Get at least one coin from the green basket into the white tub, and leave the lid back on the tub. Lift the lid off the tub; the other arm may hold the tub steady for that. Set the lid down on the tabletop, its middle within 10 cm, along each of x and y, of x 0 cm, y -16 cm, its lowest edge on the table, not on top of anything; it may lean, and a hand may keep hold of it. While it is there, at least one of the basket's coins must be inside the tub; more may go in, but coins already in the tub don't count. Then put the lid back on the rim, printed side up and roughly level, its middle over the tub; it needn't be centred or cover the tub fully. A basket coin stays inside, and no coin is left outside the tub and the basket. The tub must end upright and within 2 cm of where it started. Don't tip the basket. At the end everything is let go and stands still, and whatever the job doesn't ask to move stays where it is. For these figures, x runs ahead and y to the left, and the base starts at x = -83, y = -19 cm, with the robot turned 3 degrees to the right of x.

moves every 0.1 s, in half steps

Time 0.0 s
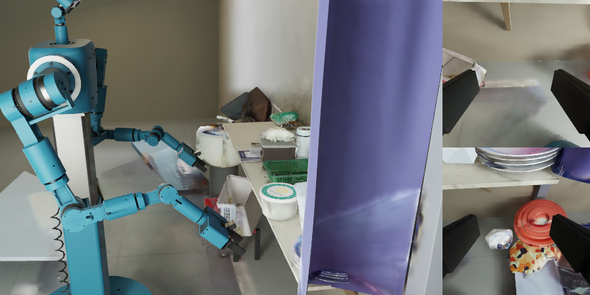C520 R518706582577564504505499400072e386671567 L481722790575566506511497401072e348675783 E500545

R510484497481498492460 L500494500500502504460
R525462494459494482460 L500490498501504508460
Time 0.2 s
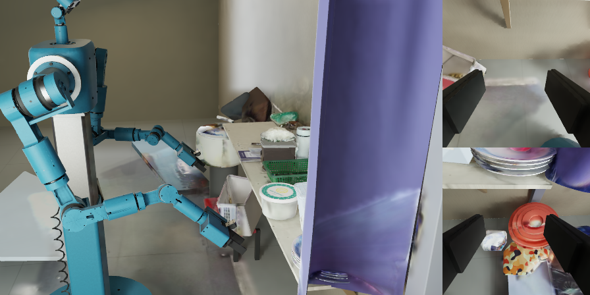C520 R519704580579561497506488401052e386671568 L480722790573568506511497401052e349675784 E500545

R525450512454490476470e503496488 L504480498501504508471
R526444524454488474486e504494478 L504478496501506510487
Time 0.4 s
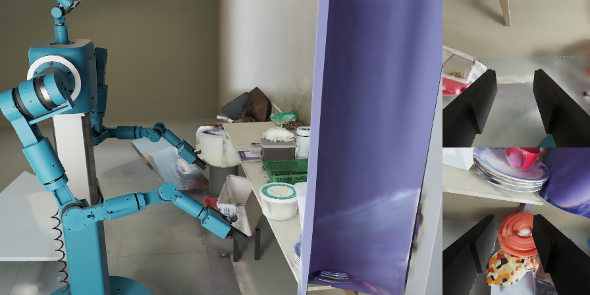C520 R522699582584553490508470405034e386671568 L480720790570571505510498400034e351674786 E500545

R520440540454484472495 L504474496501508514495
R515436558457480470500 L504468496501508516500
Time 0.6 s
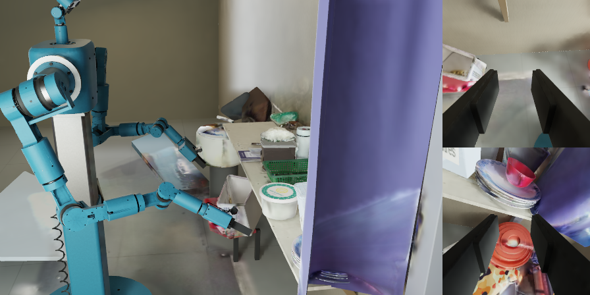C520 R524694584589544487508457410032e386671567 L480718789567574504508498400032e354674788 E500545

R505442579461476470500e496500500 L506462497503508516500
R500444590461474470500e498498496 L506462497502508518500
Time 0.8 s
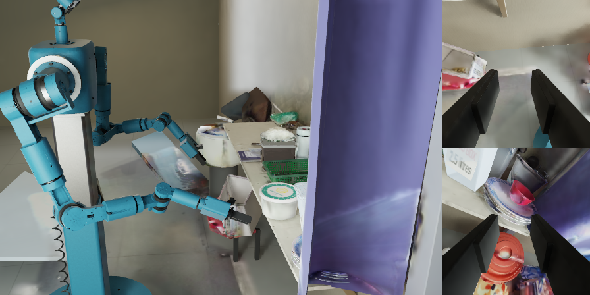C520 R524686595595529491511440421032e385671568 L480714789561579503505500400031e361672792 E500545

R489450601460472472500 L507458495502510520500
R477458614464470473500 L506456497502512520500
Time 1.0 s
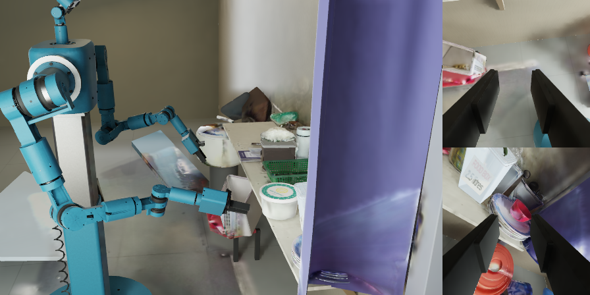C520 R523681606598518497511428432031e384671567 L480710788554584501501501400031e369671795 E500545

R467470619468468473500 L508454497502510520500
R459480621468466475500 L508454497504510520500
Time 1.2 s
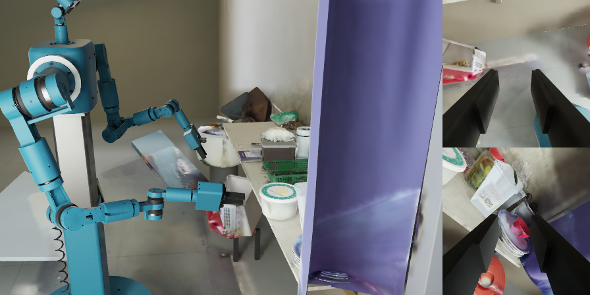C520 R519678618599508508511419442031e384671567 L481705788547588500497501400031e376668797 E500545

R451490618470466477500 L509454495502512520500
R443498615474466479500 L506454497502510522500
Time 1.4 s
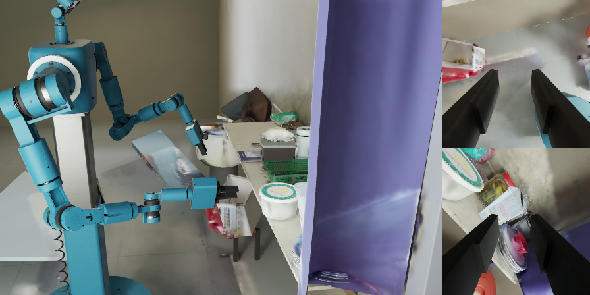C520 R515678628599503516511414450031e384670565 L481701787542591499494502400031e383665798 E500545

R436508611474466481500 L506454499504510522500
R432514606475468484500 L508456497502510520500
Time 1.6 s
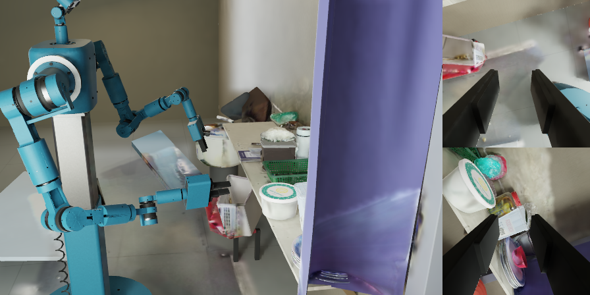C520 R506680642595498531510408463031e385670562 L481696787532595499489502401031e393660799 E500545

R424522601477468484500 L508456497502510520500
R421528597477466486500 L506456497502510522500
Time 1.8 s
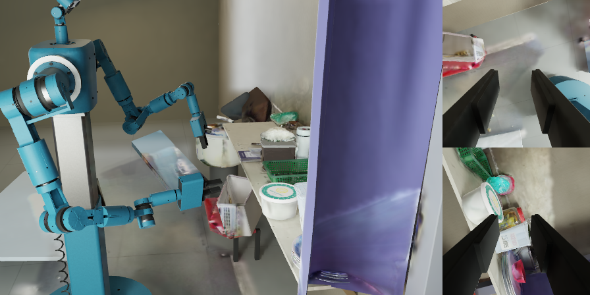C520 R498682653590496543509404472031e386669561 L482692787523597499486502401031e400655800 E500545

R415536589477466486500 L506458497502510520500
R412538582479468486500 L506460497502510518500
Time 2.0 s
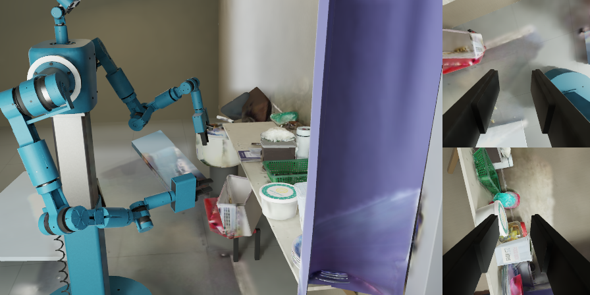C520 R488686662584495554507402481031e388668559 L482687787516599499482502402031e407650800 E500545

R411544574479468488500 L504464496503508516500
R411546568481470490500 L504468498501506514500
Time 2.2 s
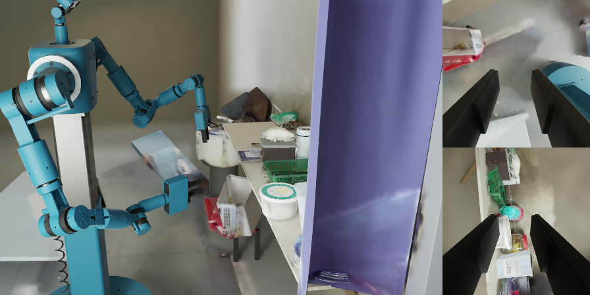C520 R481690668579496561505401487031e389667559 L482685786511599499480502402031e411647799 E500545

R421542551483474492500 L502474498501506514500
R430538542484478495500 L502476498501506512500
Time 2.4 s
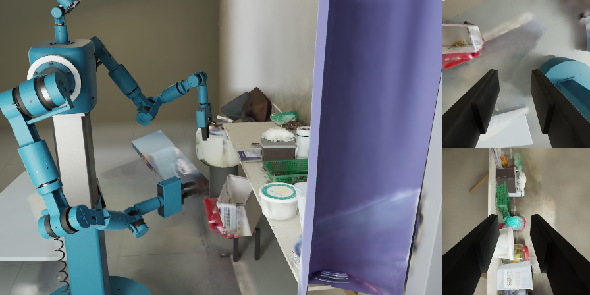C520 R472695674573498569503400494031e390667558 L482682786506600499478501402031e415643799 E500545

R447530529488482495500 L502480498501506508500
R458524524492486495500e516494497 L502484500501504508500
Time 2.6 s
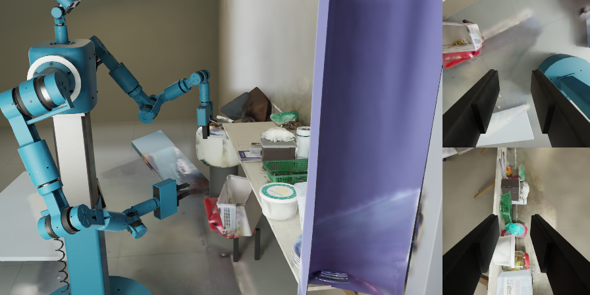C520 R465699677567500574501400499031e391667558 L483679786502600500476500403031e418640798 E500545

R479512512496492498500 L500494500
R493502505 L500498500
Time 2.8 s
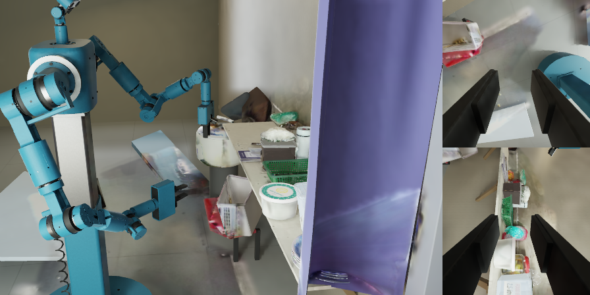C520 R464700678566500575500400500031e392666557 L483678786501600500476500403031e419639798 E500545

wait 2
B505502497
B509503493
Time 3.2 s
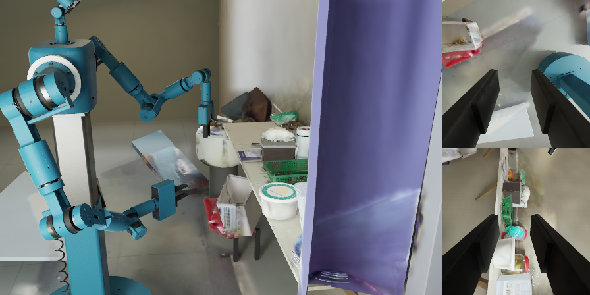C520 R464700678566500575500400500031e393666557 L483678786501600500475500403031e419639798 E500545

B514505490
B517506489
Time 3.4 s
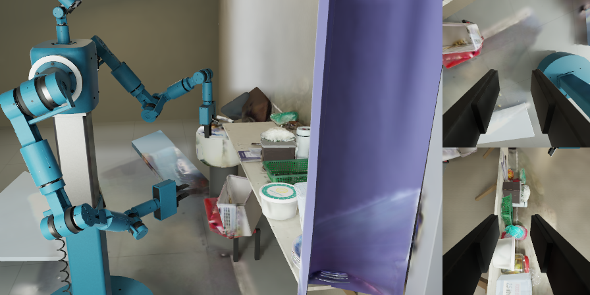C520 R466700678566500575500400500031e394666558 L486678785501600500474500403031e422639798 E500545

B518507488
B518507487
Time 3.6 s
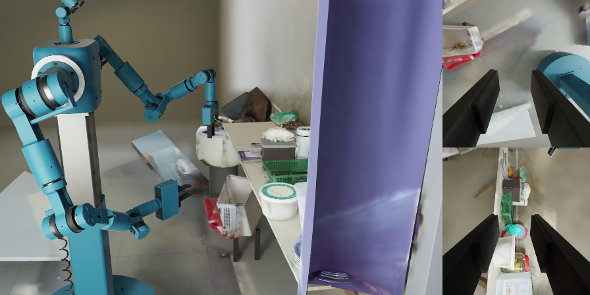C520 R468700678567500574500400500031e394666558 L489678785501600500473500404031e425639799 E500545

B518507487
B518507487
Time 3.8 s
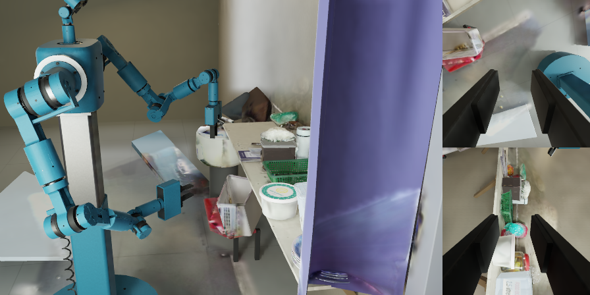C520 R471699678568500573500400500031e395666559 L493678784501600500472500404031e429639799 E500545

B518507487
B518507487
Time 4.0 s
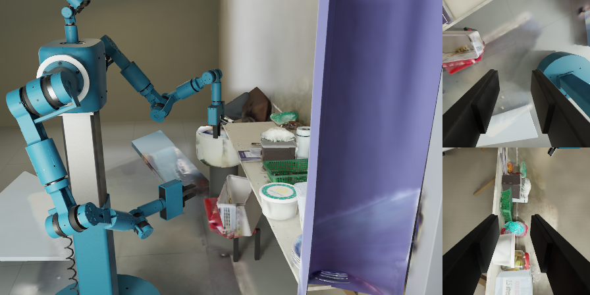C520 R472700677569500573500400500031e396666559 L496678784501600500471500404031e432639799 E500545

B518507488
B518507488
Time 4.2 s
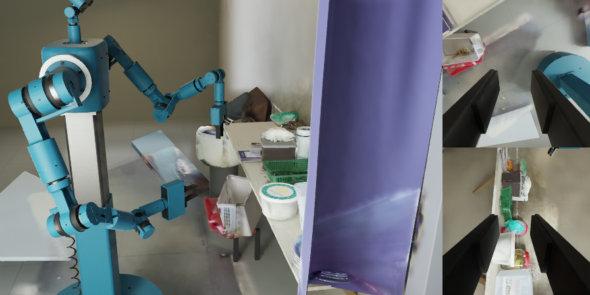C520 R475700677570500572500400500031e397666560 L500678783501600500470500405031e437639799 E500545

B518507487
B518507487
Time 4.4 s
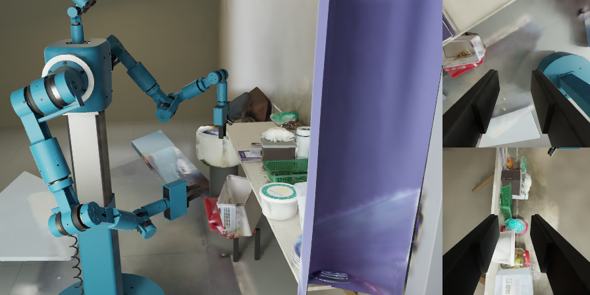C520 R477700677571500571500400500031e398666561 L504678782501600500469500405031e440639799 E500545

B518507487
B518507487
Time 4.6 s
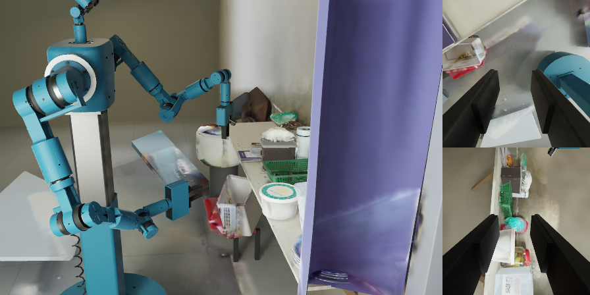C520 R480700676571500570500400500031e399666561 L507678782501600500468500405031e444639799 E500545

B518507487
B517507488
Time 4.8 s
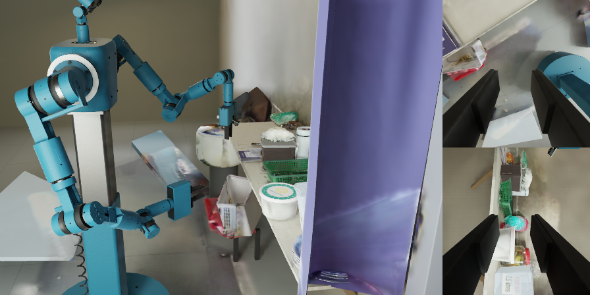C520 R482700676572500569500400500031e400666562 L511678781501600500466500406031e448639799 E500545

B517507488
B517507487
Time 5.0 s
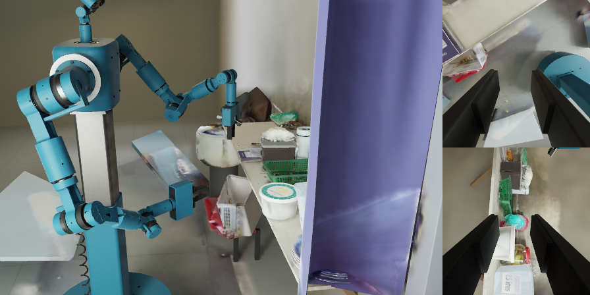C520 R483700675573500569500400500031e400666562 L513679780501600500466500406031e451639799 E500545

B518507487
B518507487
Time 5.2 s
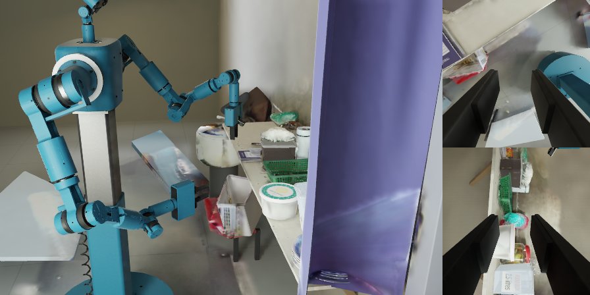C520 R486700675574500567500400500031e401666563 L518679779501600500464500407031e455639799 E500545

B518507487
B518507487
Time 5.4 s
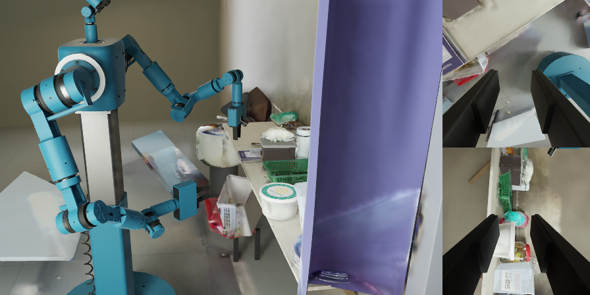C520 R488700674575500567500400500031e402666563 L521679778501600500463500407031e459639799 E500545

B518507487
B518507488
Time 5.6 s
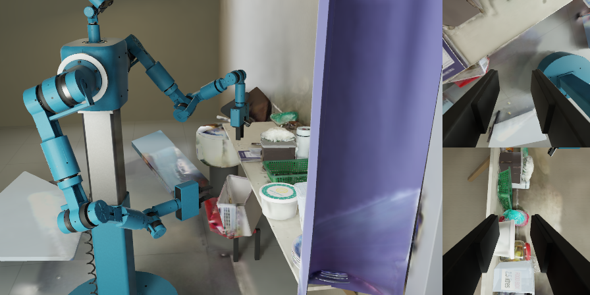C520 R490700674575500566500400500031e403666564 L524679777501600500462500407031e462639799 E500545

B518507488
B518507488
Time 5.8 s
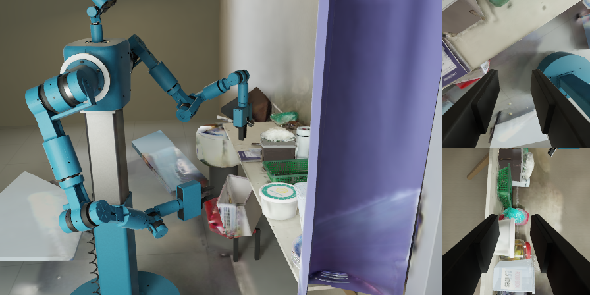C520 R492700673576500565500400500031e404666564 L527679777501600500461500408031e465639799 E500545

B518507487
B517507487
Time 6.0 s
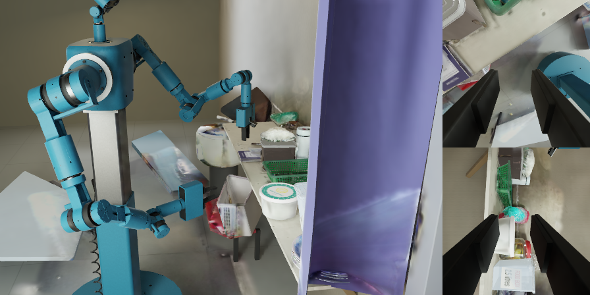C520 R495700673577500564500400500031e405666565 L531679776501600500460500408031e469639798 E500545

B517507487
B517507487
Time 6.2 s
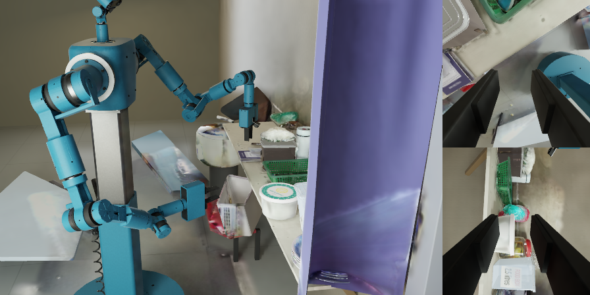C520 R497700672578500563500400500031e406666565 L535679774501600500459500409031e474639798 E500545

B518507487
B518507487
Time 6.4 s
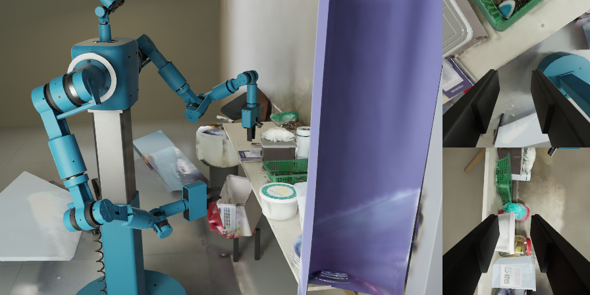C520 R499700671579500562500400500031e407666566 L538679773501600500457500409031e477639797 E500545

B518507487
B518507487
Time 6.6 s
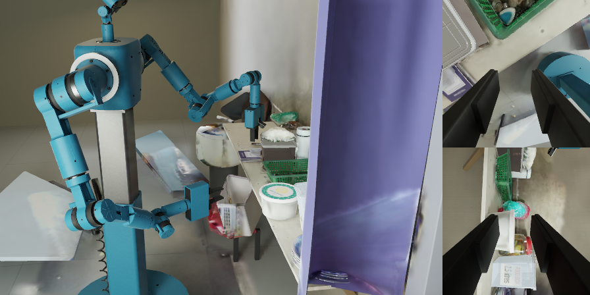C520 R501700671579500561500400500031e407666566 L541679772501600500457500410031e480639797 E500545

B518507487
B518507488
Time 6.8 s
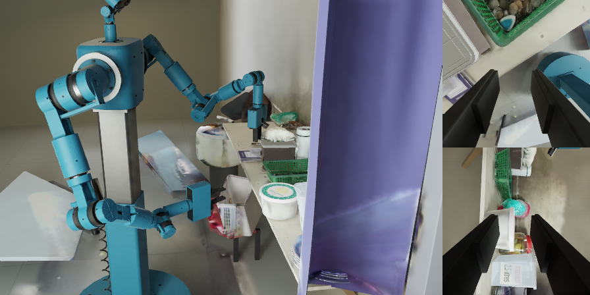C520 R504700670580500560500400500031e409666567 L545679771501600500455500411031e485639797 E500545

B518507488
B517508487
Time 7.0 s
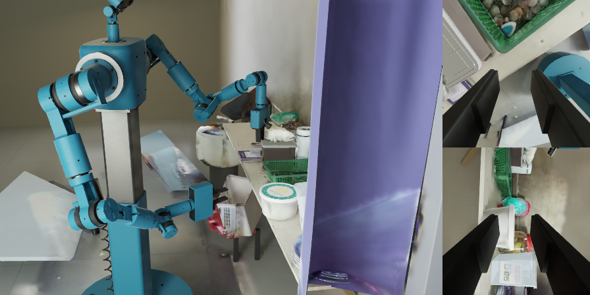C520 R506700669581500559500400500031e410666567 L548679769501600500454500411031e489639796 E500545

B517508487
B517507487
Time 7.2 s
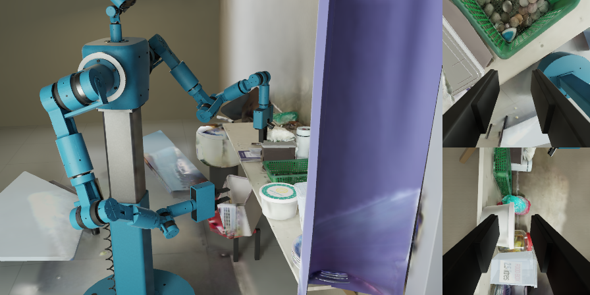C520 R508700668581500558500400500031e410666568 L552679768501600500453500412031e492639796 E500545

B518507487
B518507488
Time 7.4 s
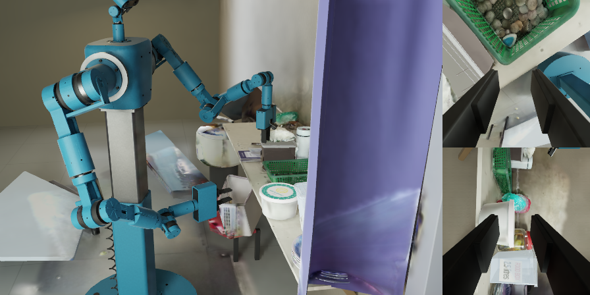C520 R510700668582500557500400500031e411666568 L555679767501600500452500412031e496639795 E500545

B518507487
B518507487
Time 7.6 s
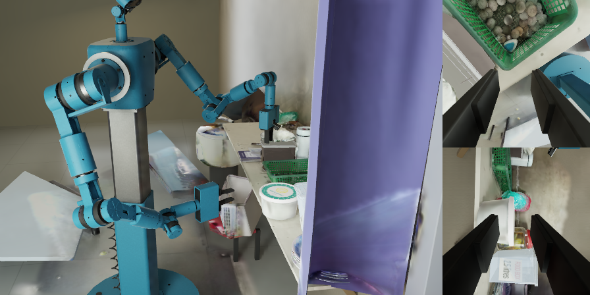C520 R512700667583500556500400500031e412666568 L558679766501600500451500413031e500639794 E500545

B518507487
B518507487
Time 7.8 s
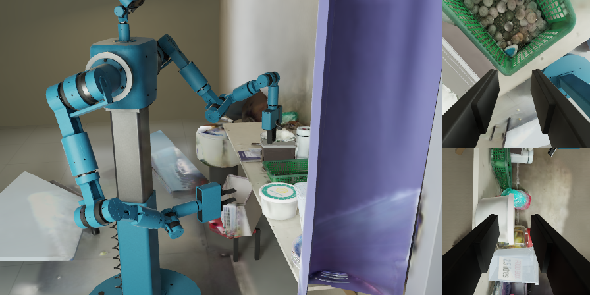C520 R515700666583500555500400500031e413666569 L562679764501600500450500413031e503639794 E500545

B517507488
B517507488
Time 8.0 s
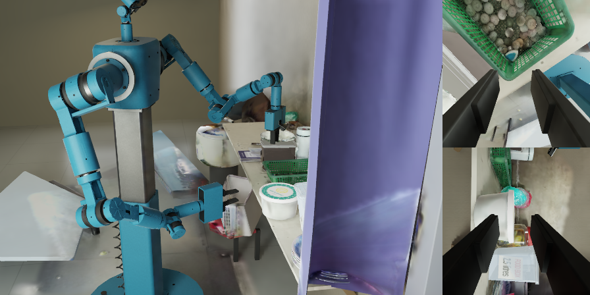C520 R517700665584500554500400500031e414666569 L565679763501600500449500414031e507639793 E500545

B517507488
B518507487
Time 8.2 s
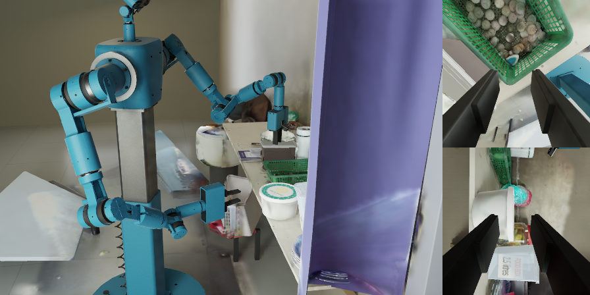C520 R519700664585500553500400500031e415666570 L568679761501600500448500415031e510639792 E500545

B518507487
B518507487
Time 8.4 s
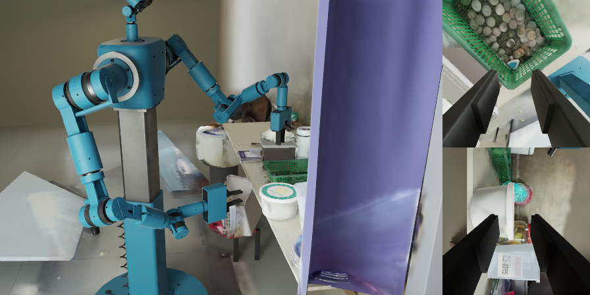C520 R521700663585500552500400500031e416666570 L572679760501600500447500415031e514639791 E500545

B518507487
B517507487
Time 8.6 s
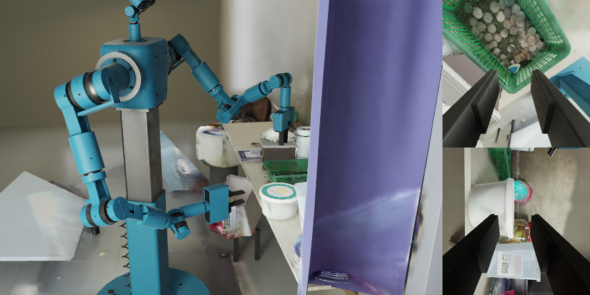C520 R523700662586500551500400500031e417666570 L575679758501600500446500416031e518639790 E500545

B517508487
B517508487
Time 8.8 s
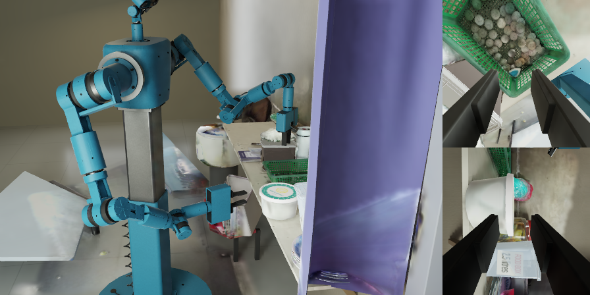C520 R524700662586500550500400500031e418666570 L577679757501600500445500416031e521639790 E500545

B513506491
B508504494
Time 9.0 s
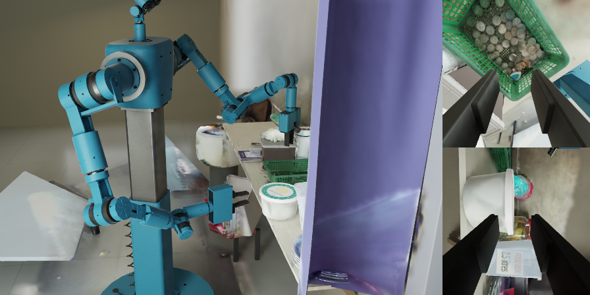C520 R527700661587500549500400500031e419666571 L581679755501600500444500417031e524639789 E500545

hold
hold
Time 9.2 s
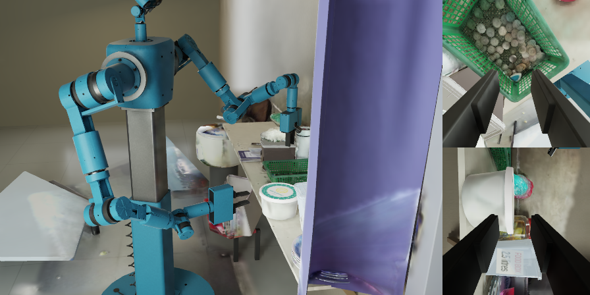C520 R527700660587500549500400500031e419666571 L581679755501600500444500417031e525639789 E500545

hold
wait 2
R509502504
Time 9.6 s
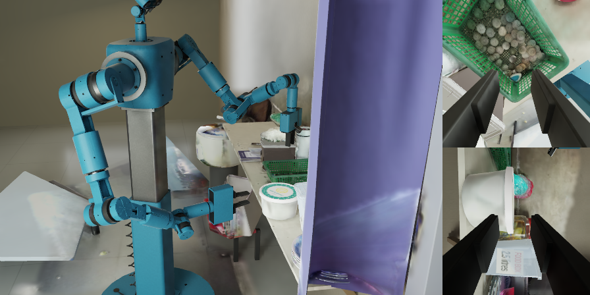C520 R527700660587500549500400500031e419666571 L581679755501600500444500417031e525639788 E500545

R519502510
R527502516
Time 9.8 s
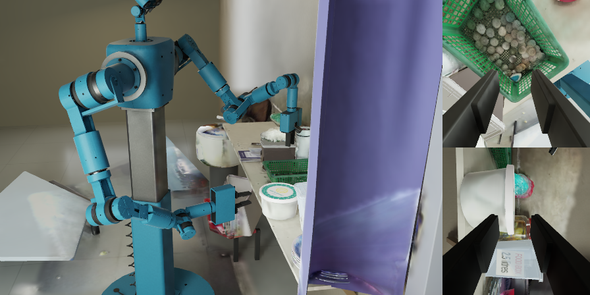C520 R530700661587500549500400500031e421666572 L581679755501600500444500417031e525639788 E500545

R530502519
R532502521
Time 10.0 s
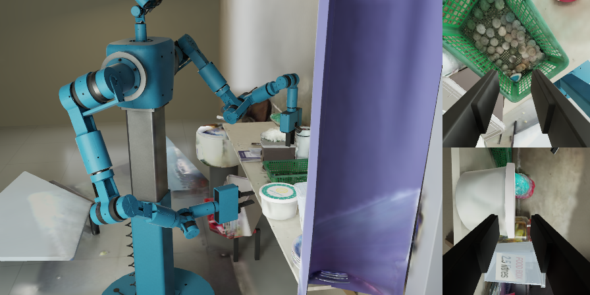C520 R532700663587500549500400500031e423666574 L581679755501600500444500417031e525639788 E500545

R535502522
R532502521
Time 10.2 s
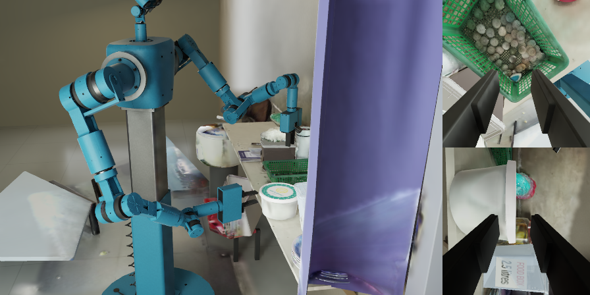C520 R536701665587501549500400500031e427666578 L581679755501600500444500417031e525639788 E500545

R530500519
R525500516
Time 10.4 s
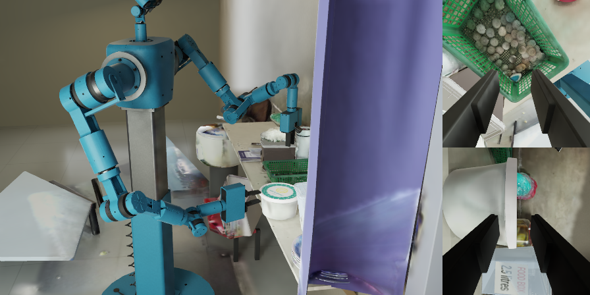C520 R539701667587501549500400500031e430666580 L581679755501600500444500417031e525639788 E500545

R522500513
R515500509
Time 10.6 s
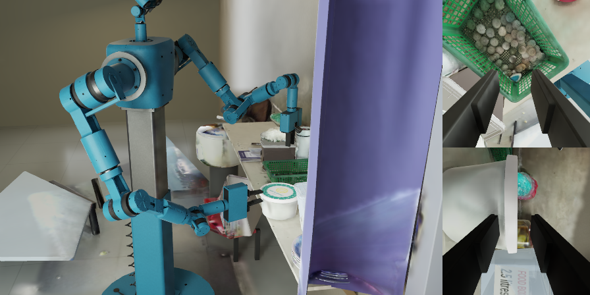C520 R541702668587501549500400500031e432665581 L581679755501600500444500417031e525639788 E500545

R510498508
R505500503
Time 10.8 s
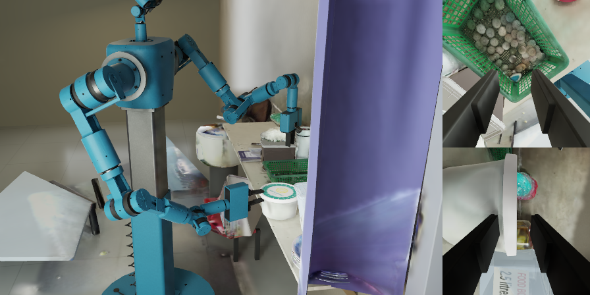C520 R542701669587500549500400500031e433665582 L582679755501600500444500417031e525639788 E500545

hold
hold
hold
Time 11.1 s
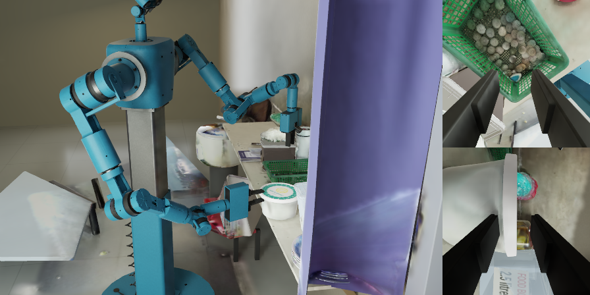C520 R542701669587500549500400500031e433665582 L581679755501600500444500417031e525639788 E500545

R500500500500502500469
R500500500500502500469
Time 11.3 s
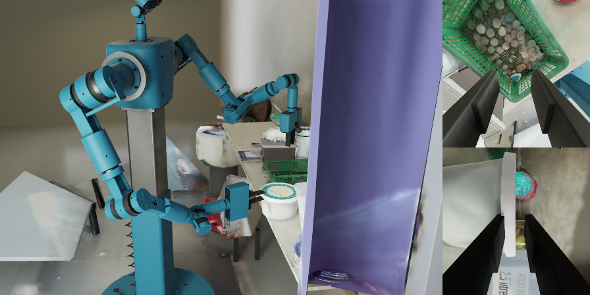C520 R543701669588500548500400500011e433665583 L582679755501600500444500417031e525639788 E500545

R502498499500500500481
hold
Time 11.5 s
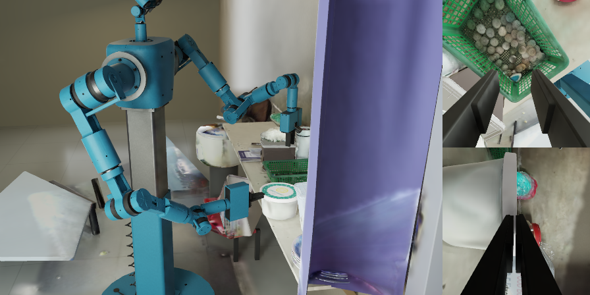C520 R543701669588500548500400500002e433665583 L581679755501600500444500417031e525639788 E500545

hold
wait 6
R498490501 L500508500
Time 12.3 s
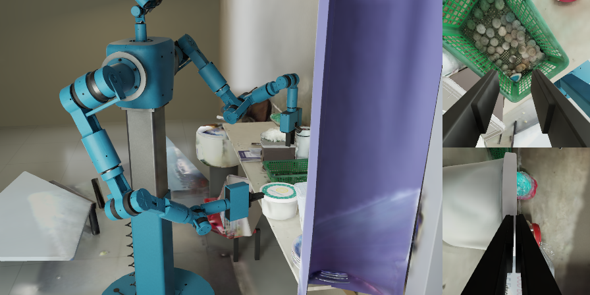C520 R543700669587500548500400500002e433665582 L582679755501600500444500417031e525639788 E500545

R496480499 L499516502
R493470504 L495522505
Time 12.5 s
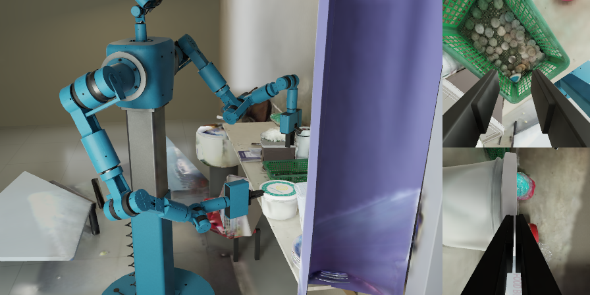C520 R542699669587500548500400500002e432665582 L581680755500600499443500418031e525640789 E500545

R488464509 L496526507
R477476531 L496532507
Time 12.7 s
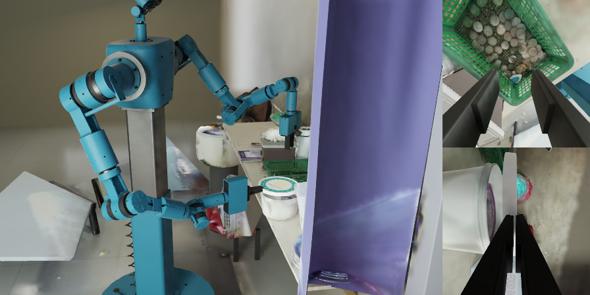C520 R541694671588500548500400501002e429666582 L581683755500600499443500418031e523642790 E500545

R470492551 L494536510
R464498569 L493542512
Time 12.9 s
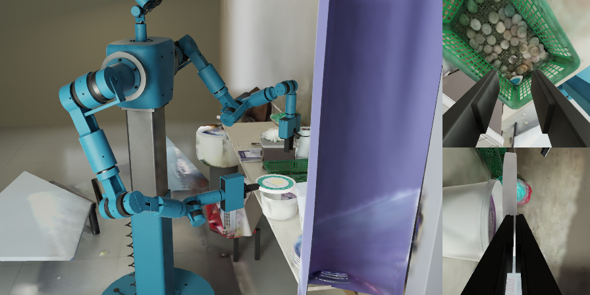C520 R537694677588500548500400501002e426668586 L580687756501600499443500418031e522643791 E500545

R462498576 L493544512
R459498579 L491550513
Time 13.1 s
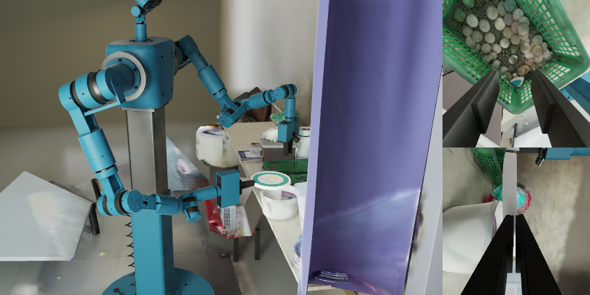C520 R533694685587500548500400501002e423670592 L580692757501600499443500418031e520645792 E500545

R459498579 L491554513
R459498579 L490558511
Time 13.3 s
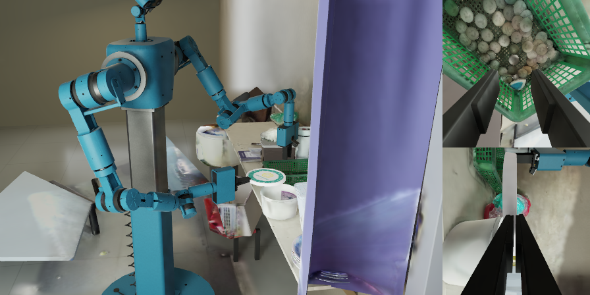C520 R529694693588500548500400501002e421671599 L579698759501600499443500418031e517648794 E500545

R459498579 L492560510500500500500
R463514574499500504499 L494558508
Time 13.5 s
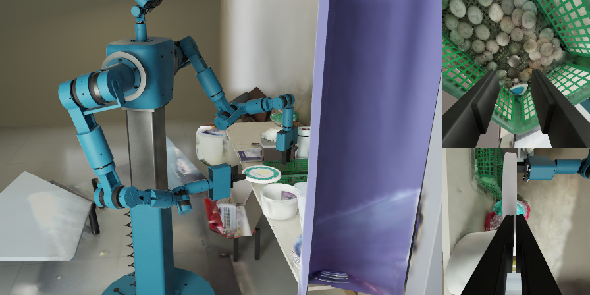C520 R525695701588501548501400501002e418671605 L579704759501600499443500418031e515650795 E500545

R468530566496500509499 L495556505
R482556540490498519499e491498536 L497550503
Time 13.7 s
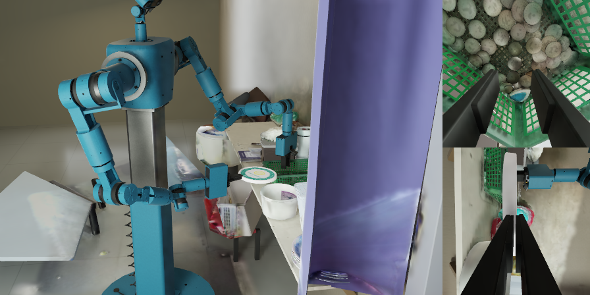C520 R522699708587507548506400503002e416671611 L578710760501600499443500418031e514651795 E500545

R496576516486498526499e493498522 L497546503
R513568503490500517499 L499540502
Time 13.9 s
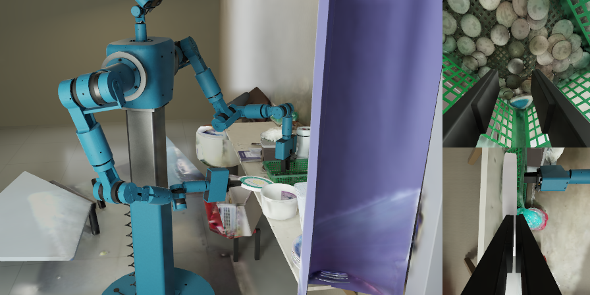C520 R522706708586516548513401508002e416671612 L578714760501600499444500417031e513652795 E500545

R526554504496500509499 L498536501
R526542506 L498530501
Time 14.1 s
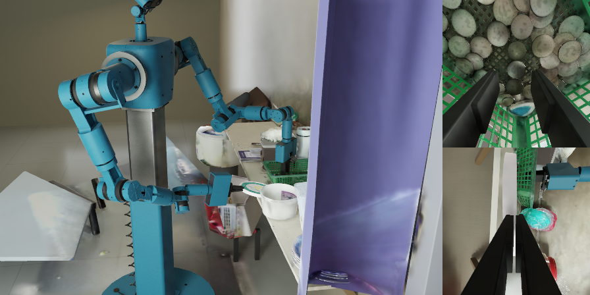C520 R524712708585520548518402509002e419670614 L579717760501600500444500417031e512653795 E500545

R524534504 L498528501
R513526503 L500522500
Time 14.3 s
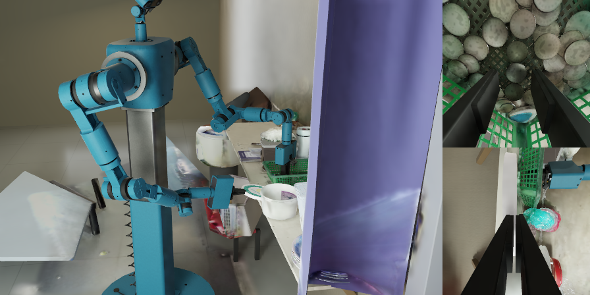C520 R526717709585520548518402509002e424669616 L578721761501600500444500417031e512653795 E500545

R504520501 L498518501
R500512500 L500510500
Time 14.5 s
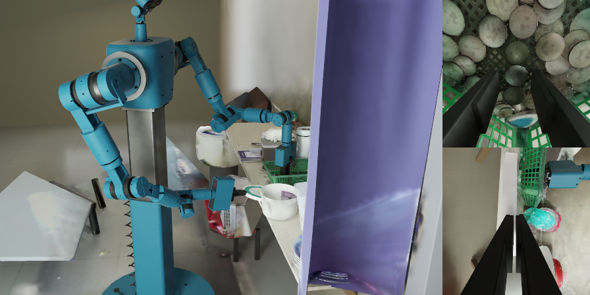C520 R527718709586519548517402510002e425668617 L578722761501600500444500417031e511653795 E500545

hold
hold
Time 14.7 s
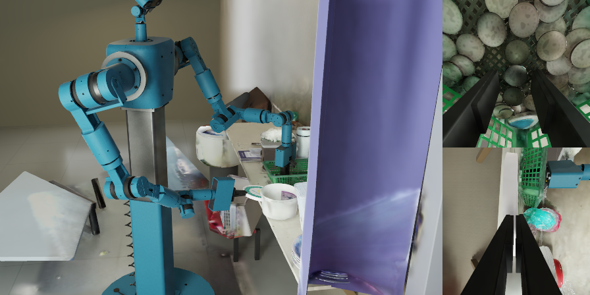C520 R527718709586519548517402510002e426668617 L578723761501600500444500417031e511653795 E500545

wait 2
L500500500
L501502498
L501504498
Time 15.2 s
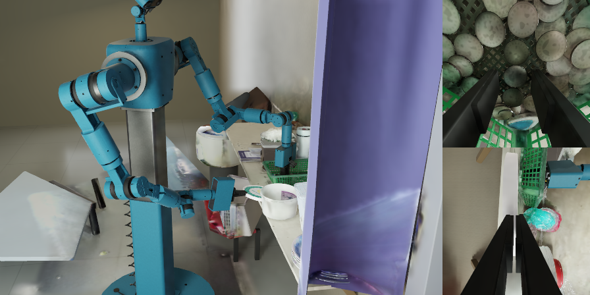C520 R527718709586519548517402510002e426668617 L578723760500600500444500417031e511653795 E500545

L502504499
L502504499
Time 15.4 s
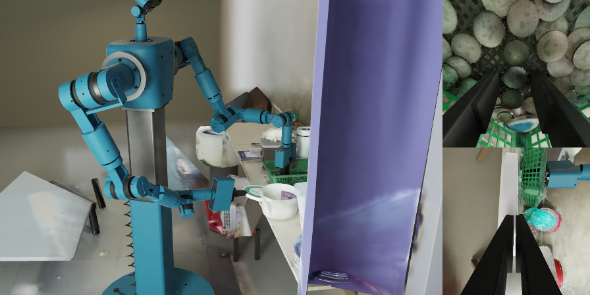C520 R527718709586519548517402510002e426668617 L578724760500600500444500417031e511653795 E500545

L500506500
L500504500
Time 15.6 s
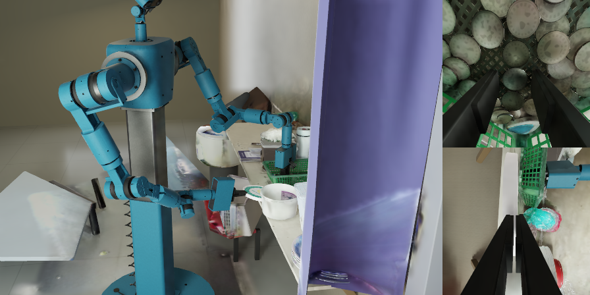C520 R527718709586520548517402510002e426668617 L578724760500600500444500417031e511653795 E500545

L500504500
L500504500
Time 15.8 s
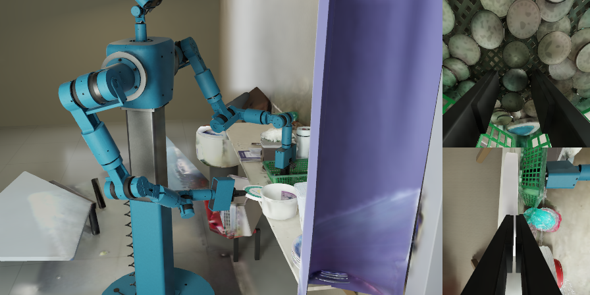C520 R527718709586520548517402510002e426668617 L578725760500600500444500417031e511653794 E500545

L500504500
L500504500
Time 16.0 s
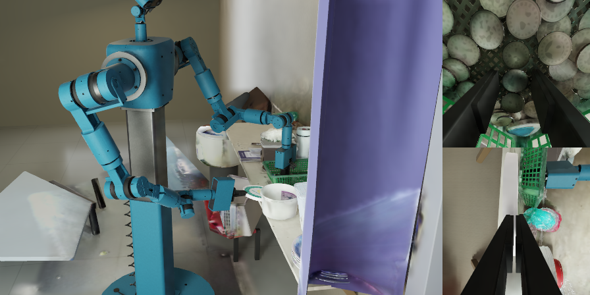C520 R527718709586520548517402510002e426668617 L578725760500600500444500417031e511653794 E500545

L500500500
L500500500
hold
hold
L500502500
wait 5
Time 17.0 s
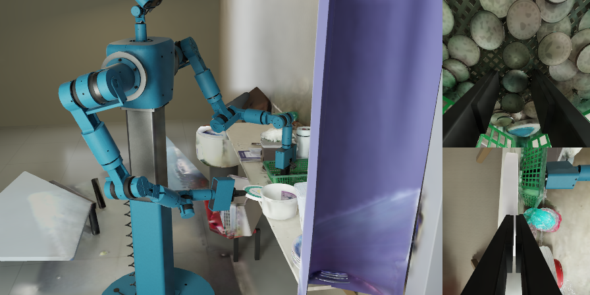C520 R527718709586520548517402510002e426668617 L579725760501600500444500417031e511653794 E500545

L500502500500500500484
L500502500500500500484
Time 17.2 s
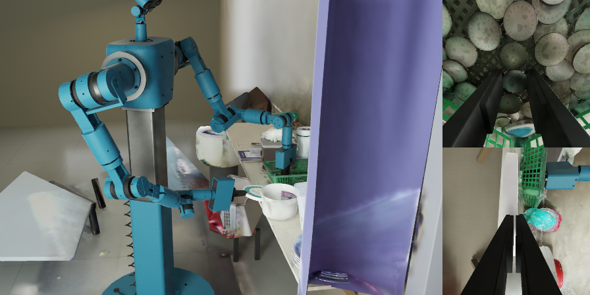C520 R527718709586520548517402510002e426668617 L579725760501600499443500418023e511653794 E500545

L500502500500500500491
L500502500500500500492
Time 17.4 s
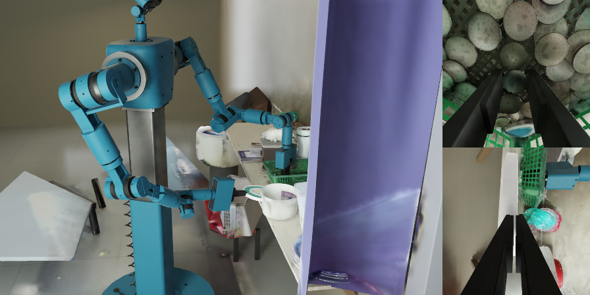C520 R527718709586520548517402510002e426668617 L579725760501600499443500418023e511653794 E500545

L500500500500500500492
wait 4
L499482502
L500464500
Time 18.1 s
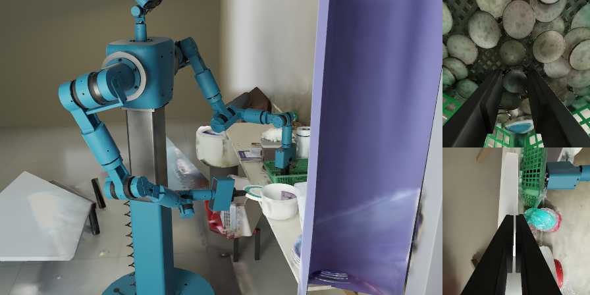C520 R527718709586520548517402510002e426668617 L578723760500600500443500418023e511653794 E500545

L502442499
L502426499
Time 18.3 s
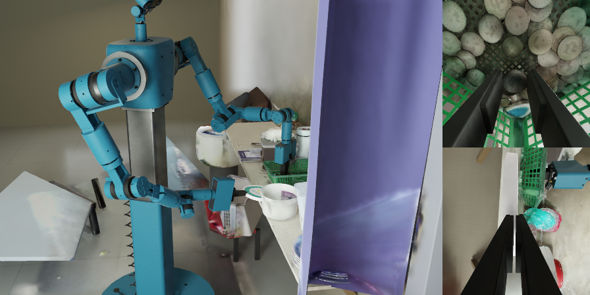C520 R527718709586520548517402510002e426668617 L578717760500600500443500418023e512652795 E500545

L503406497
L503392495
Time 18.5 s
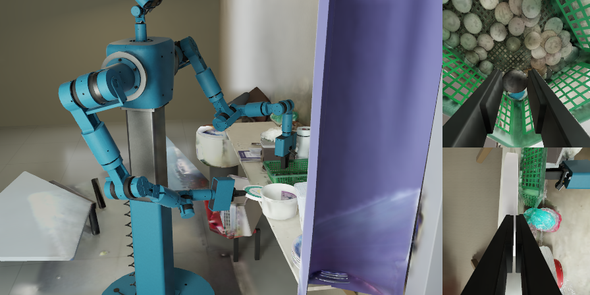C520 R527718709586520548517402510002e426668617 L577706760500600500443500418023e514651794 E500545

L498406461
L491424428497502497490
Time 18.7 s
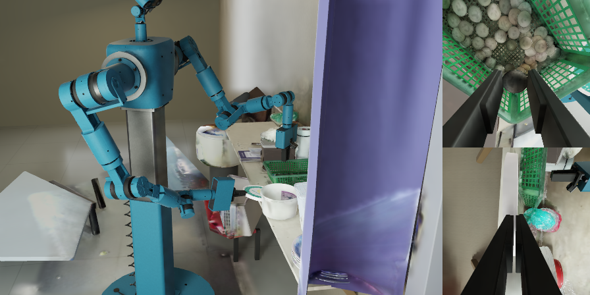C520 R527718709585520548517402510002e426668617 L578699758500600500444500417023e517649793 E500545

L484458399497504495490
L483488387497504495490
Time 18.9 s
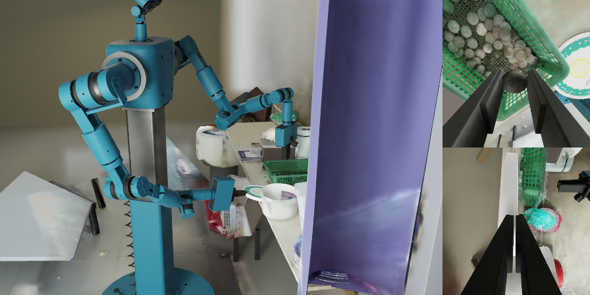C520 R527718709585520548517402510002e426668617 L576693744503600499443500418023e517648784 E500545

L480500383495506495490
L480502383495504495490
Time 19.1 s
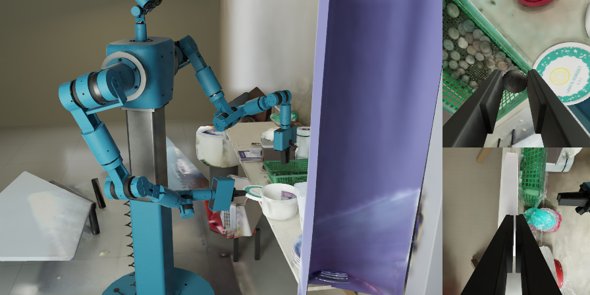C520 R527718709585520548517402510002e426668617 L574693732504600497441500419023e516648776 E500545

L480502383497504497490
L478500384497504497490
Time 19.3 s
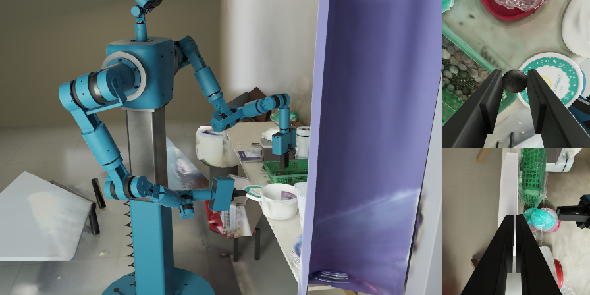C520 R527718709585520548517402510002e426668617 L571694720505600496440500420023e515647769 E500545

L480500383497504495490
L478502384497504495490
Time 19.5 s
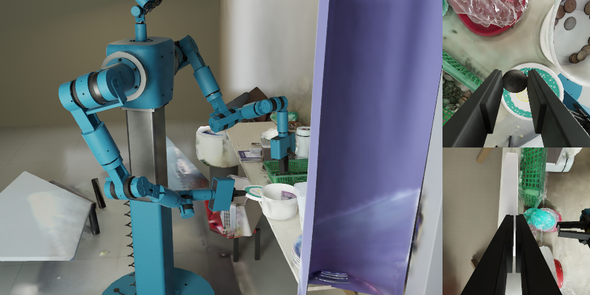C520 R527718709585520548517402510002e426668617 L569694708507600494439500421023e514645761 E500545

L478500386497504497490e507470449
L479500390497504497490e515464453
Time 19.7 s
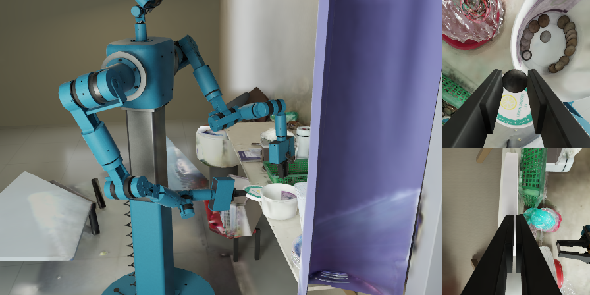C520 R527718709586520548517402510002e426668617 L567694698508599493439499421023e515643757 E500545

L487498410499504496490
L486498421497504497490
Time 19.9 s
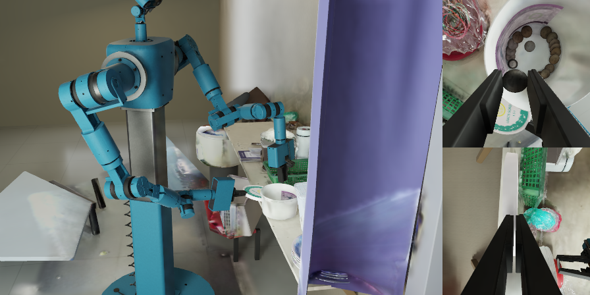C520 R527718709586520548517402510002e426668617 L565694686510599492437500422023e515639750 E500545

L488498439
L490500455e517472487
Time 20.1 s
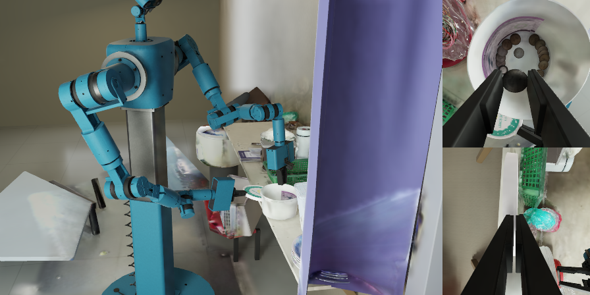C520 R527718709586520548517402510002e426668617 L564694681510599491437500422023e514638747 E500545

L496500478e521480503
L504498501
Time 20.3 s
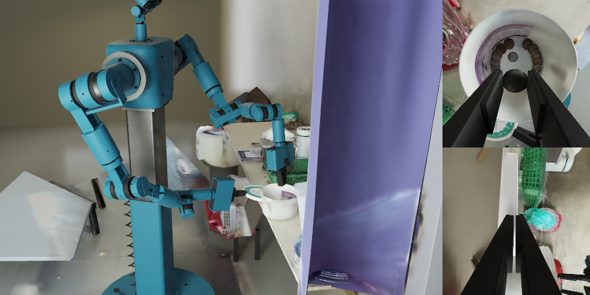C520 R527718709586520548517402510002e425668617 L564694677511599490437499423023e517635747 E500545

hold
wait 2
L501516502
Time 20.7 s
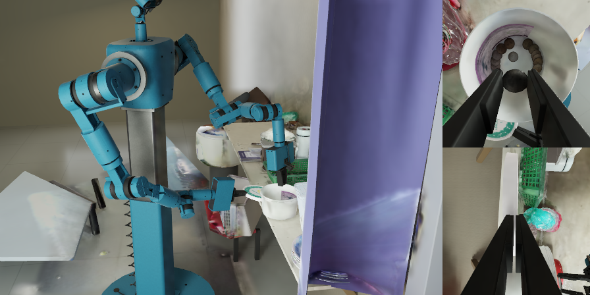C520 R527718709586520548517402510002e425668617 L564694677511599490437499423023e517635747 E500545

L501532502
L499546504
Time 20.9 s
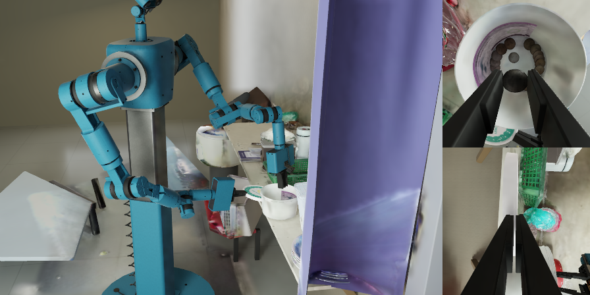C520 R527718709586520548517402510002e425668617 L564698678511599490437499423023e517636747 E500545

R501500502 L497556505e506508521
R501502502 L497564505e507506519
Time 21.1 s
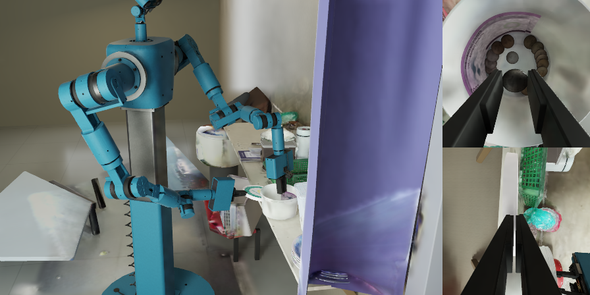C520 R527718709586520548517402510002e426668617 L564704678511599490437499423023e517637749 E500545

L502566508
L499558502
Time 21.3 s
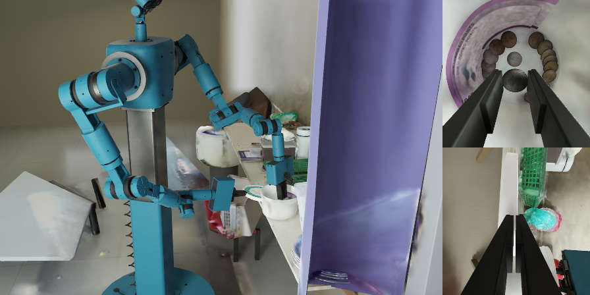C520 R527718709586519548517402510002e426668617 L565709678511599490437499423023e517637749 E500545

L497550503
L498536501
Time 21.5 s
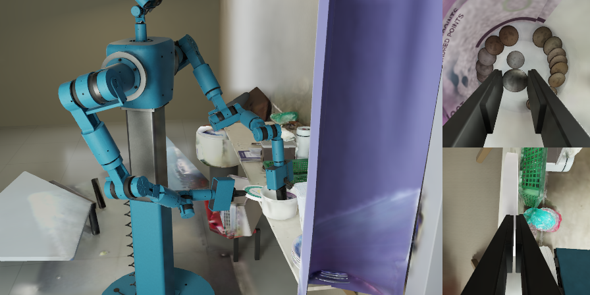C520 R527718709586519548517402510002e426668617 L565715679511599491437500422023e516638749 E500545

R500502500 L498528501
L500514500
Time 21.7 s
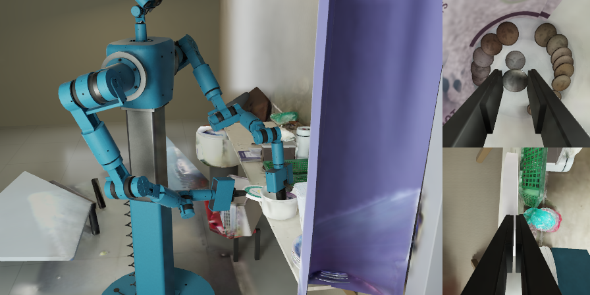C520 R527718709586519548517402510002e426668617 L565718679511599491437500422023e515639749 E500545

hold
hold
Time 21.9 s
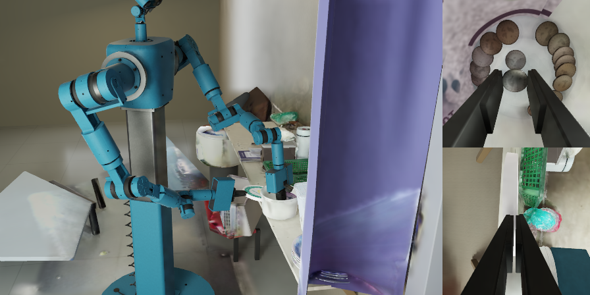C520 R527718709586519548517402510002e426668617 L564719679511599491437500422023e515639749 E500545

hold
L498500499500500500514
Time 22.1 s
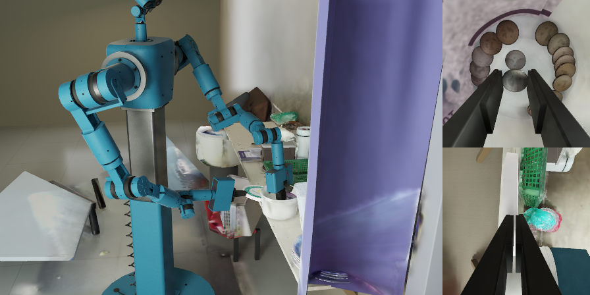C520 R527718709586519548517402510002e426668617 L564719679511599491437500422026e515639749 E500545

L500500500499500498508
hold
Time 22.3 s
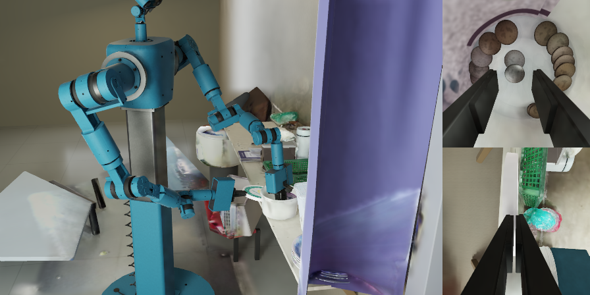C520 R527718709586519548517402510002e426668617 L564719679511599491437500423032e515639749 E500545

hold
hold
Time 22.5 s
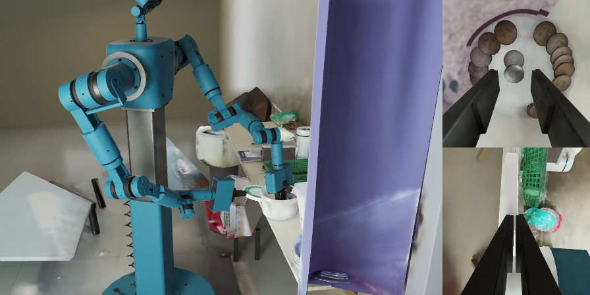C520 R527719709586519548517402510002e426668617 L564719679511599491437500423031e515639749 E500545

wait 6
L500480500
L500460500
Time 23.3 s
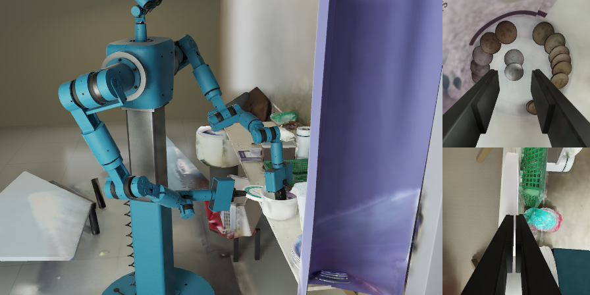C520 R527719709586519548517402510002e426668617 L564716679511599491437500423031e515639749 E500545

L499438498
L501424498
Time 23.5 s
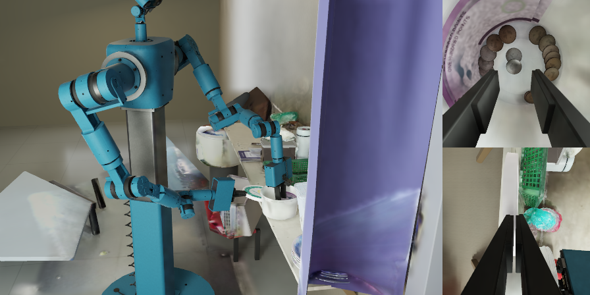C520 R527719709586519548517402510002e426668617 L563709679511599491437500423031e516638750 E500545

R499488498 L503406497
R498474499498502501499 L504394499
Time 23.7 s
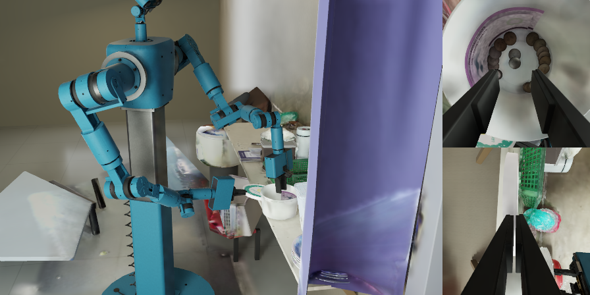C520 R527717709586520548517402510002e424668617 L563699679511599491437500423031e518636750 E500545

R486466495 L509394510e536462511
R472460497e461512479 L514396521e541460520
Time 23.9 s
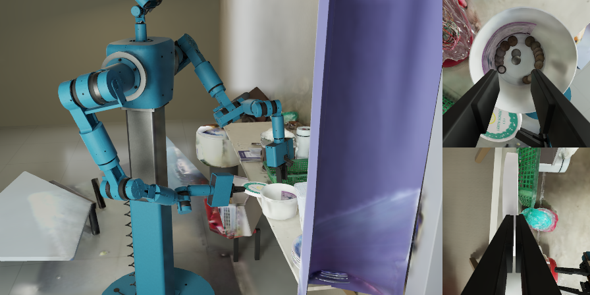C520 R525713709586520547517402511002e421670615 L564688681511599491437500423031e522632752 E500545

R472446495507500494499e472510472 L529426556
R477432498509500485499 L540454581
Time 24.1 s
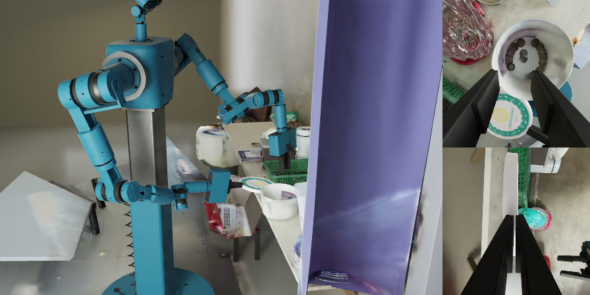C520 R523706708587516547514401508002e418671613 L568680687512599491436500423031e526630756 E500545

R491430490511502479499 L542478596
R502428483516500473499 L542488596
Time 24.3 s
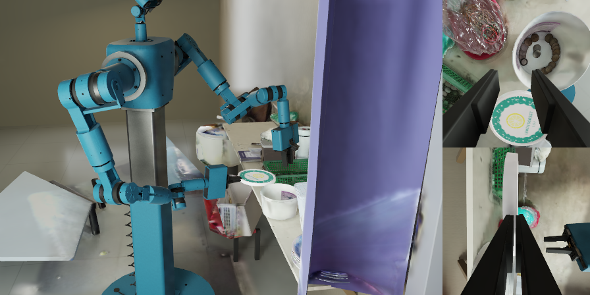C520 R521699707588506547505400502002e418671610 L572679697512599491436500423031e528631764 E500545

R518458458508498483499 L537494585
R532486434 L532496572
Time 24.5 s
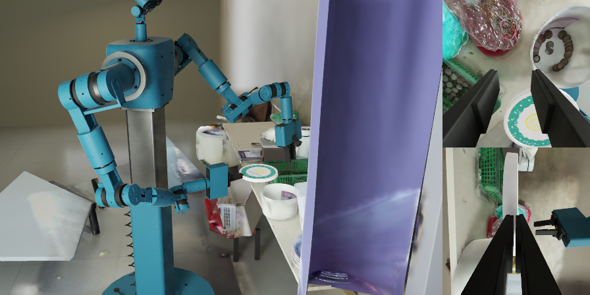C520 R524695702588501548501400500002e421671605 L576678705512599491437500423031e530631771 E500545

R539498421 L525498554
R539502421 L517498541
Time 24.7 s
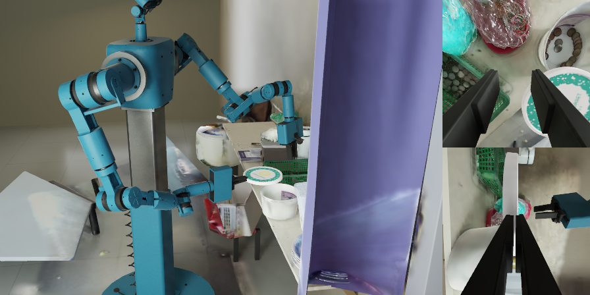C520 R528695694588501548501400500002e423670598 L578678711512599491437500423031e531631775 E500545

R537506422 L508498521
R537506422 L503500505
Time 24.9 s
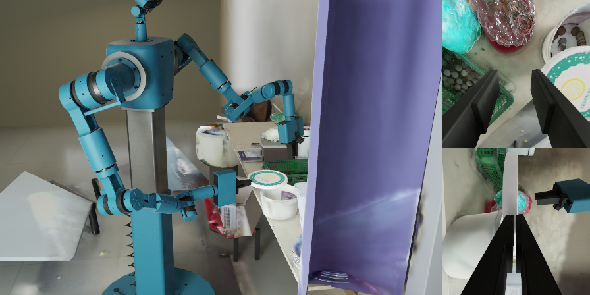C520 R531695688588501548501400500002e425669593 L579677713512599491437500422031e531631776 E500545

R536506426
R534504431
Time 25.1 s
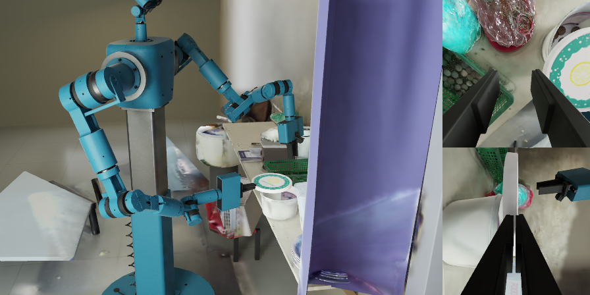C520 R536696678588501548501400500002e428667586 L579677713512599491437500422031e531631776 E500545

R528504443
R524504450e527482462
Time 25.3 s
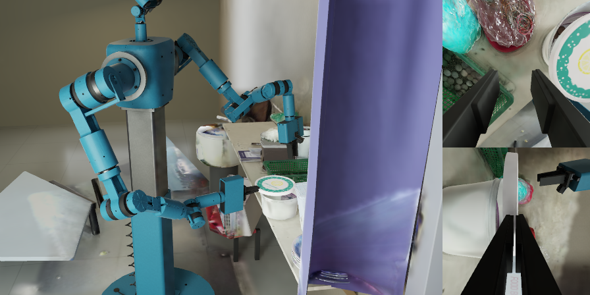C520 R538696673588501548501400500002e430666582 L579677713512599491437500422031e531631776 E500545

R518502464e521484472
R513502472
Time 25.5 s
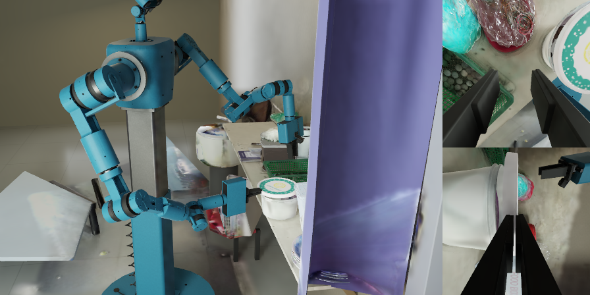C520 R540697669588501548501400500002e432664579 L579677713512599491437500422031e531631776 E500545

R507500486
R503500495
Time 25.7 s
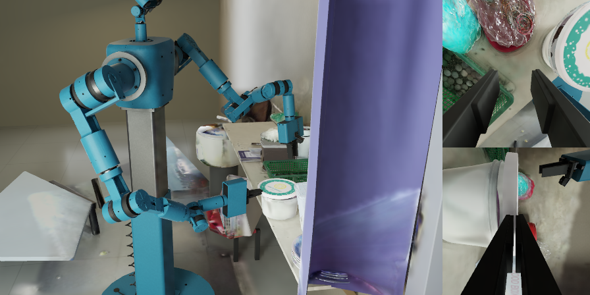C520 R540697668588501548501400500002e433664578 L579677713512599491437500422031e531631776 E500545

hold
hold
R502506501
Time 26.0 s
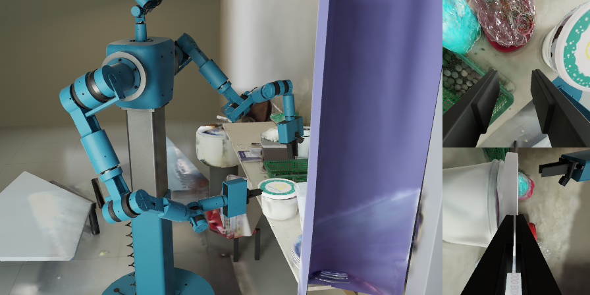C520 R540697668588501548501400500002e433664578 L579677713512599491437500422031e531631776 E500545

R506510500
R509512502
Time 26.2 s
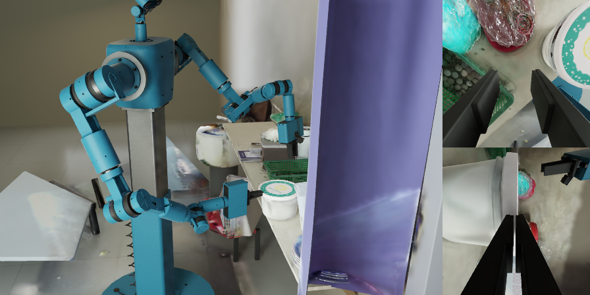C520 R541699668588501548501400500002e434664579 L579677713512599491437500422031e531631776 E500545

R509514502
R505510503
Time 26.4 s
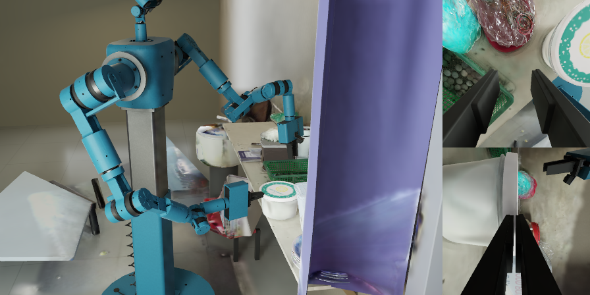C520 R542700668588501548501400501002e435664580 L579677713512599491437500422031e531631776 E500545

R505508503
R504504501
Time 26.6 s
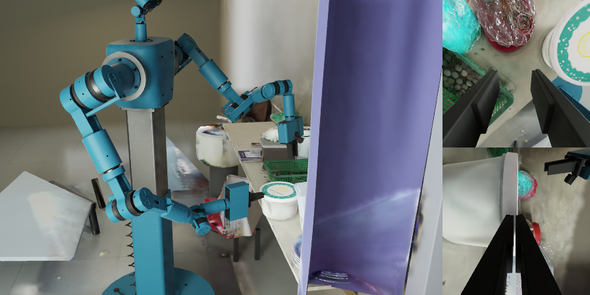C520 R543701668588501548501400500002e435664580 L579677713512599491437500422031e531631776 E500545

hold
hold
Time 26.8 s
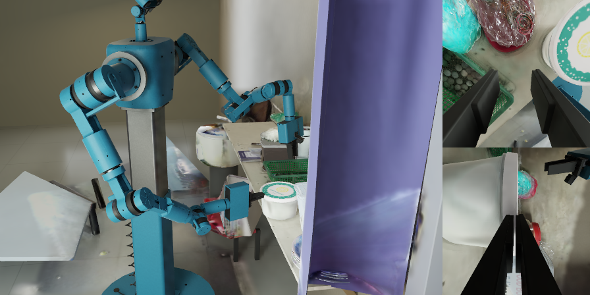C520 R543701668588501548500400500002e435664580 L579677713512599491437500422031e531631776 E500545

hold
R500500500500500500531
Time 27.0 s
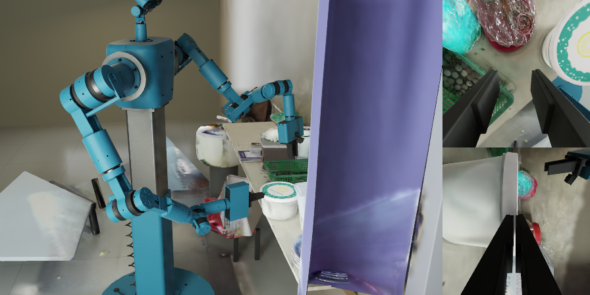C520 R543701668588501548500400500006e435664580 L579677713512599491437500422031e531631776 E500545

R500500500500500500531
R500500500500500500521
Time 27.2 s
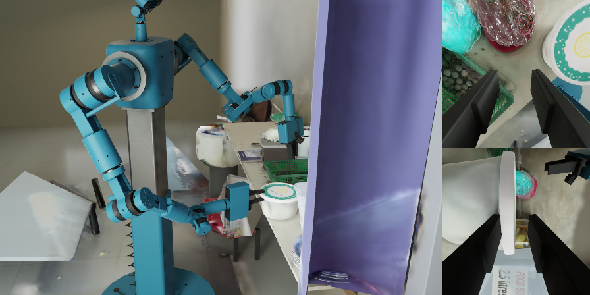C520 R543701668588501548501400500029e435664580 L579677713512599491437500422031e531631776 E500545

R500500500500500500505
hold
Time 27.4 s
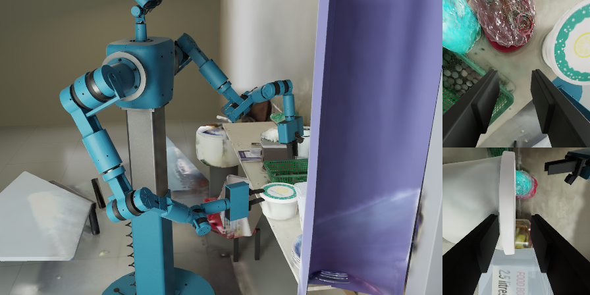C520 R543701668588501548501400500031e435664580 L579677713512599491437500422031e531631776 E500545

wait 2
R498500499
R493500498
R485500491
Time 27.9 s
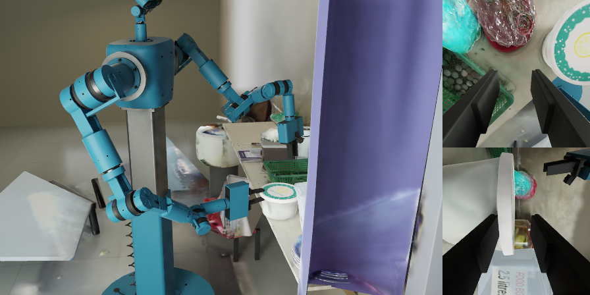C520 R542700668588500548500400500031e435664580 L579677713512599491437500422031e531631776 E500545

R478500487
R466502480
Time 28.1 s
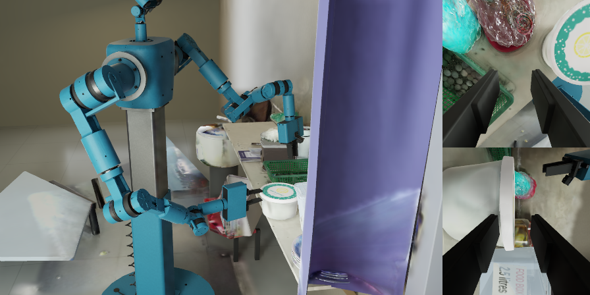C520 R539700667588500548500400500031e433664578 L579677713512599491437500422031e531631776 E500545

R456502474
R456502472
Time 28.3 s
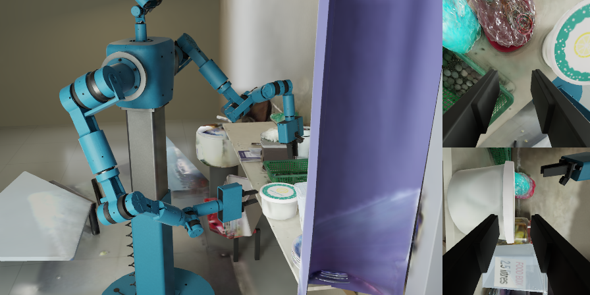C520 R535700664588500548500400500031e429664574 L579677713512599491437500422031e531631776 E500545

R458502474
R466502480
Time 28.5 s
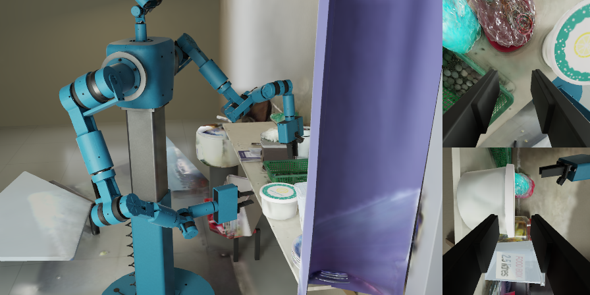C520 R531700662588500548500400500031e425664572 L579677713512599491437500422031e531631776 E500545

R473502482
R485500490
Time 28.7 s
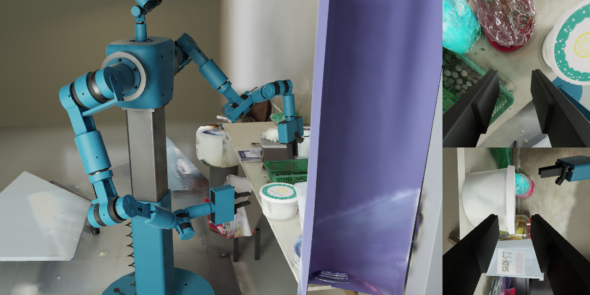C520 R528700660588501548501400500031e423664570 L579677713512599491437500422031e531631776 E500545

R495502497
hold
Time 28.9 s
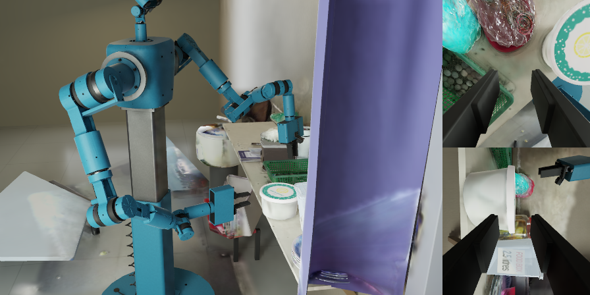C520 R528700660588501548500400500031e423664570 L579677713512599491437500422031e531631776 E500545

hold
hold
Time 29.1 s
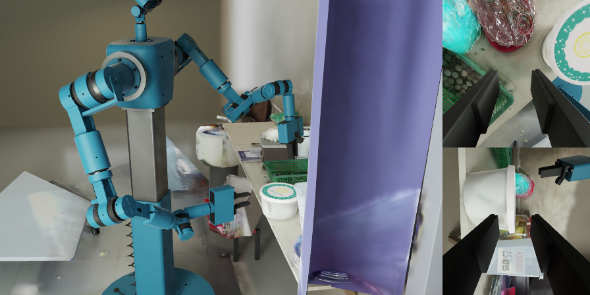C520 R528700660588501548500400500031e423664570 L579677713512599491437500422031e531631776 E500545

hold
hold
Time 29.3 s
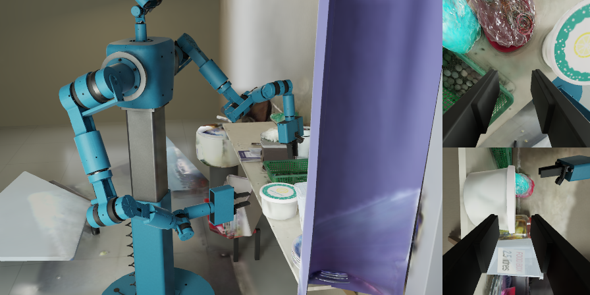C520 R528700660588501548500400500031e423664570 L579677713512599491437500422031e531631776 E500545

hold
hold
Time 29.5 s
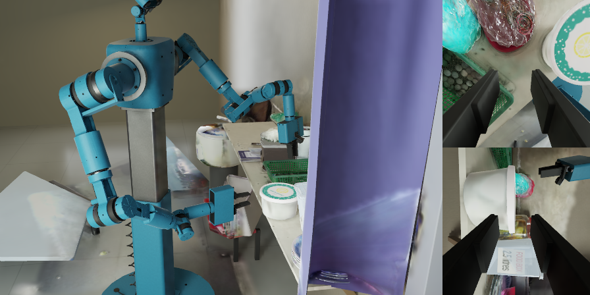C520 R528700660588501548500400500031e423664570 L579677713512599491437500422031e531631776 E500545

hold
hold
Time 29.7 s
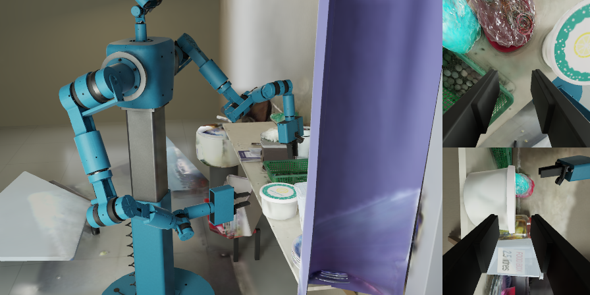C520 R528700660588501548500400500031e423664570 L579677713512599491437500422031e531631776 E500545

hold
hold
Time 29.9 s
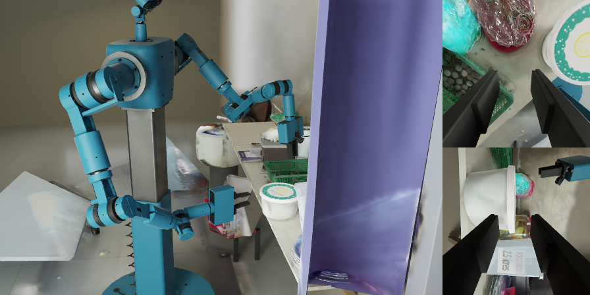C520 R528700660588501548500400500031e423664570 L579677713512599491437500422031e531631776 E500545

done
